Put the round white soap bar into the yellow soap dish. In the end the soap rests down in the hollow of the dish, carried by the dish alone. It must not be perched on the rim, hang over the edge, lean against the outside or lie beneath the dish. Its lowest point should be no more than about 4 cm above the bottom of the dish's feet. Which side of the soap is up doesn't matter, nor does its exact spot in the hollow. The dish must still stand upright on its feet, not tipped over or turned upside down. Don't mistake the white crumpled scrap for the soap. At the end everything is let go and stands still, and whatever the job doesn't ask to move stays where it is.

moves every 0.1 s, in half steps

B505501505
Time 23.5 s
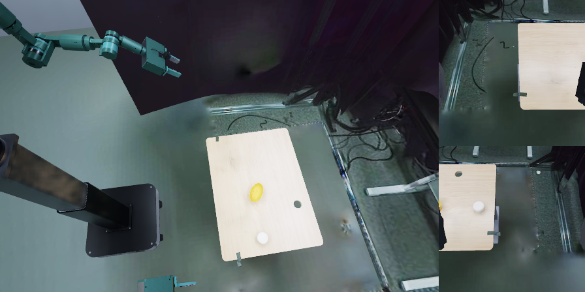C564 R479714225573567508513499401080e354665207 L451713459574566510514499401080e325664443 E500558

R501498506 L499502494 B510501511
R499496506 L499500494 B515502516
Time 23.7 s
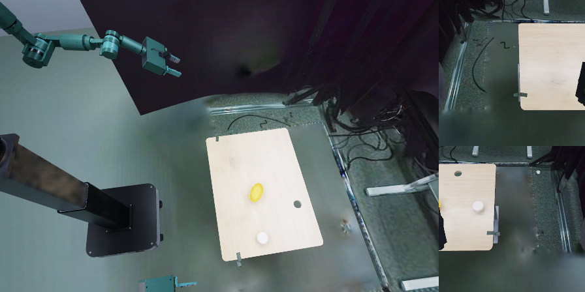C564 R480715226573568509513498401080e356665207 L451713460574566511515499401080e325664443 E500558

R499496508 B518503519
R501498508 B519504520
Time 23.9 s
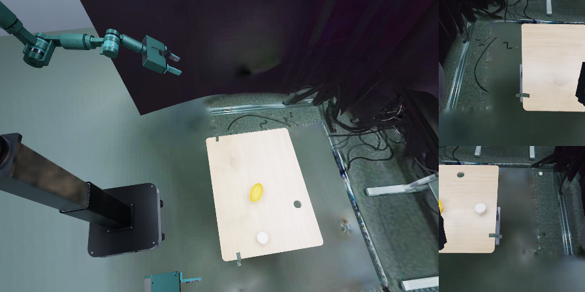C564 R485714229573567510515498401080e360665208 L451713463574566512517499401080e325664444 E500558

R501498508 B519504521
R499498506 B518504521
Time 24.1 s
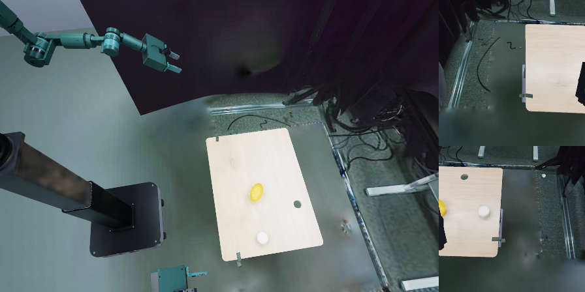C564 R489714233573567511517498401080e365665210 L450713466574566514519499402080e325664445 E500558

B518504521
B518504521
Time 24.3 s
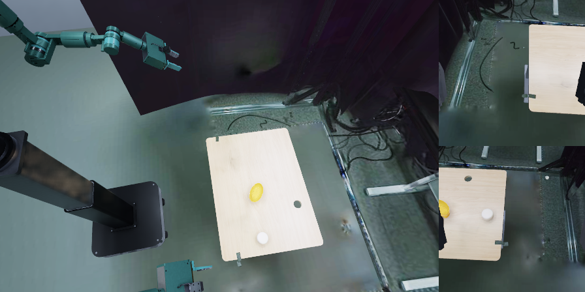C564 R493714238573567513519498402080e370665211 L449713469573566515521499402080e325664445 E500558

B519504521
B519503521
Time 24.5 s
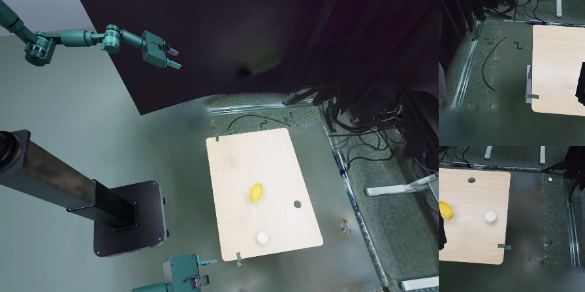C564 R497714242572567514521498402080e374665213 L449713473573566517523499403080e325664446 E500558

B519503521
B519503521
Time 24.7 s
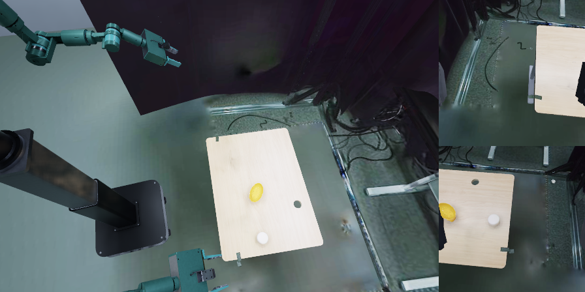C564 R501714246572567516523498403080e379665215 L448713476573566518525499403080e324664447 E500558

B519504521
B519504521
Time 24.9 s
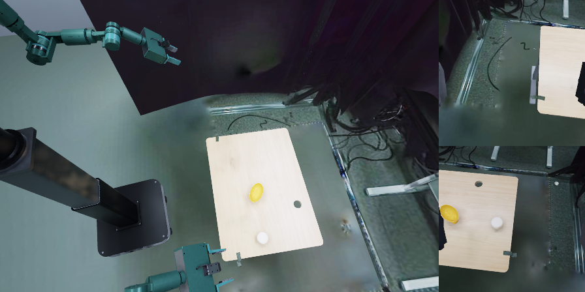C564 R505714250572567517525498403080e384665217 L447713479572566519527499404080e324664447 E500558

B519504521
B519504521
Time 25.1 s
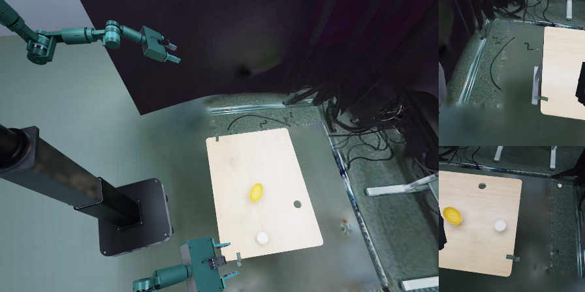C564 R509714255571567519527498404080e388665219 L447713482572566521529499404080e324664448 E500558

B518504521
B518503521
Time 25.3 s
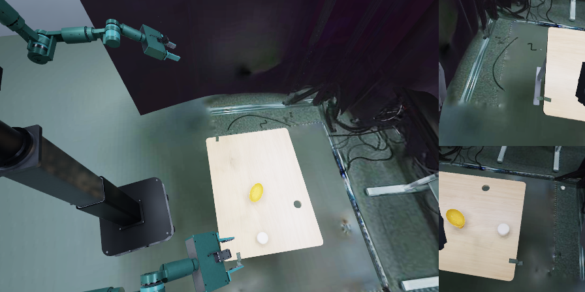C564 R513714259571567520529498404080e393665221 L446713485571566522530499405080e324664449 E500558

B518503521
B519503521
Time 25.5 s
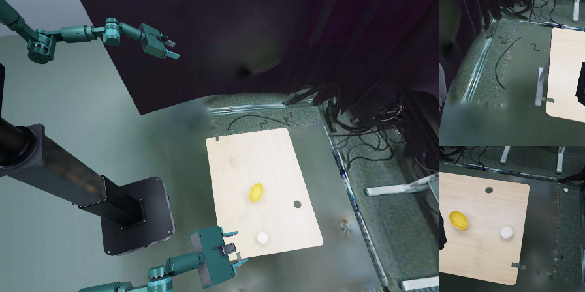C564 R517714264571567522531498405080e397665223 L445713488571566524532499405080e324664449 E500558

B519504521
B519504521
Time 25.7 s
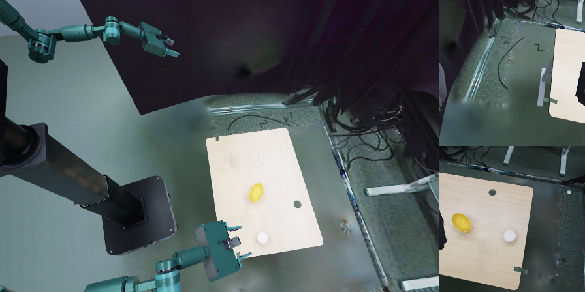C564 R520714268570567523533498406080e402665225 L444713491570566525534499406080e324664450 E500558

B519504521
B519503521
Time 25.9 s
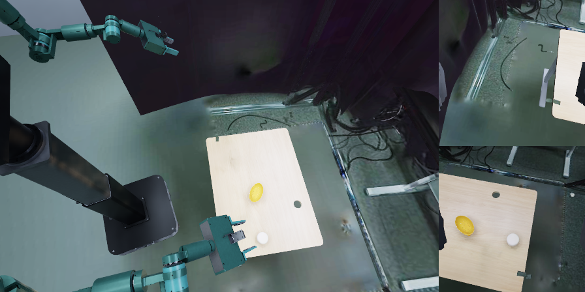C564 R524714273570567525535498406080e406665227 L442713495570566527536499407080e323664450 E500558

B519503521
B519503521
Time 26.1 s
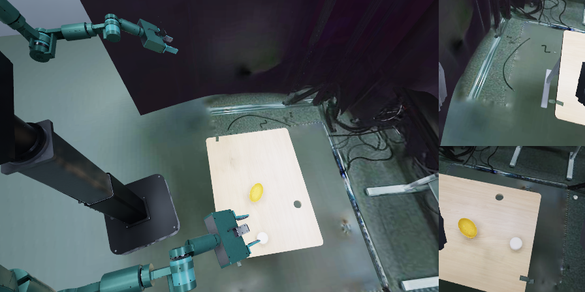C564 R527714278569567526537498407080e410665229 L441713498569566528538499408080e323664451 E500558

B519503521
B519504521
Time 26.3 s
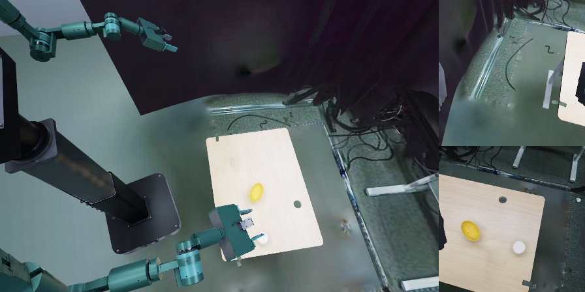C564 R530714283569567528539498408080e415665232 L440713501569566530540499408080e323664452 E500558

B519504521
B519504521
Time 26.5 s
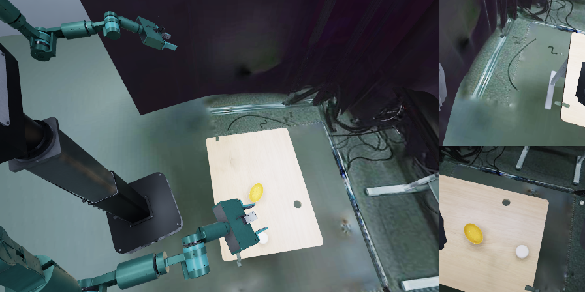C564 R534714288568567529541498409080e419665234 L439713504568566531542499409080e323664452 E500558

B518503521
B518503521
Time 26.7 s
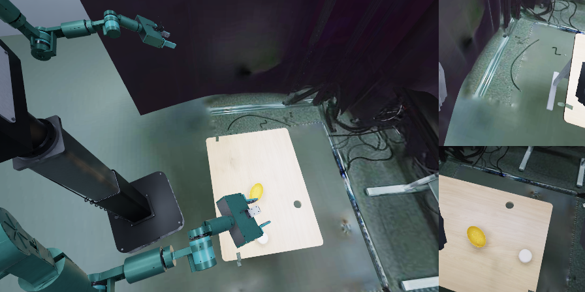C564 R537714293567567530542498409080e423665237 L438713507567566532544499410080e322664453 E500558

B518503521
B519503521
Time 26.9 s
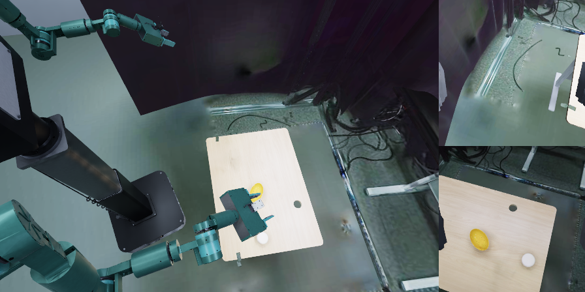C564 R540714297567567532544498410080e427665240 L436713509567566534546499411080e322664453 E500558

B519503521
B519503521
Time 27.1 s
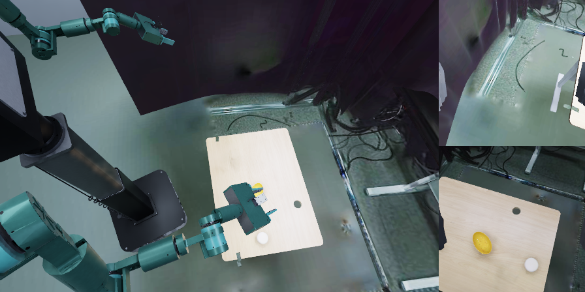C564 R542714303566567533546498411080e431665242 L435713512566566535548499412080e322664454 E500558

B519503521
B519504521
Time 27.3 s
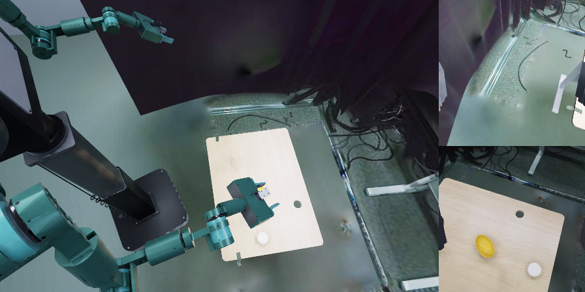C564 R545714308565567535548498412080e436665245 L433713515565566537549499413080e322664454 E500558

B519504521
B519504521
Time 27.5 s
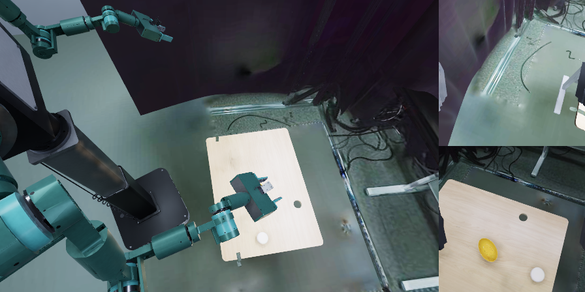C564 R548714313565567536550498413080e439665248 L431713518565566538551499414080e321664455 E500558

B519503521
B519503521
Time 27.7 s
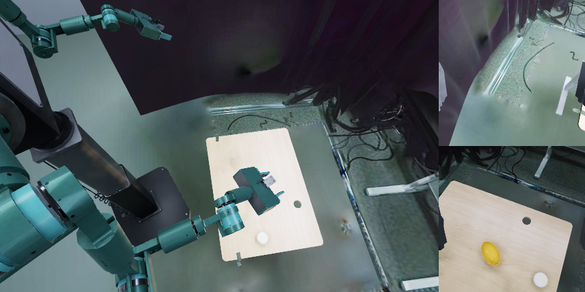C564 R550714318564567537552498414080e443665251 L430713521564566539553499415080e321664456 E500558

B518503521
B518503521
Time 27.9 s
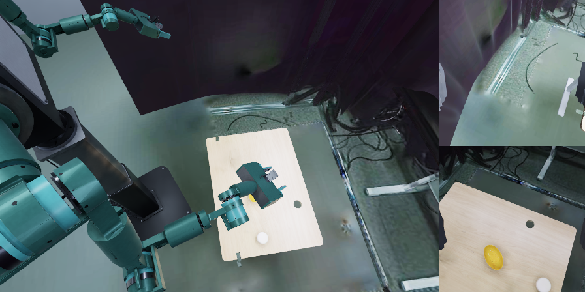C564 R553714323563567538553498415080e447665254 L428713524563566541555499416080e321664456 E500558

B518503521
B519503521
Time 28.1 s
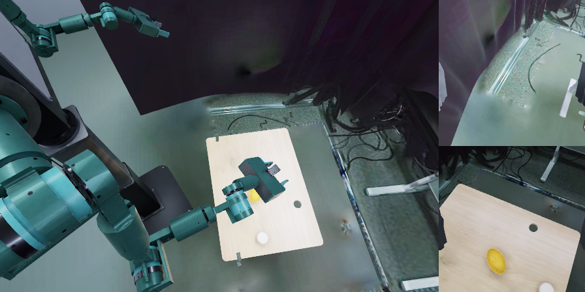C564 R555714329562567540555498417080e451665257 L426713526562566542556499417080e320664456 E500558

B519503521
B519503521
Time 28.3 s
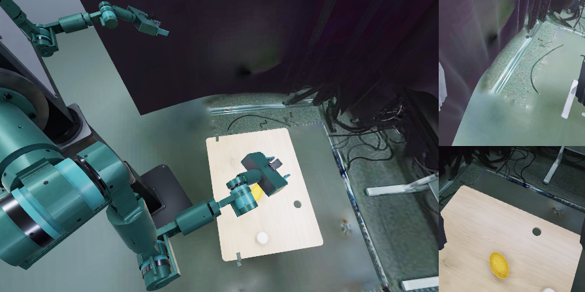C564 R557714334561567541557498418080e455665261 L425713529561566543558499419080e320664457 E500558

B519503521
B519503521
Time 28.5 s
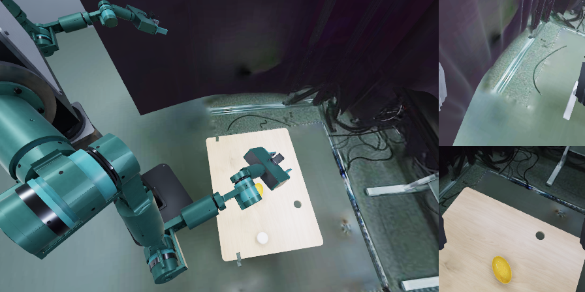C564 R560714340561567542558498419080e458665264 L423713532560566544560499420080e320664457 E500558

B519503521
B519503521
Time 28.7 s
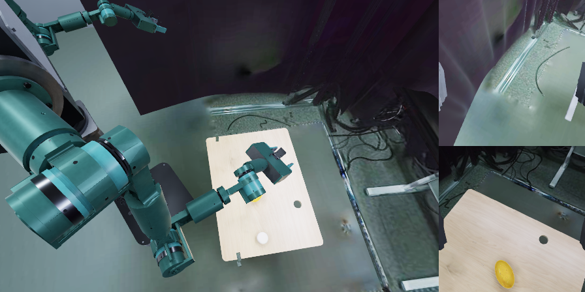C564 R562714345560567544560498420080e462665267 L421713534559566546561499421080e319664458 E500558

B519503521
B518503521
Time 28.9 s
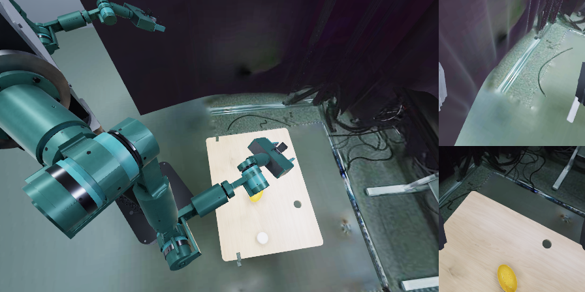C564 R564714350559567545562498421080e466665271 L419713537558566547563499422080e319664458 E500558

B518503521
B518503521
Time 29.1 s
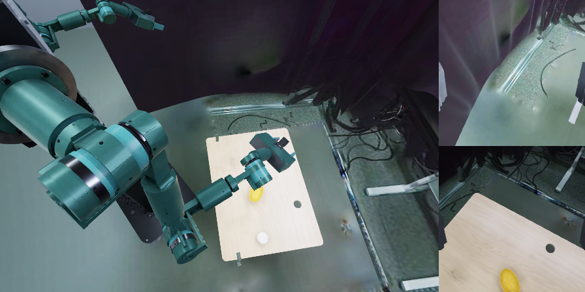C564 R565714356558567546563498423080e469665274 L417713539557566548565499424080e318664459 E500558

B519503521
B514502515
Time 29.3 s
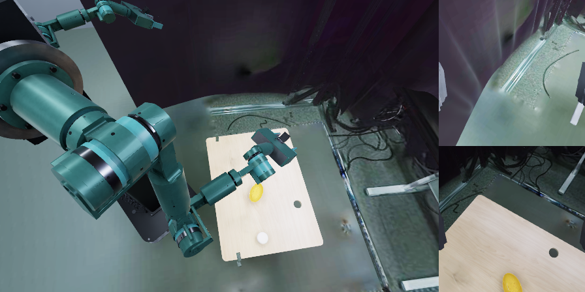C564 R567714361557567547565498424080e472665278 L415713541556566549566499425080e318664459 E500558

B510501509
hold
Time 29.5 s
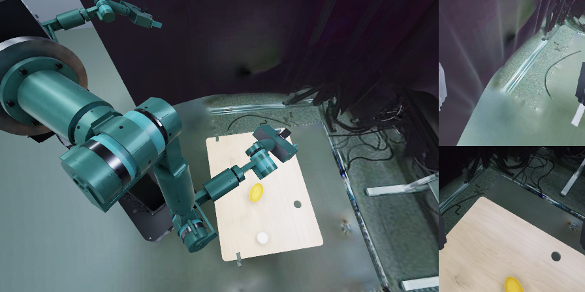C564 R568714364556567548566498425080e474665280 L414713543556566550567499426080e318664460 E500558

hold
hold
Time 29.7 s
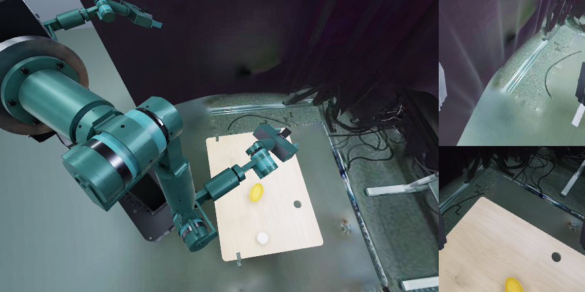C564 R568714365556567548566498425080e474665280 L414713543556566550567499426080e318664460 E500558

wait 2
R503506497e501500498
R506526484497502503500e504498498
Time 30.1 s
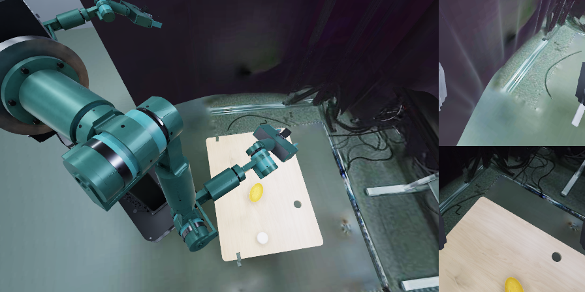C564 R568715364556568548566499425080e474665280 L414713543556566550567499426080e318664460 E500558

R509554468495506509500e510498498
R514578454494508513500e513498498
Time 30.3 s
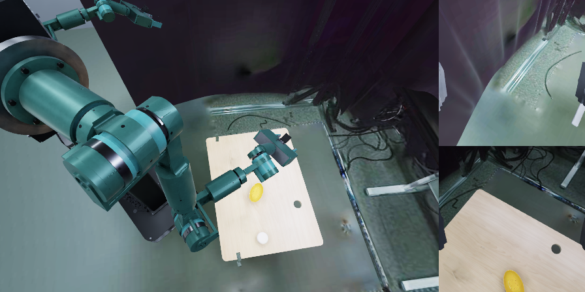C564 R569723360554571545564500423080e475664280 L414713543556566550567499426080e318664460 E500558

R515594438490510515500e517498496
R512606423488514516500e520496496
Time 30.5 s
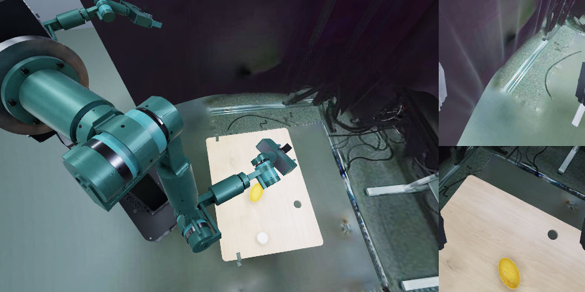C564 R570734352552576539561500420080e477664279 L414713543556566550567499426080e318664460 E500558

R510616407490516518500e521496494
R503620394488516519500e521496494
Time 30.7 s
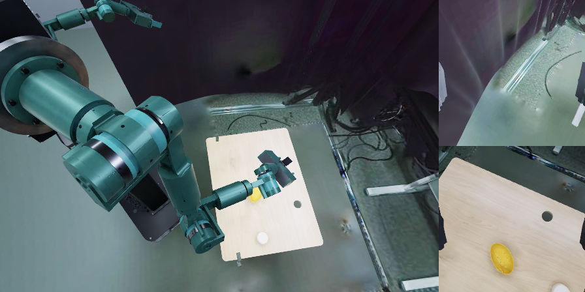C564 R571747342548581533555501417080e479664279 L414713543556566550567499426080e318664460 E500558

R495620381487520521500e524496494
R489612373486522519500e524494494
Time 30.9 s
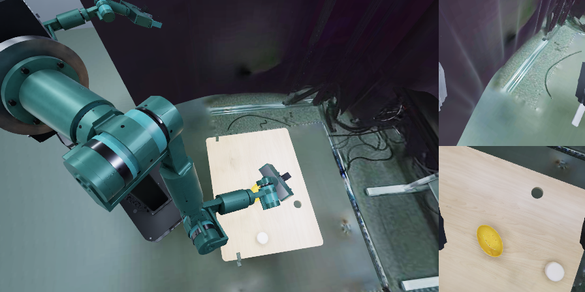C564 R570760328544586525549500413080e482663278 L414713543556566550567499426080e318664460 E500558

R480606365484522518500e524494494
R472596366485522516500e524494494
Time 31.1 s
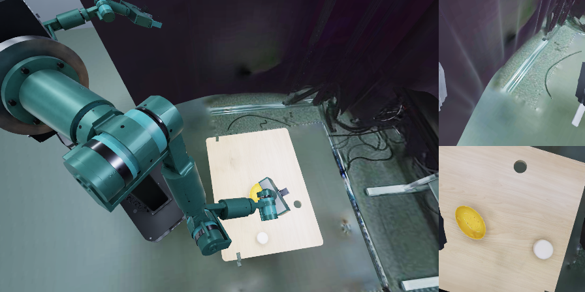C564 R567772314539590516541498409080e484663278 L414713543556566550567499426080e318664460 E500558

R465582370487522515500e521494494
R464566380488522513500e520494496
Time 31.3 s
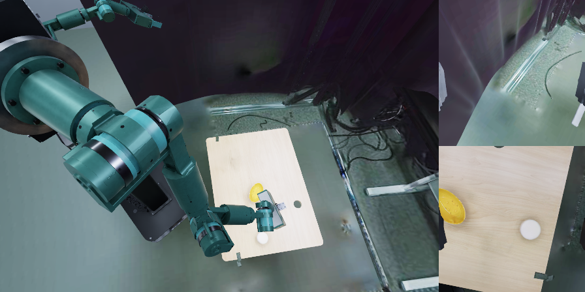C564 R563780300535593508534496406080e487662277 L414713543556566550567499426080e318664460 E500558

R464554393488518513500e518494497
R468540416491514510500e515496498
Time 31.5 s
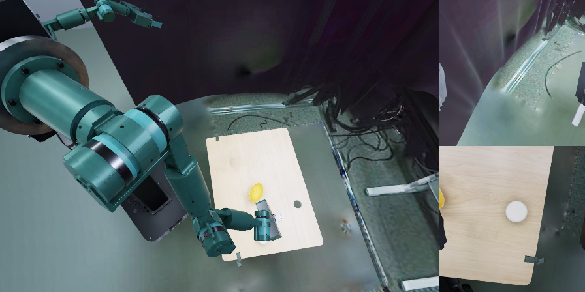C564 R559786289531595502528493404080e488662277 L414713543556566550567499426080e318664460 E500558

R475526438492512506500e510496498
R485514463495508503500e503498497
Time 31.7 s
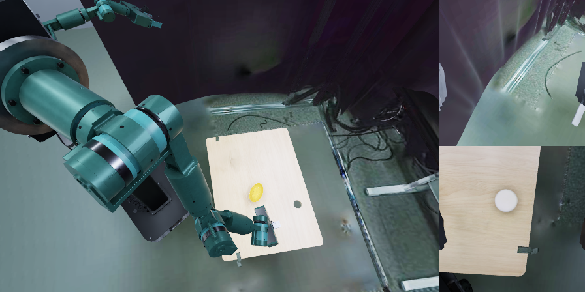C564 R556788283529596499524491403080e490661277 L414713543556566550567499426080e318664460 E500558

R494504489e500500497
hold
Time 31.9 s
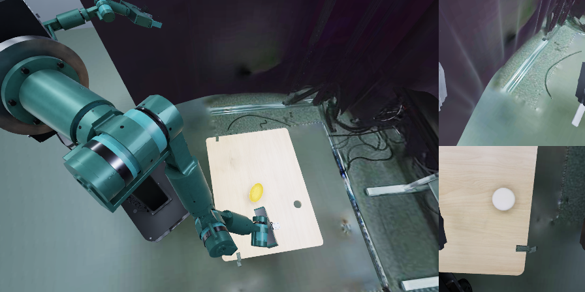C564 R556788283529596498524491403080e490661277 L414713543556566550567499426080e318664460 E500558

hold
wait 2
R500506500501500517500
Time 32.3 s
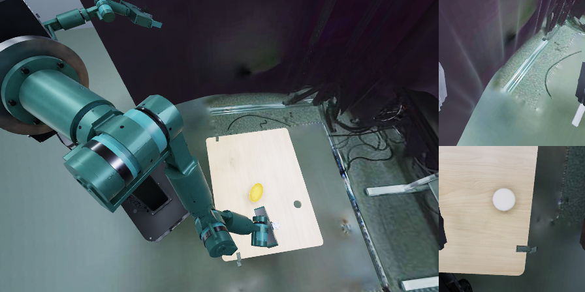C564 R555789282526597498524491403080e493660278 L414713543556566550567499426080e318664460 E500558

R497512500502500534500
R499510502502500534500
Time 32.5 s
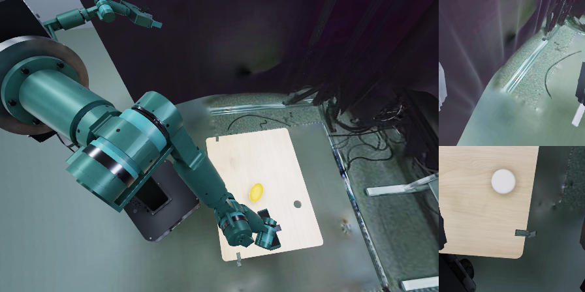C564 R555790281515599498526494404080e505656284 L414713543556566550567499426080e318664460 E500558

R503508505503504521500
R502518513503502524500e547524504 Le498550509
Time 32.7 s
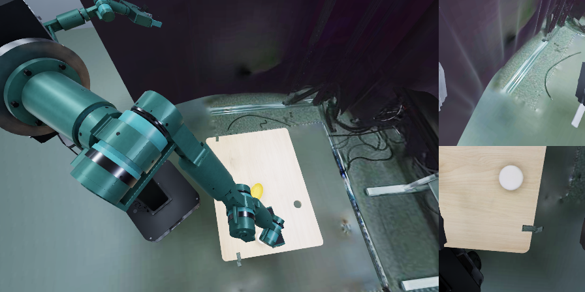C564 R555790283508600499525497403080e512655288 L414712543556566550567499426080e318666460 E500558

R504522501501500523500 L500506500e499558510
R505528497501500511500e527534497 Le499550513
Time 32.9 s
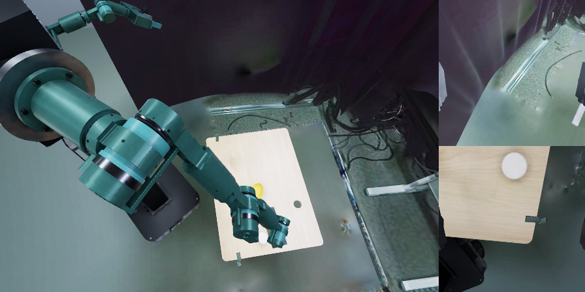C564 R555792283501600500525499403080e515658288 L413714543556566550567500426080e318671460 E500558

R506532500 L500496500
R503532500499504501500 L501490499
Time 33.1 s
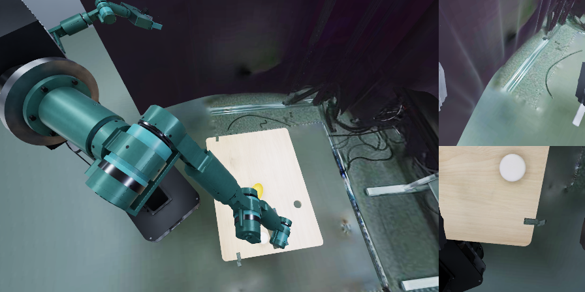C564 R556795283501600499524499403080e517661288 L413715543556566550567500426080e318675461 E500558

R500530500 L499484499
R500530500500506500500 L500484500
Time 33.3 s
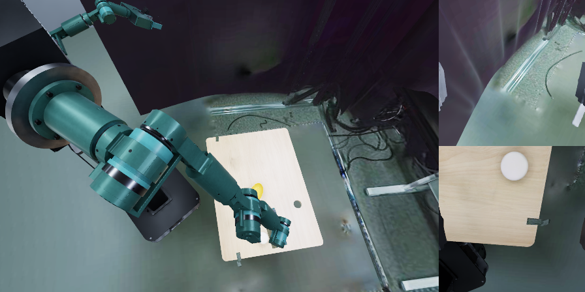C564 R556798283500600499523499403080e517664288 L413715543556566550567499426080e318678462 E500558

R501530499500510500500 L501484499
R501532499500510500500 L500486497
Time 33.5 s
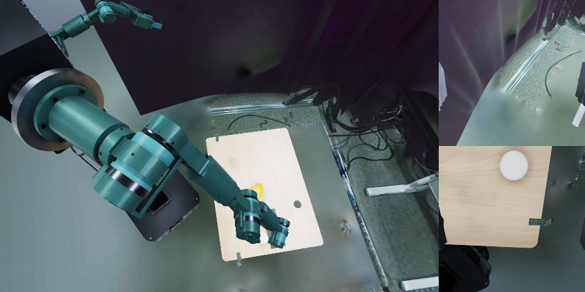C564 R556801283500600499519499402080e517667288 L414715543556566550567499426080e318681463 E500558

R503530500501512499500 L499488499
R503530500500514500500 L499488499
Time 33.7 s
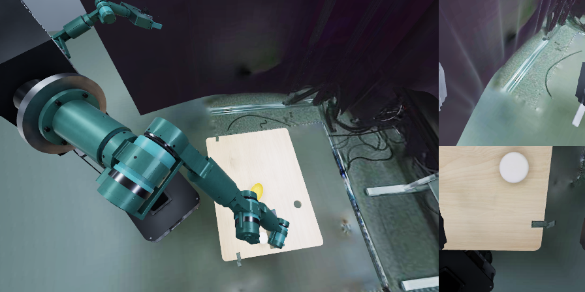C564 R556804283500600500514500401080e517670288 L413715543556566550567499426080e318684463 E500558

R503530500500512500500 L500486500
R503532500500512500500 L499490499
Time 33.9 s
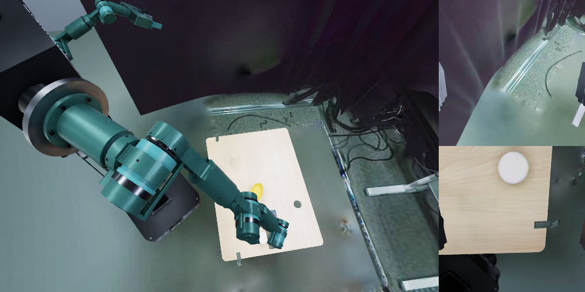C564 R556807283500600500509500400080e518672288 L414715543556566550567499426080e319687465 E500558

R504530498500514500500 L499488499
R504530498500512500500 L500490500
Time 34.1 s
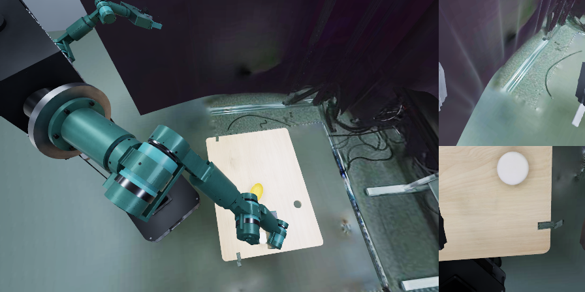C564 R556810283500600500504500400080e519675288 L414715543556566550567499426080e319690466 E500558

R503530500500512500500 L500488500
R504530501500512500500 L499488499
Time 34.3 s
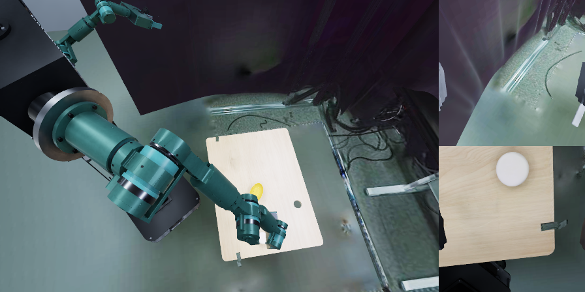C564 R557813283500600500499500400080e519678288 L414715543556566550567499426080e320693467 E500558

R504530501500512500500 L499488499
R503530500500514500500 L500488500
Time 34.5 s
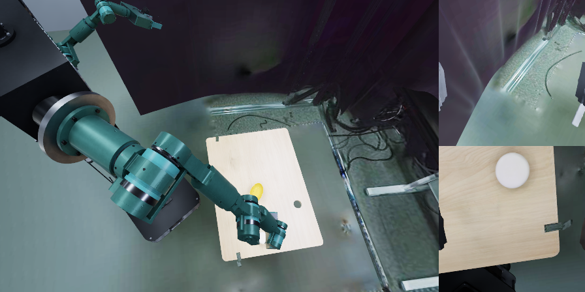C564 R557816283500600500494500400080e520681288 L414715543556566550567499426080e321696468 E500558

R504530498500514500500 L500488500
R504530498500512500500 L499490499
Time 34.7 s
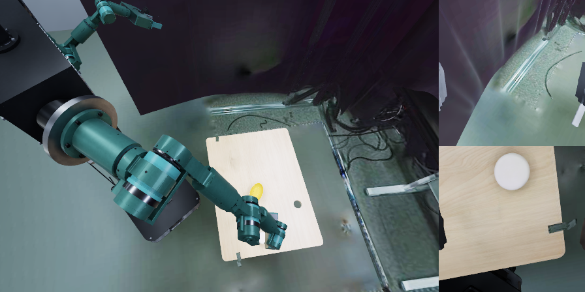C564 R557819283500600500489500401080e520684288 L414715543556566550567499426080e322699470 E500558

R503532500500512500500 L499488499
R503530500500512500500 L499488499
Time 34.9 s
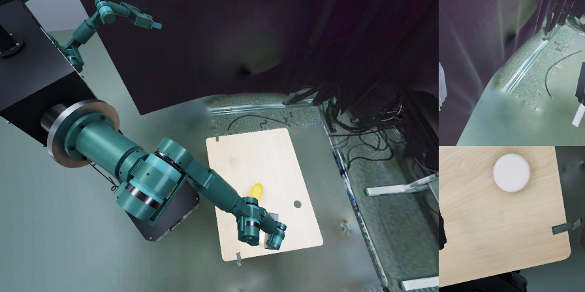C564 R558822283500600500484500401080e521687288 L413715543556566550567499426080e323702471 E500558

R504530498500512500500 L500488500
R504530498500514500500 L500488500
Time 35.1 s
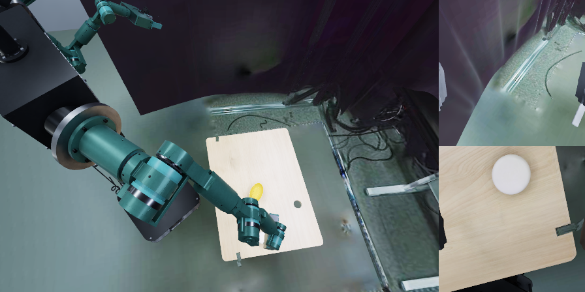C564 R558825283500600500479500402080e521689288 L414715543556566550567499426080e325705472 E500558

R503530500500514500500 L499488499
R503530500500512500500 L499488499
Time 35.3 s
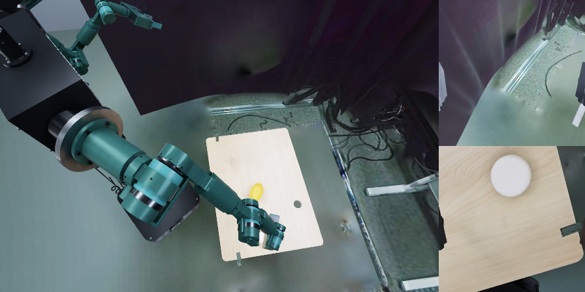C564 R558828283500600500474500403080e521692288 L414715543556566550567499426080e326707474 E500558

R503530500500512500500 L500488500
R504530498500512500500 L500488500
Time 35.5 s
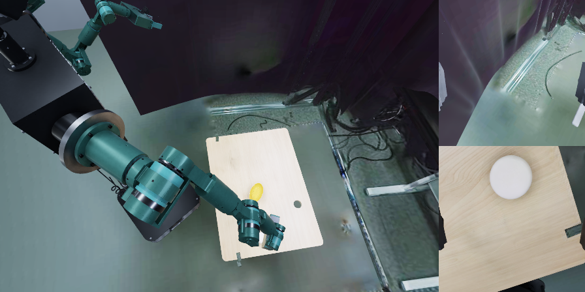C564 R559831283500600500470500405080e522695288 L414715543556566550567499426080e328710476 E500558

R504532498500512500500 L499488499
R503530500500512500500 L499488499
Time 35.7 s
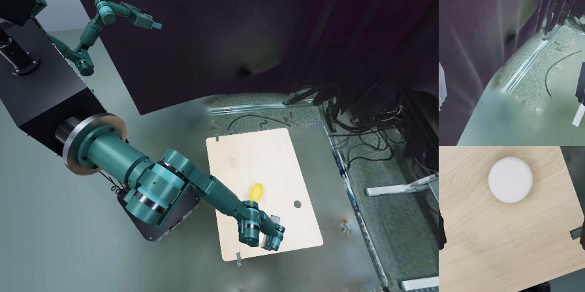C564 R559834283500600500465500406080e522698288 L414715543556566550567499426080e330713478 E500558

R501530501500512500500 L500490500
R503530500500510500500 L499488499
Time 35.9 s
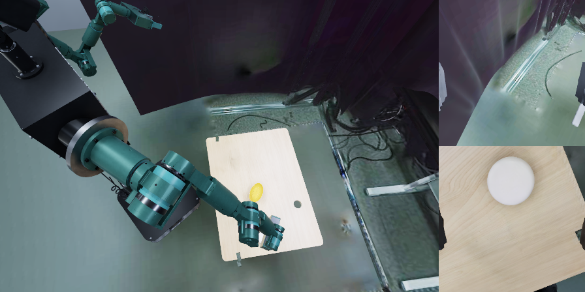C564 R559837283500600500461500408080e522701288 L414715543556566550567499426080e331715479 E500558

R503530500499508499500 L499488499
R501530499 L500488500
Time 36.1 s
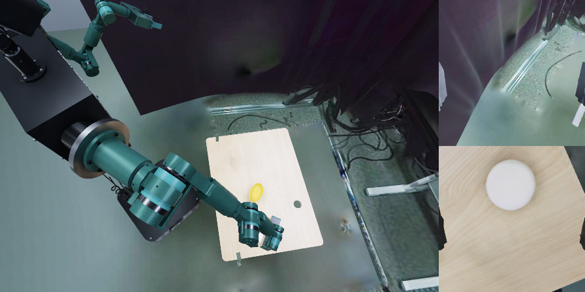C564 R560839282501600500459500409080e523704288 L414715543556566550567499426080e333717481 E500558

R500530500500504500500 L500488500
R500532500 L499488499
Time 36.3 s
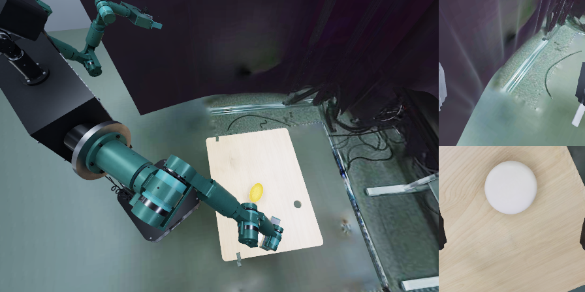C564 R560842282501600500457500409080e523707288 L414714543556566550567499426080e335719483 E500558

R500530500 L499490499
R500518500 L500490500
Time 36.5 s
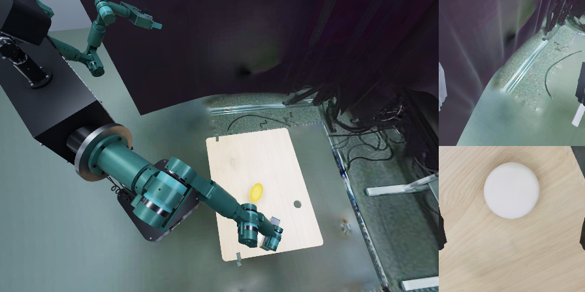C564 R560845283501600500457500410080e523709288 L414715543556566550567499426080e337721484 E500558

R500518500 L499488501
R499520499 L499488499
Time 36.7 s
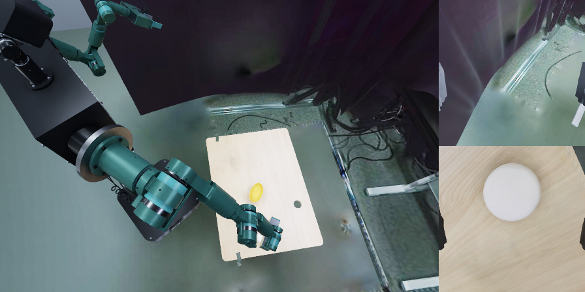C564 R561846282501600500457500410080e522711288 L414714543556566550567499426080e338721486 E500558

R499520499 L499492499
R500518500 L499492501
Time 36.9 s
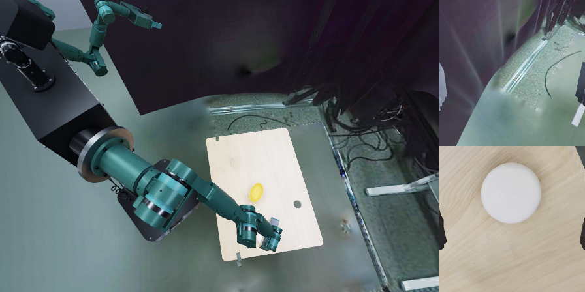C564 R560848282501600500457500410080e522713288 L414714543556566550567499426080e339722487 E500558

R500518500 L500494500
R500518500 L500494500
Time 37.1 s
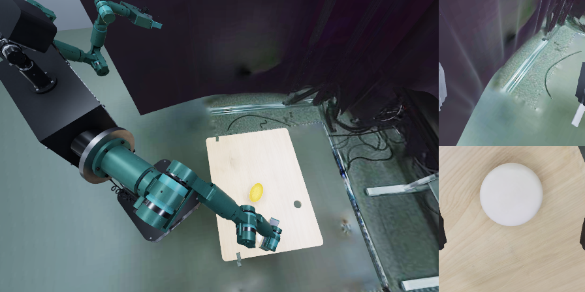C564 R561850282501600500457500410080e522715288 L414714543556566550567499426080e340723488 E500558

R500514500 L500494500
R500514500 L500494500
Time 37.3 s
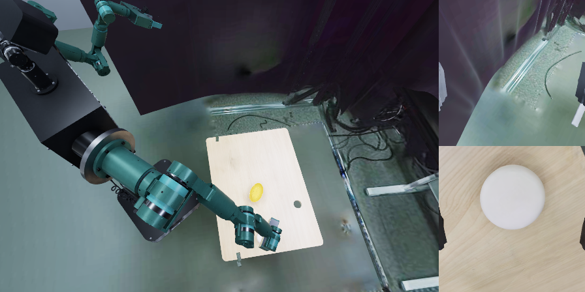C564 R561851282501600500457500410080e520717288 L414714543556566550567499426080e341724488 E500558

R497514500e487522497 L499494499
R499512499e491518498 L500496500
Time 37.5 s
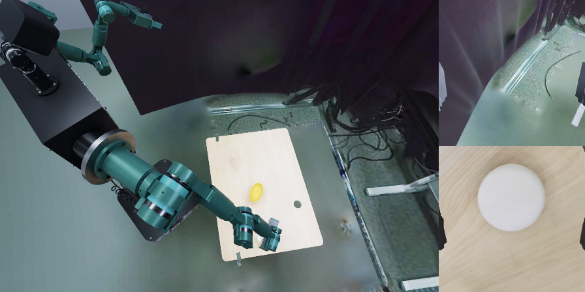C564 R561852282501600500457500410080e519719288 L414714543556566550567499426080e342724489 E500558

R499510499 L500496500
R500510500 L500494500
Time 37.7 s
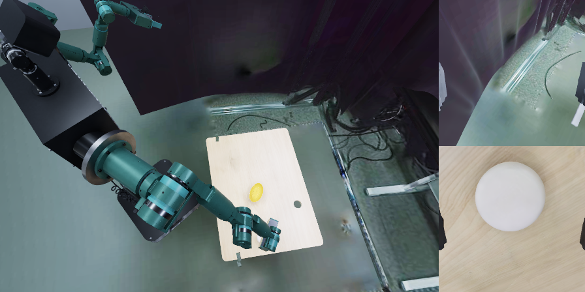C564 R560853282501600500457500410080e519720288 L414713543556566550567499426080e343724490 E500558

R500510500
R499508499
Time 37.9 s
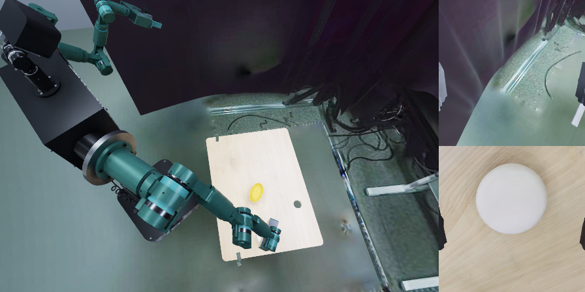C564 R561854282501600500457500410080e519721288 L414713543556566550567499426080e343725490 E500558

R500508500
R500508500
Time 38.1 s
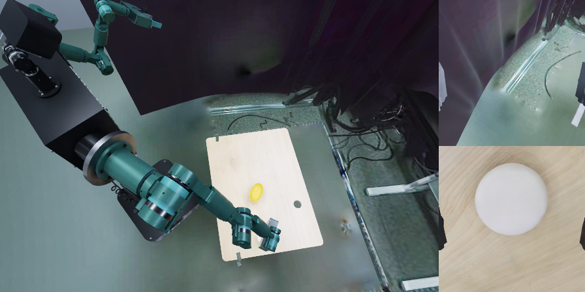C564 R561855282501600500457500410080e519722288 L414713543556566550567499426080e344725491 E500558

R500508500
R500510500
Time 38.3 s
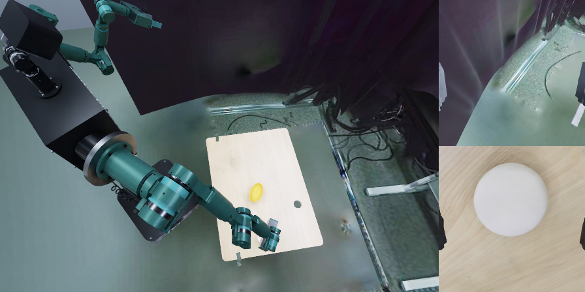C564 R560855282501600500457500410080e519723288 L414713543556566550567499426080e345725491 E500558

R500510500
R500510500
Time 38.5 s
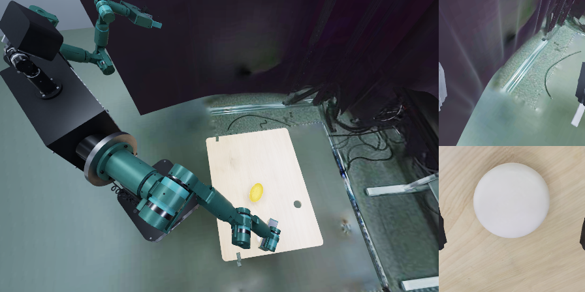C564 R560856283501600500457500410080e519723288 L414713543556566550567499426080e345726492 E500558

R499510499
R500508500
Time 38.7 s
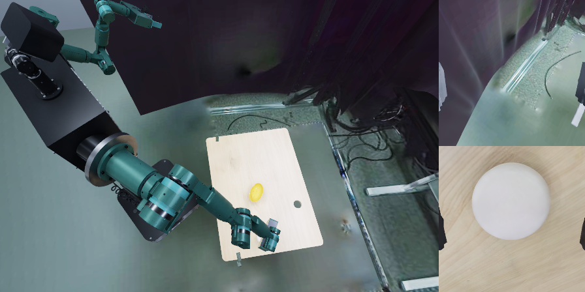C564 R560857282501600500457500410080e518724288 L414713543556566550567499426080e346726492 E500558

hold
hold
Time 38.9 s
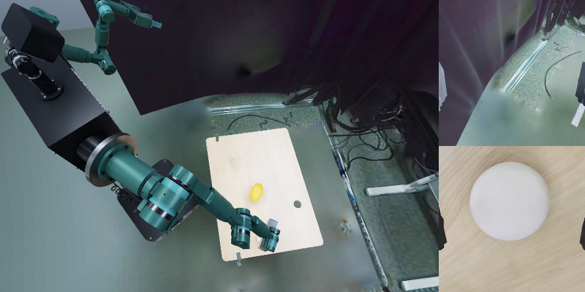C564 R560857282501600500457500410080e518725288 L414713543556566550567499426080e346726492 E500558

hold
hold
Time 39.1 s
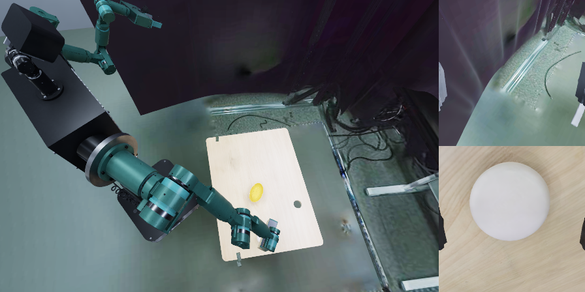C564 R560857282501600500457500410080e518725288 L414713543556566550567499426080e346726493 E500558

hold
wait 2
R501506501
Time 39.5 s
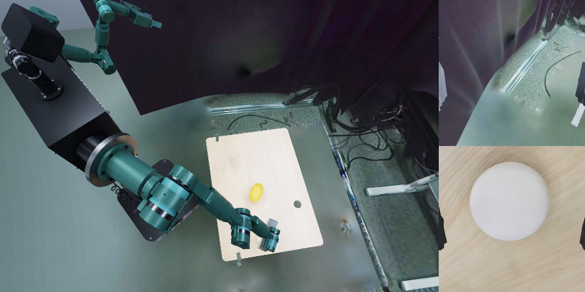C564 R560858282501600500457500410080e518725288 L414713543556566550567499426080e347726493 E500558

R503512503
R503518503
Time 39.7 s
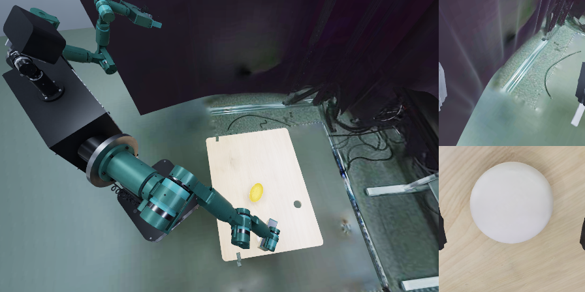C564 R560859283501600500457500410080e519726288 L414713543556566550567499426080e348727494 E500558

R501522501
R500522500
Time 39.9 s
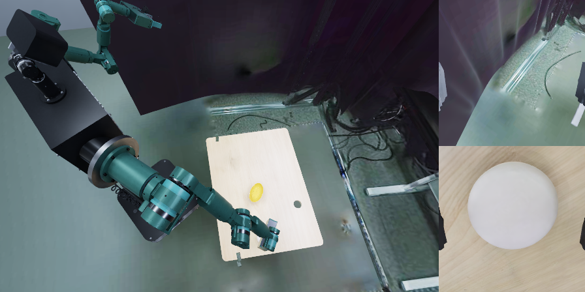C564 R560861283501600500457500410080e519728288 L414714543556566550567499426080e349728495 E500558

R500520500
R500518500 L500496500
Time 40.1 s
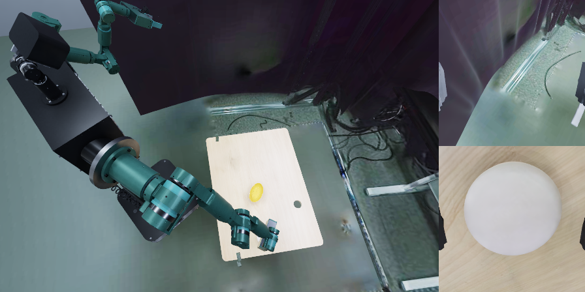C564 R560863283501600500457500410080e519730288 L414714543556566550567499426080e350728496 E500558

R500518500 L500494500
R500520500 L499494499
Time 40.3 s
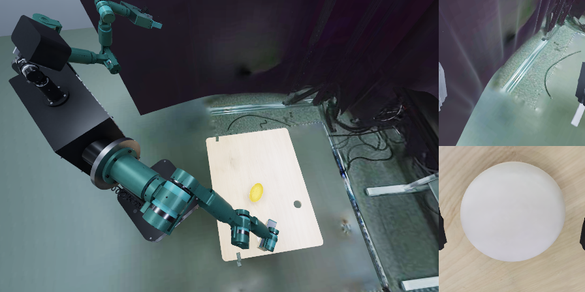C564 R560865283501600500457500410080e519732288 L414714543556566550567499426080e351729497 E500558

R500522500 L497494500
R500522500 L500494500
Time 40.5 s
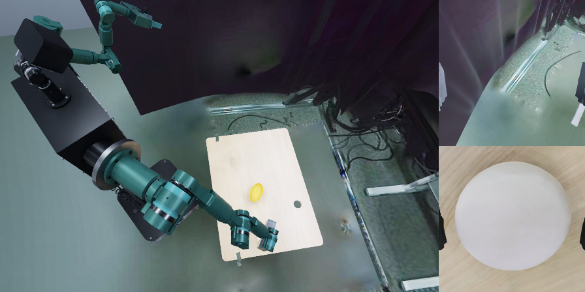C564 R560867283501600500457500410080e519734288 L414714543556566550567499426080e353730498 E500558

R500520500 L500494500
R500514500 L500494500
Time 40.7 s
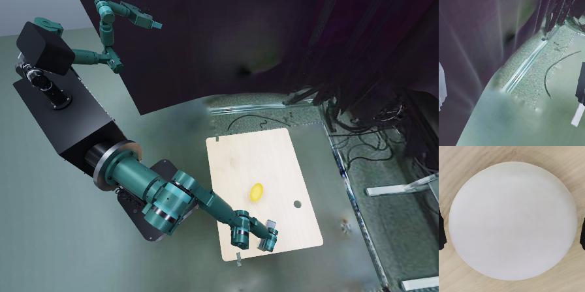C564 R560868283501600500457500410080e519736288 L414714543556566550567499426080e354730498 E500558

R500510500 L500494500
R500506500500500500472 L497492500
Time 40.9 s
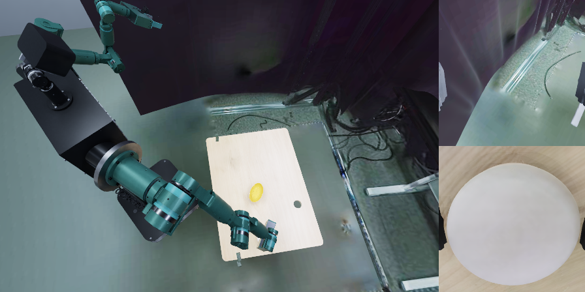C564 R560869283501600500457500410076e519736288 L414714543556566550567499426080e355730499 E500558

R500504500500500500472 L500494500
R500502500500500500480 L500496500
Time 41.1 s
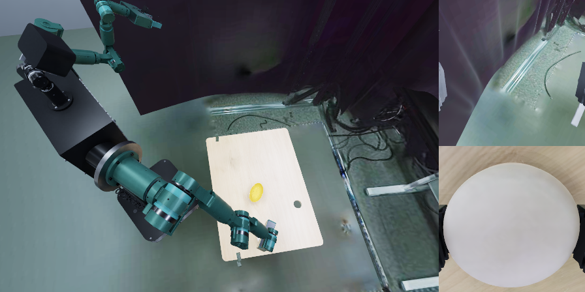C564 R560869283501600500457500410066e519737288 L414713543556566550567499426080e355730499 E500558

R500502503500500500487
R499502501500500500487
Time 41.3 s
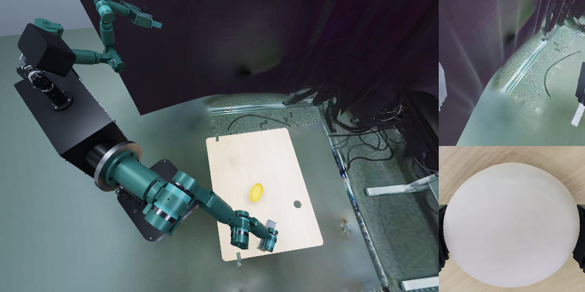C564 R560869283501600500457500410066e519737288 L414713543556566550567499426080e355730499 E500558

R500500500500500500487
R500482503
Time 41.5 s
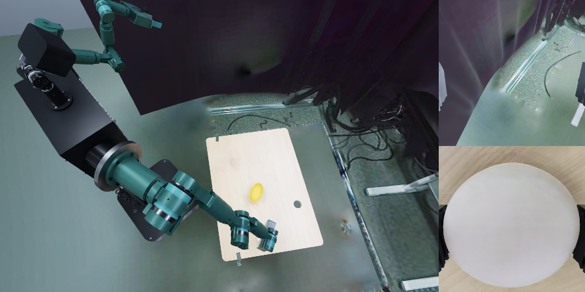C564 R560869283500600500458500409066e521734288 L414713543556566550567499426080e355730499 E500558

R502464504
R498438517e602390502
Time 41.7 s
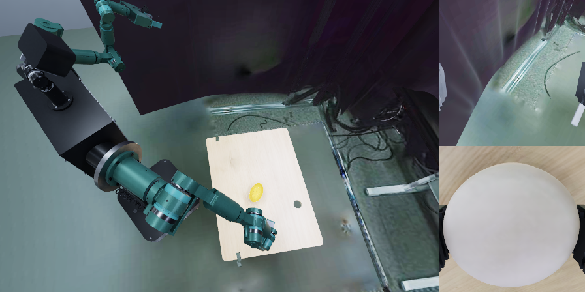C564 R558864284500600499458499409066e532723288 L414713543556566550567499426080e355730500 E500558

R510422531
R503424551
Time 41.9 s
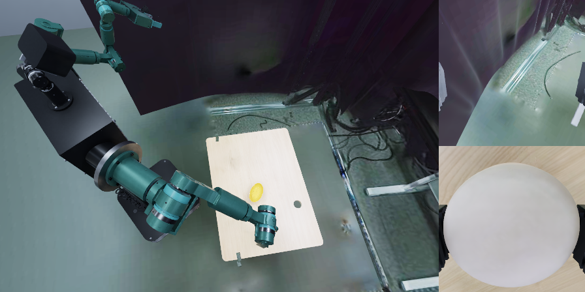C564 R558856288500600499457499410066e541712289 L414713543556566550567499425080e356730500 E500558

R504428565
R503442566
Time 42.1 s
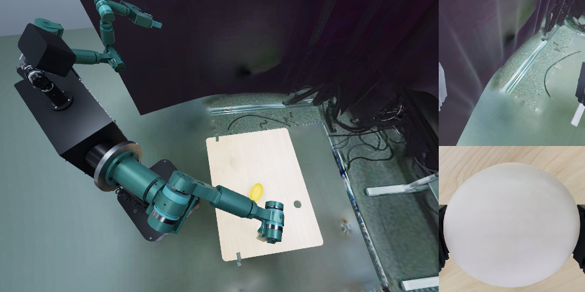C564 R558849295500600500457500410066e545704291 L414713543556566550567499425080e356730500 E500558

R501456557
R499478531
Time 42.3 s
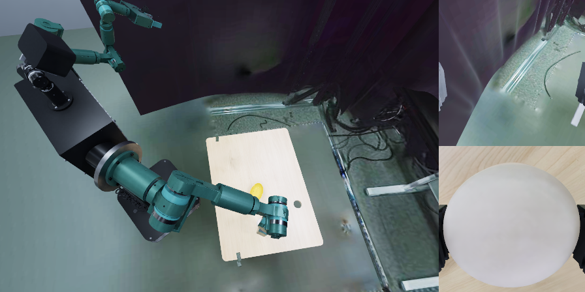C564 R558845300500600500457500410066e547700293 L414713543556566550567499426080e356730500 E500558

R502494510
hold
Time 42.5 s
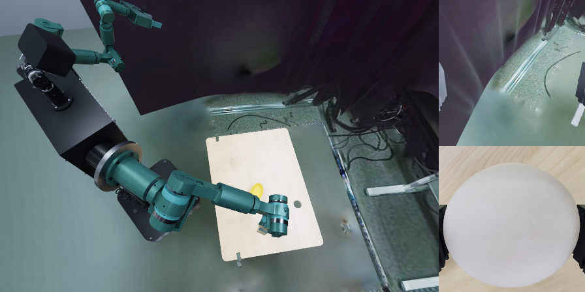C564 R558845301500600500457500410066e547700294 L414713543556566550567499426080e355730500 E500558

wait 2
R499504504e499504501
R498510511e496510510
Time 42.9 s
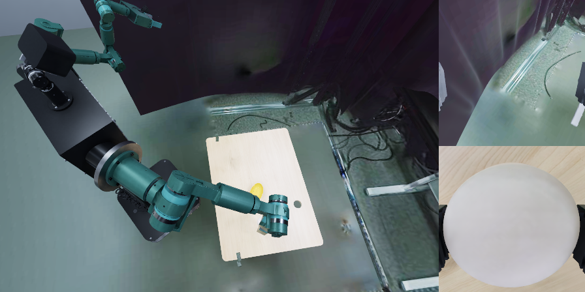C564 R559845301501600500457500410066e547700295 L414713543556566550567499426080e355730500 E500558

R496516523501502501490e490518523
R494520534e485524538
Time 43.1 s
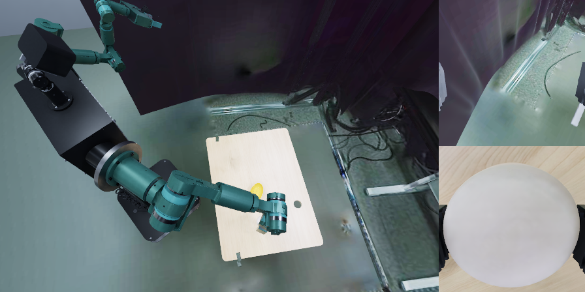C564 R558847303500600500457500410066e546702298 L414713543556566550567499426080e355730500 E500558

R493524547500502503490e479528548
R490526563e474532557
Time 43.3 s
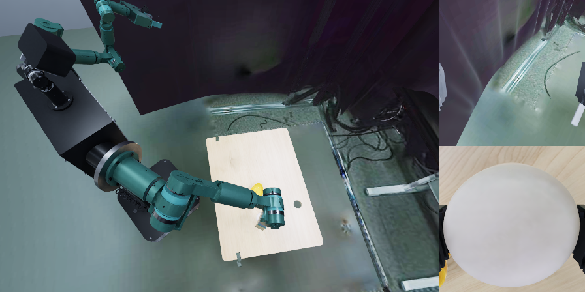C564 R558850309500600500454500411066e543705303 L414713543556566550567499426080e356730500 E500558

R489522573500498503490e470530561
R491518586e466528566
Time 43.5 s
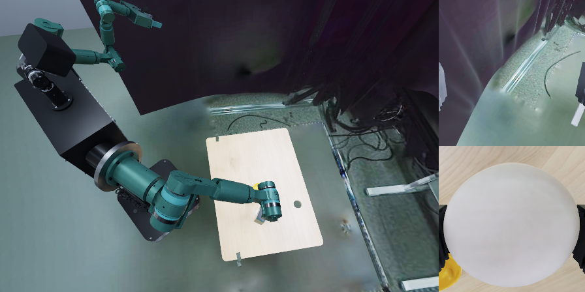C564 R557852317499600500454499411066e540708310 L414713543556566550567499426080e356730500 E500558

R493514593e463526566
R489506597500496500490e463522563
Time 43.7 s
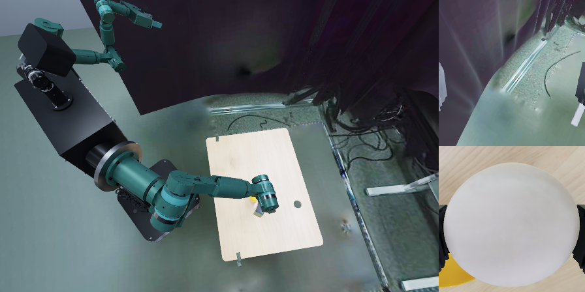C564 R557853326499600500454499411066e536711316 L414713543556566550567499426080e356730500 E500558

R489500597e463516558
R490498590499494499490e465514552
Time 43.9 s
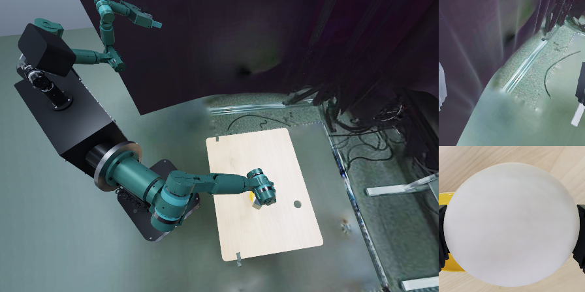C564 R556853337499600500455499411066e532712322 L414713543556566550567499426080e356730500 E500558

R491494577e470510543
R492494560500496497490e477506533
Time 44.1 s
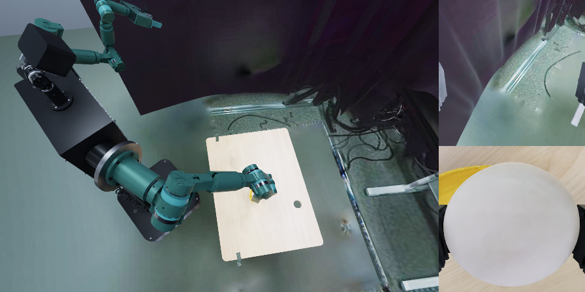C564 R555852344500600499456499410066e529713326 L414713543556566550567499426080e356730500 E500558

R495496536e488502519
R498500514e496502507
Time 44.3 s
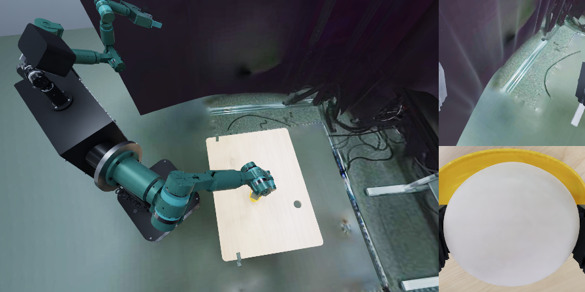C564 R554852347500600500457500410066e528713328 L414713543556566550567499426080e356730500 E500558

hold
hold
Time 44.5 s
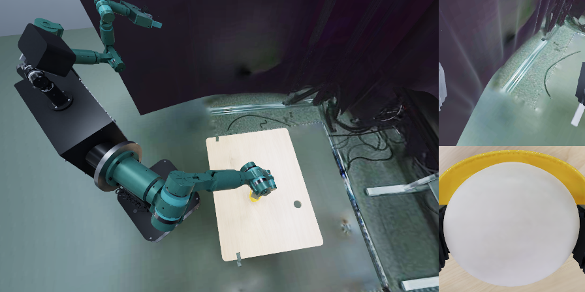C564 R555851348500600500457500410066e528713328 L414713543556566550567499426080e356730500 E500558

hold
hold
R501508499
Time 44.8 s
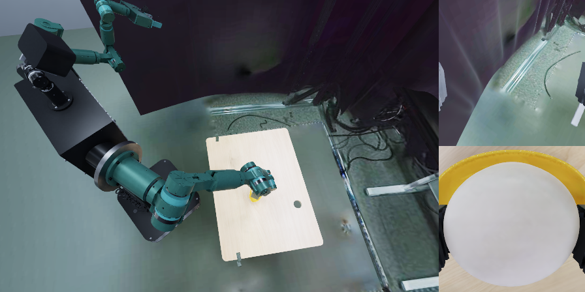C564 R555852348501600500457500410066e527714328 L414713543556566550567499426080e356730500 E500558

R501516499
R501512499
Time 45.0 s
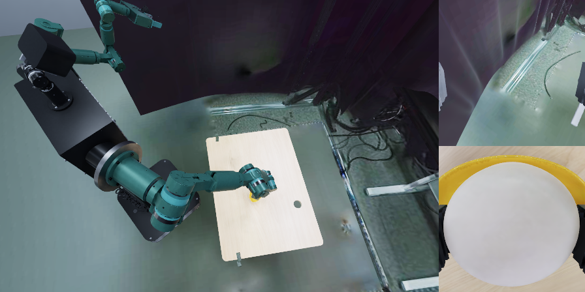C564 R555853347501600499457500410066e526716327 L414713543556566550567499426080e356730500 E500558

R499512499
R499514499
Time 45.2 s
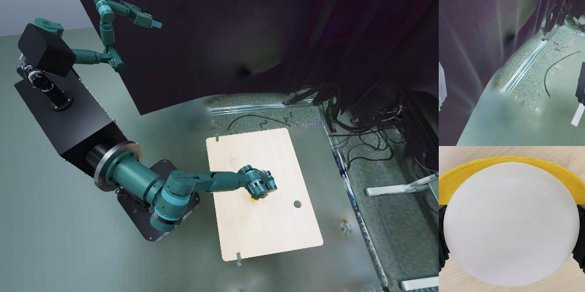C564 R555854347501600499457500410066e525718326 L414713543556566550567499426080e356730500 E500558

R500510500
R497510497
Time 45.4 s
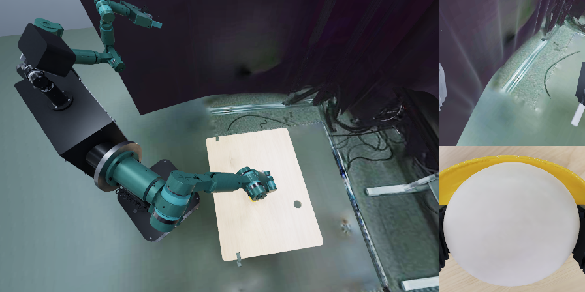C564 R555855347501600499457500410066e524720326 L414713543556566550567499426080e356730500 E500558

R499512499
R499512499
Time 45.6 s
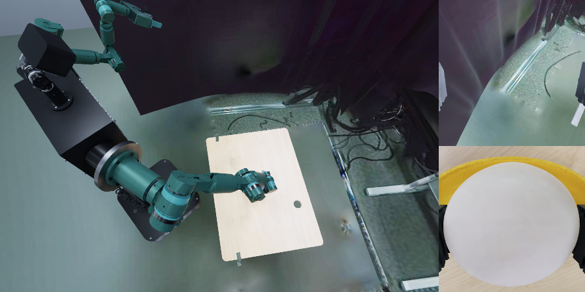C564 R556856347501600499457500410066e522723325 L414713543556566550567499426080e356730500 E500558

R497512500
R496512499
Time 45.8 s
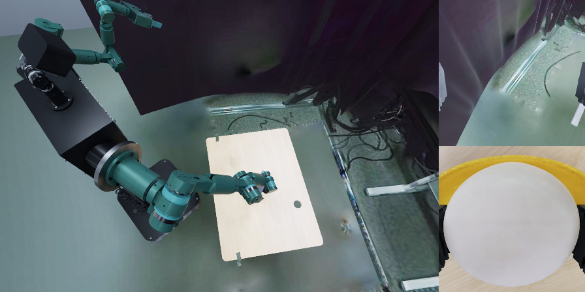C564 R556857348501600500457500410066e520726323 L414713543556566550567499426080e356730500 E500558

R497510497e482524487
R499508499e484522488
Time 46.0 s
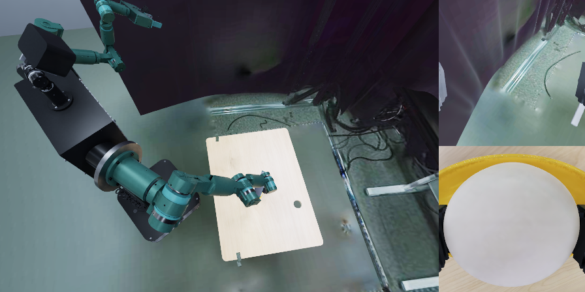C564 R555858348501600500457500410066e518728322 L414713543556566550567499426080e356730500 E500558

R499508499
R499510499
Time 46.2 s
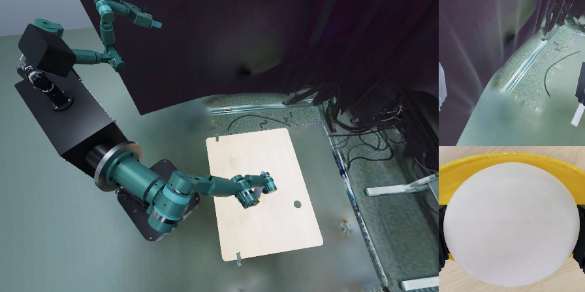C564 R555859347501600500457500410066e517730321 L414713543556566550567499426080e356730500 E500558

R500510500
R499510501
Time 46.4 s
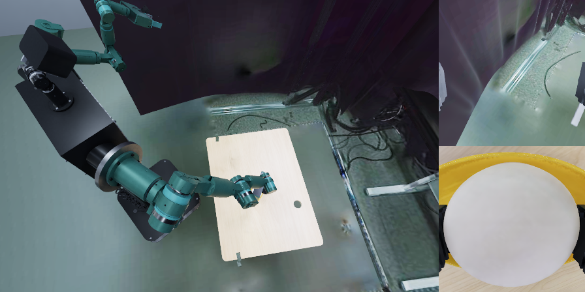C564 R555860347500600499457500410066e516731321 L414713543556566550567499426080e356730500 E500558

R500506500
R500506500
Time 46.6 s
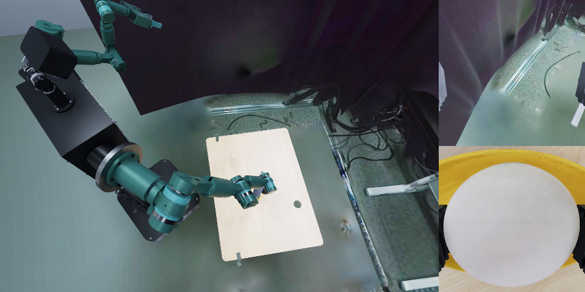C564 R555860347500600499457500410066e516732321 L414713543556566550567499426080e357730500 E500558

R501508501
R501510499
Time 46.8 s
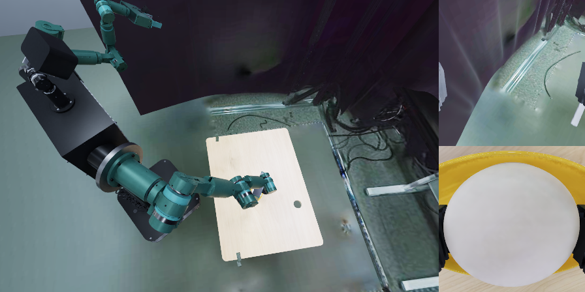C564 R555861347501600500457500410066e516732321 L414713543556566550567499426080e357730501 E500558

R500510500
R500506500
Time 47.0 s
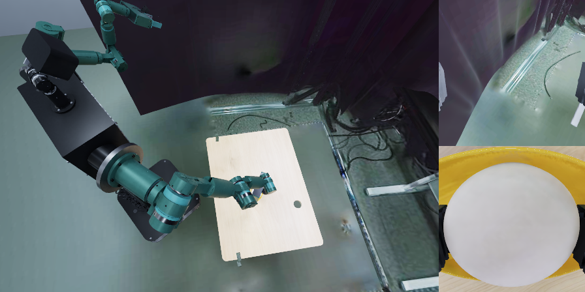C564 R555861347500600500457500410066e516733321 L414713543556566550567499426080e358730501 E500558

hold
hold
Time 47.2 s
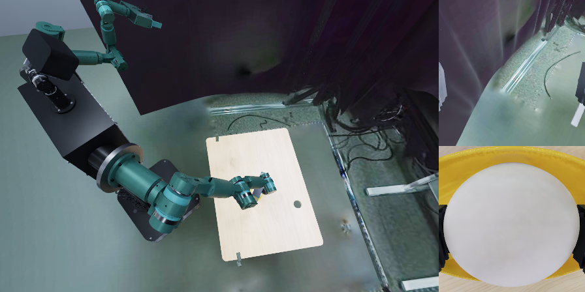C564 R555862347500600500456500410066e516733321 L414713543556566550567499426080e358730501 E500558

hold
hold
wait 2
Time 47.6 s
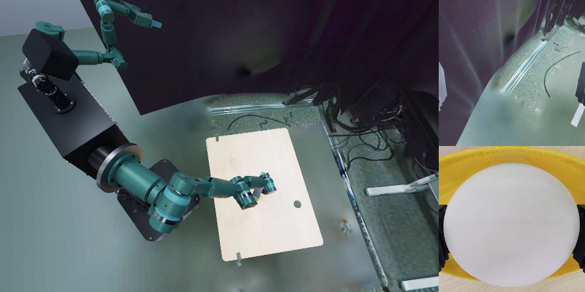C564 R555862347500600500456500410066e516733321 L414713543556566550567499426080e358730501 E500558

R500502500500500500514
R500502500500500500507
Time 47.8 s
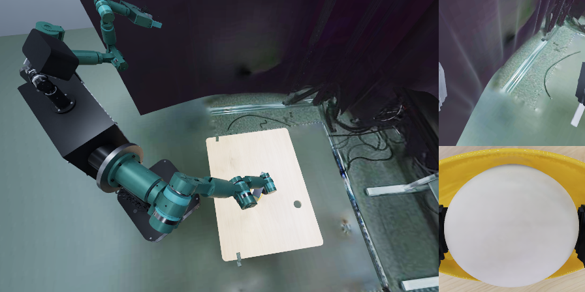C564 R555862347500600500456500410073e516733321 L414713543556566550567499426080e358730501 E500558

hold
hold
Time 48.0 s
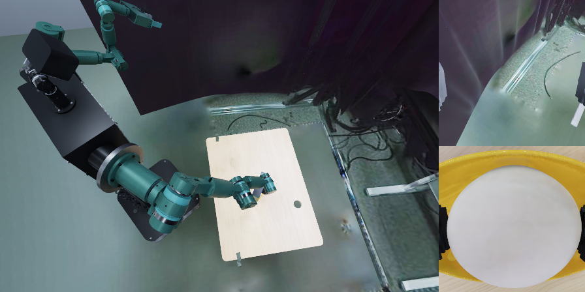C564 R555862347500600500456500410073e516733321 L414713543556566550567499426080e358730501 E500558

hold
hold
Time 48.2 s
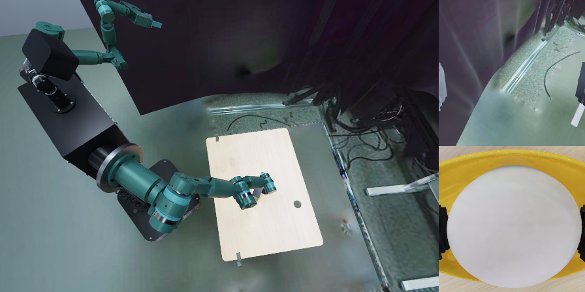C564 R555862347500600500456500410073e516734321 L414713543556566550567499426080e358730501 E500558

hold
R500494500500500503500
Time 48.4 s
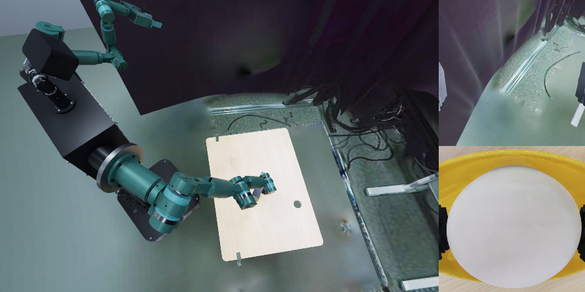C564 R555862347500600499457499410073e516733321 L414713543556566550567499425080e358730501 E500558

R500486500498500506500
R497480500495500506500
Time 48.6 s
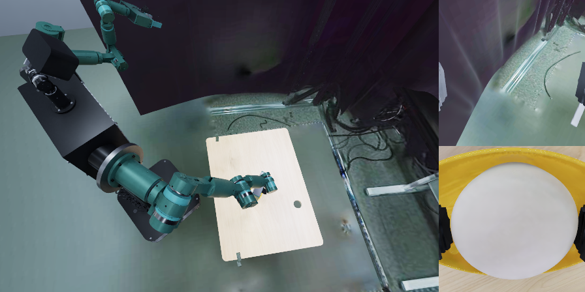C564 R554860348497600498457497410073e517732322 L414713543556566550567499425080e358730501 E500558

R500474500493500507500
R501468501492500512500
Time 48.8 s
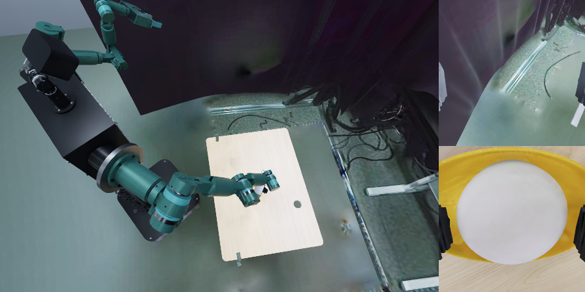C564 R554857348494600496457493410073e519730323 L414713543556566550567499425080e358730502 E500558

R501462501491500513500
R502454504496498507507
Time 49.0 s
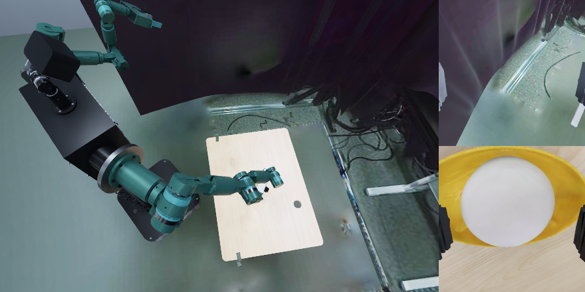C564 R553853347489599492458488410074e523726325 L414713543556566550567499425080e359731502 E500558

R501462501499500501507
R510444506
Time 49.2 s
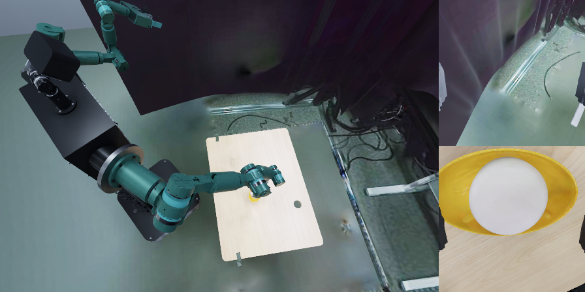C564 R553848347489599492458488410079e529715329 L414713543556566550567499425080e359731502 E500558

R506432502
R506426505
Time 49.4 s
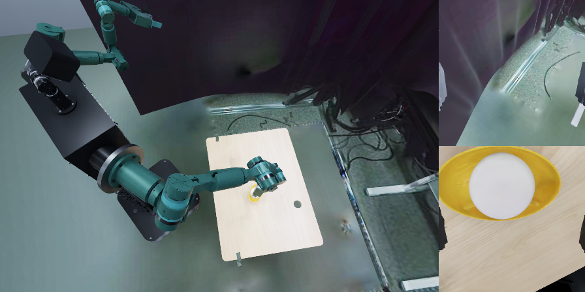C564 R553840347488599492458488410079e534705331 L414713543556566550567499425080e359731502 E500558

R511456509
R504488504
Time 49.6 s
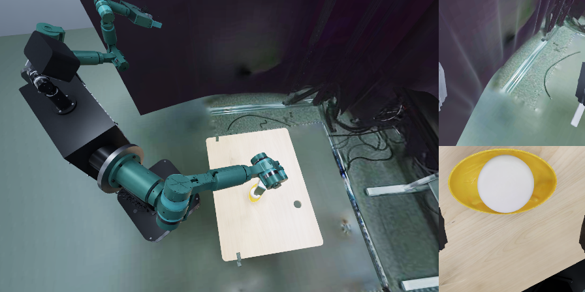C564 R554837348489599493458489410079e536700332 L414713543556566550567499425080e359730502 E500558

hold
hold
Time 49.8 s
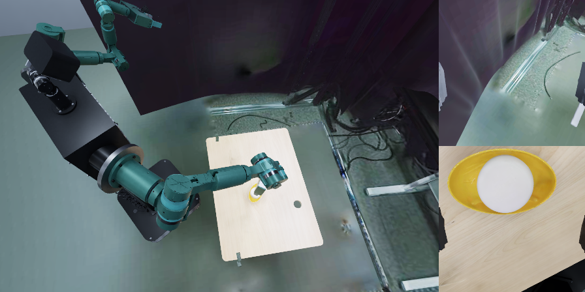C564 R554837348489599493458489410079e536700332 L414713543556566550567499425080e359730502 E500558

hold
hold
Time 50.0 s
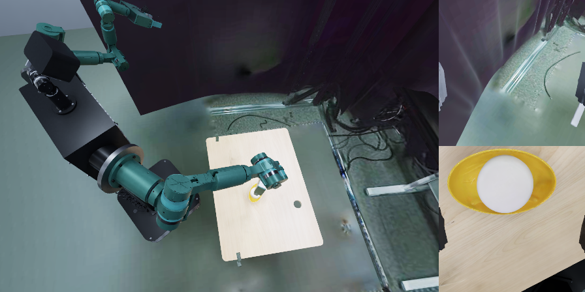C564 R554837348489599492458489410079e536700332 L414713543556566550567499425080e359730502 E500558

hold
hold
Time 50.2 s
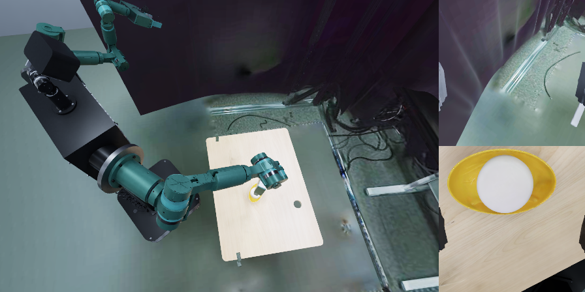C564 R554837348489599492458489410079e536700332 L414713543556566550567499425080e359730502 E500558

hold
hold
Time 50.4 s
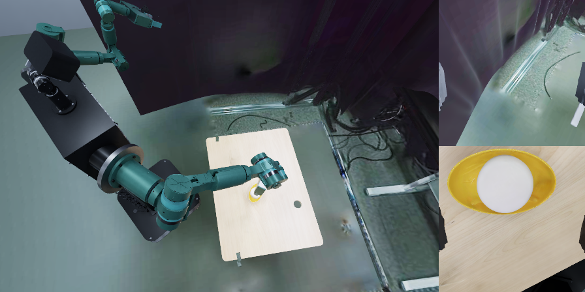C564 R554837348489599492458489410079e536700332 L414713543556566550567499425080e359730502 E500558

hold
hold
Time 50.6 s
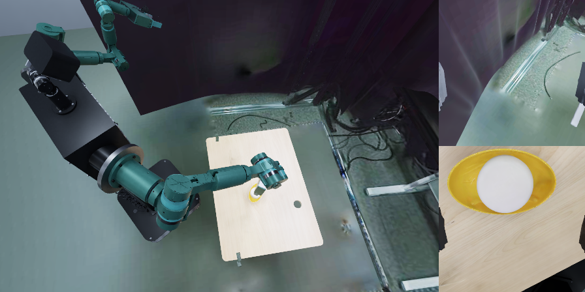C564 R554837348489599492458489410079e536700332 L414713543556566550567499425080e359730502 E500558

hold
hold
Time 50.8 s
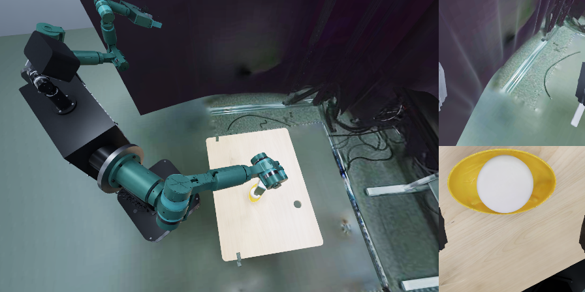C564 R554837348489599492458489410079e536700332 L414713543556566550567499425080e359730502 E500558

done
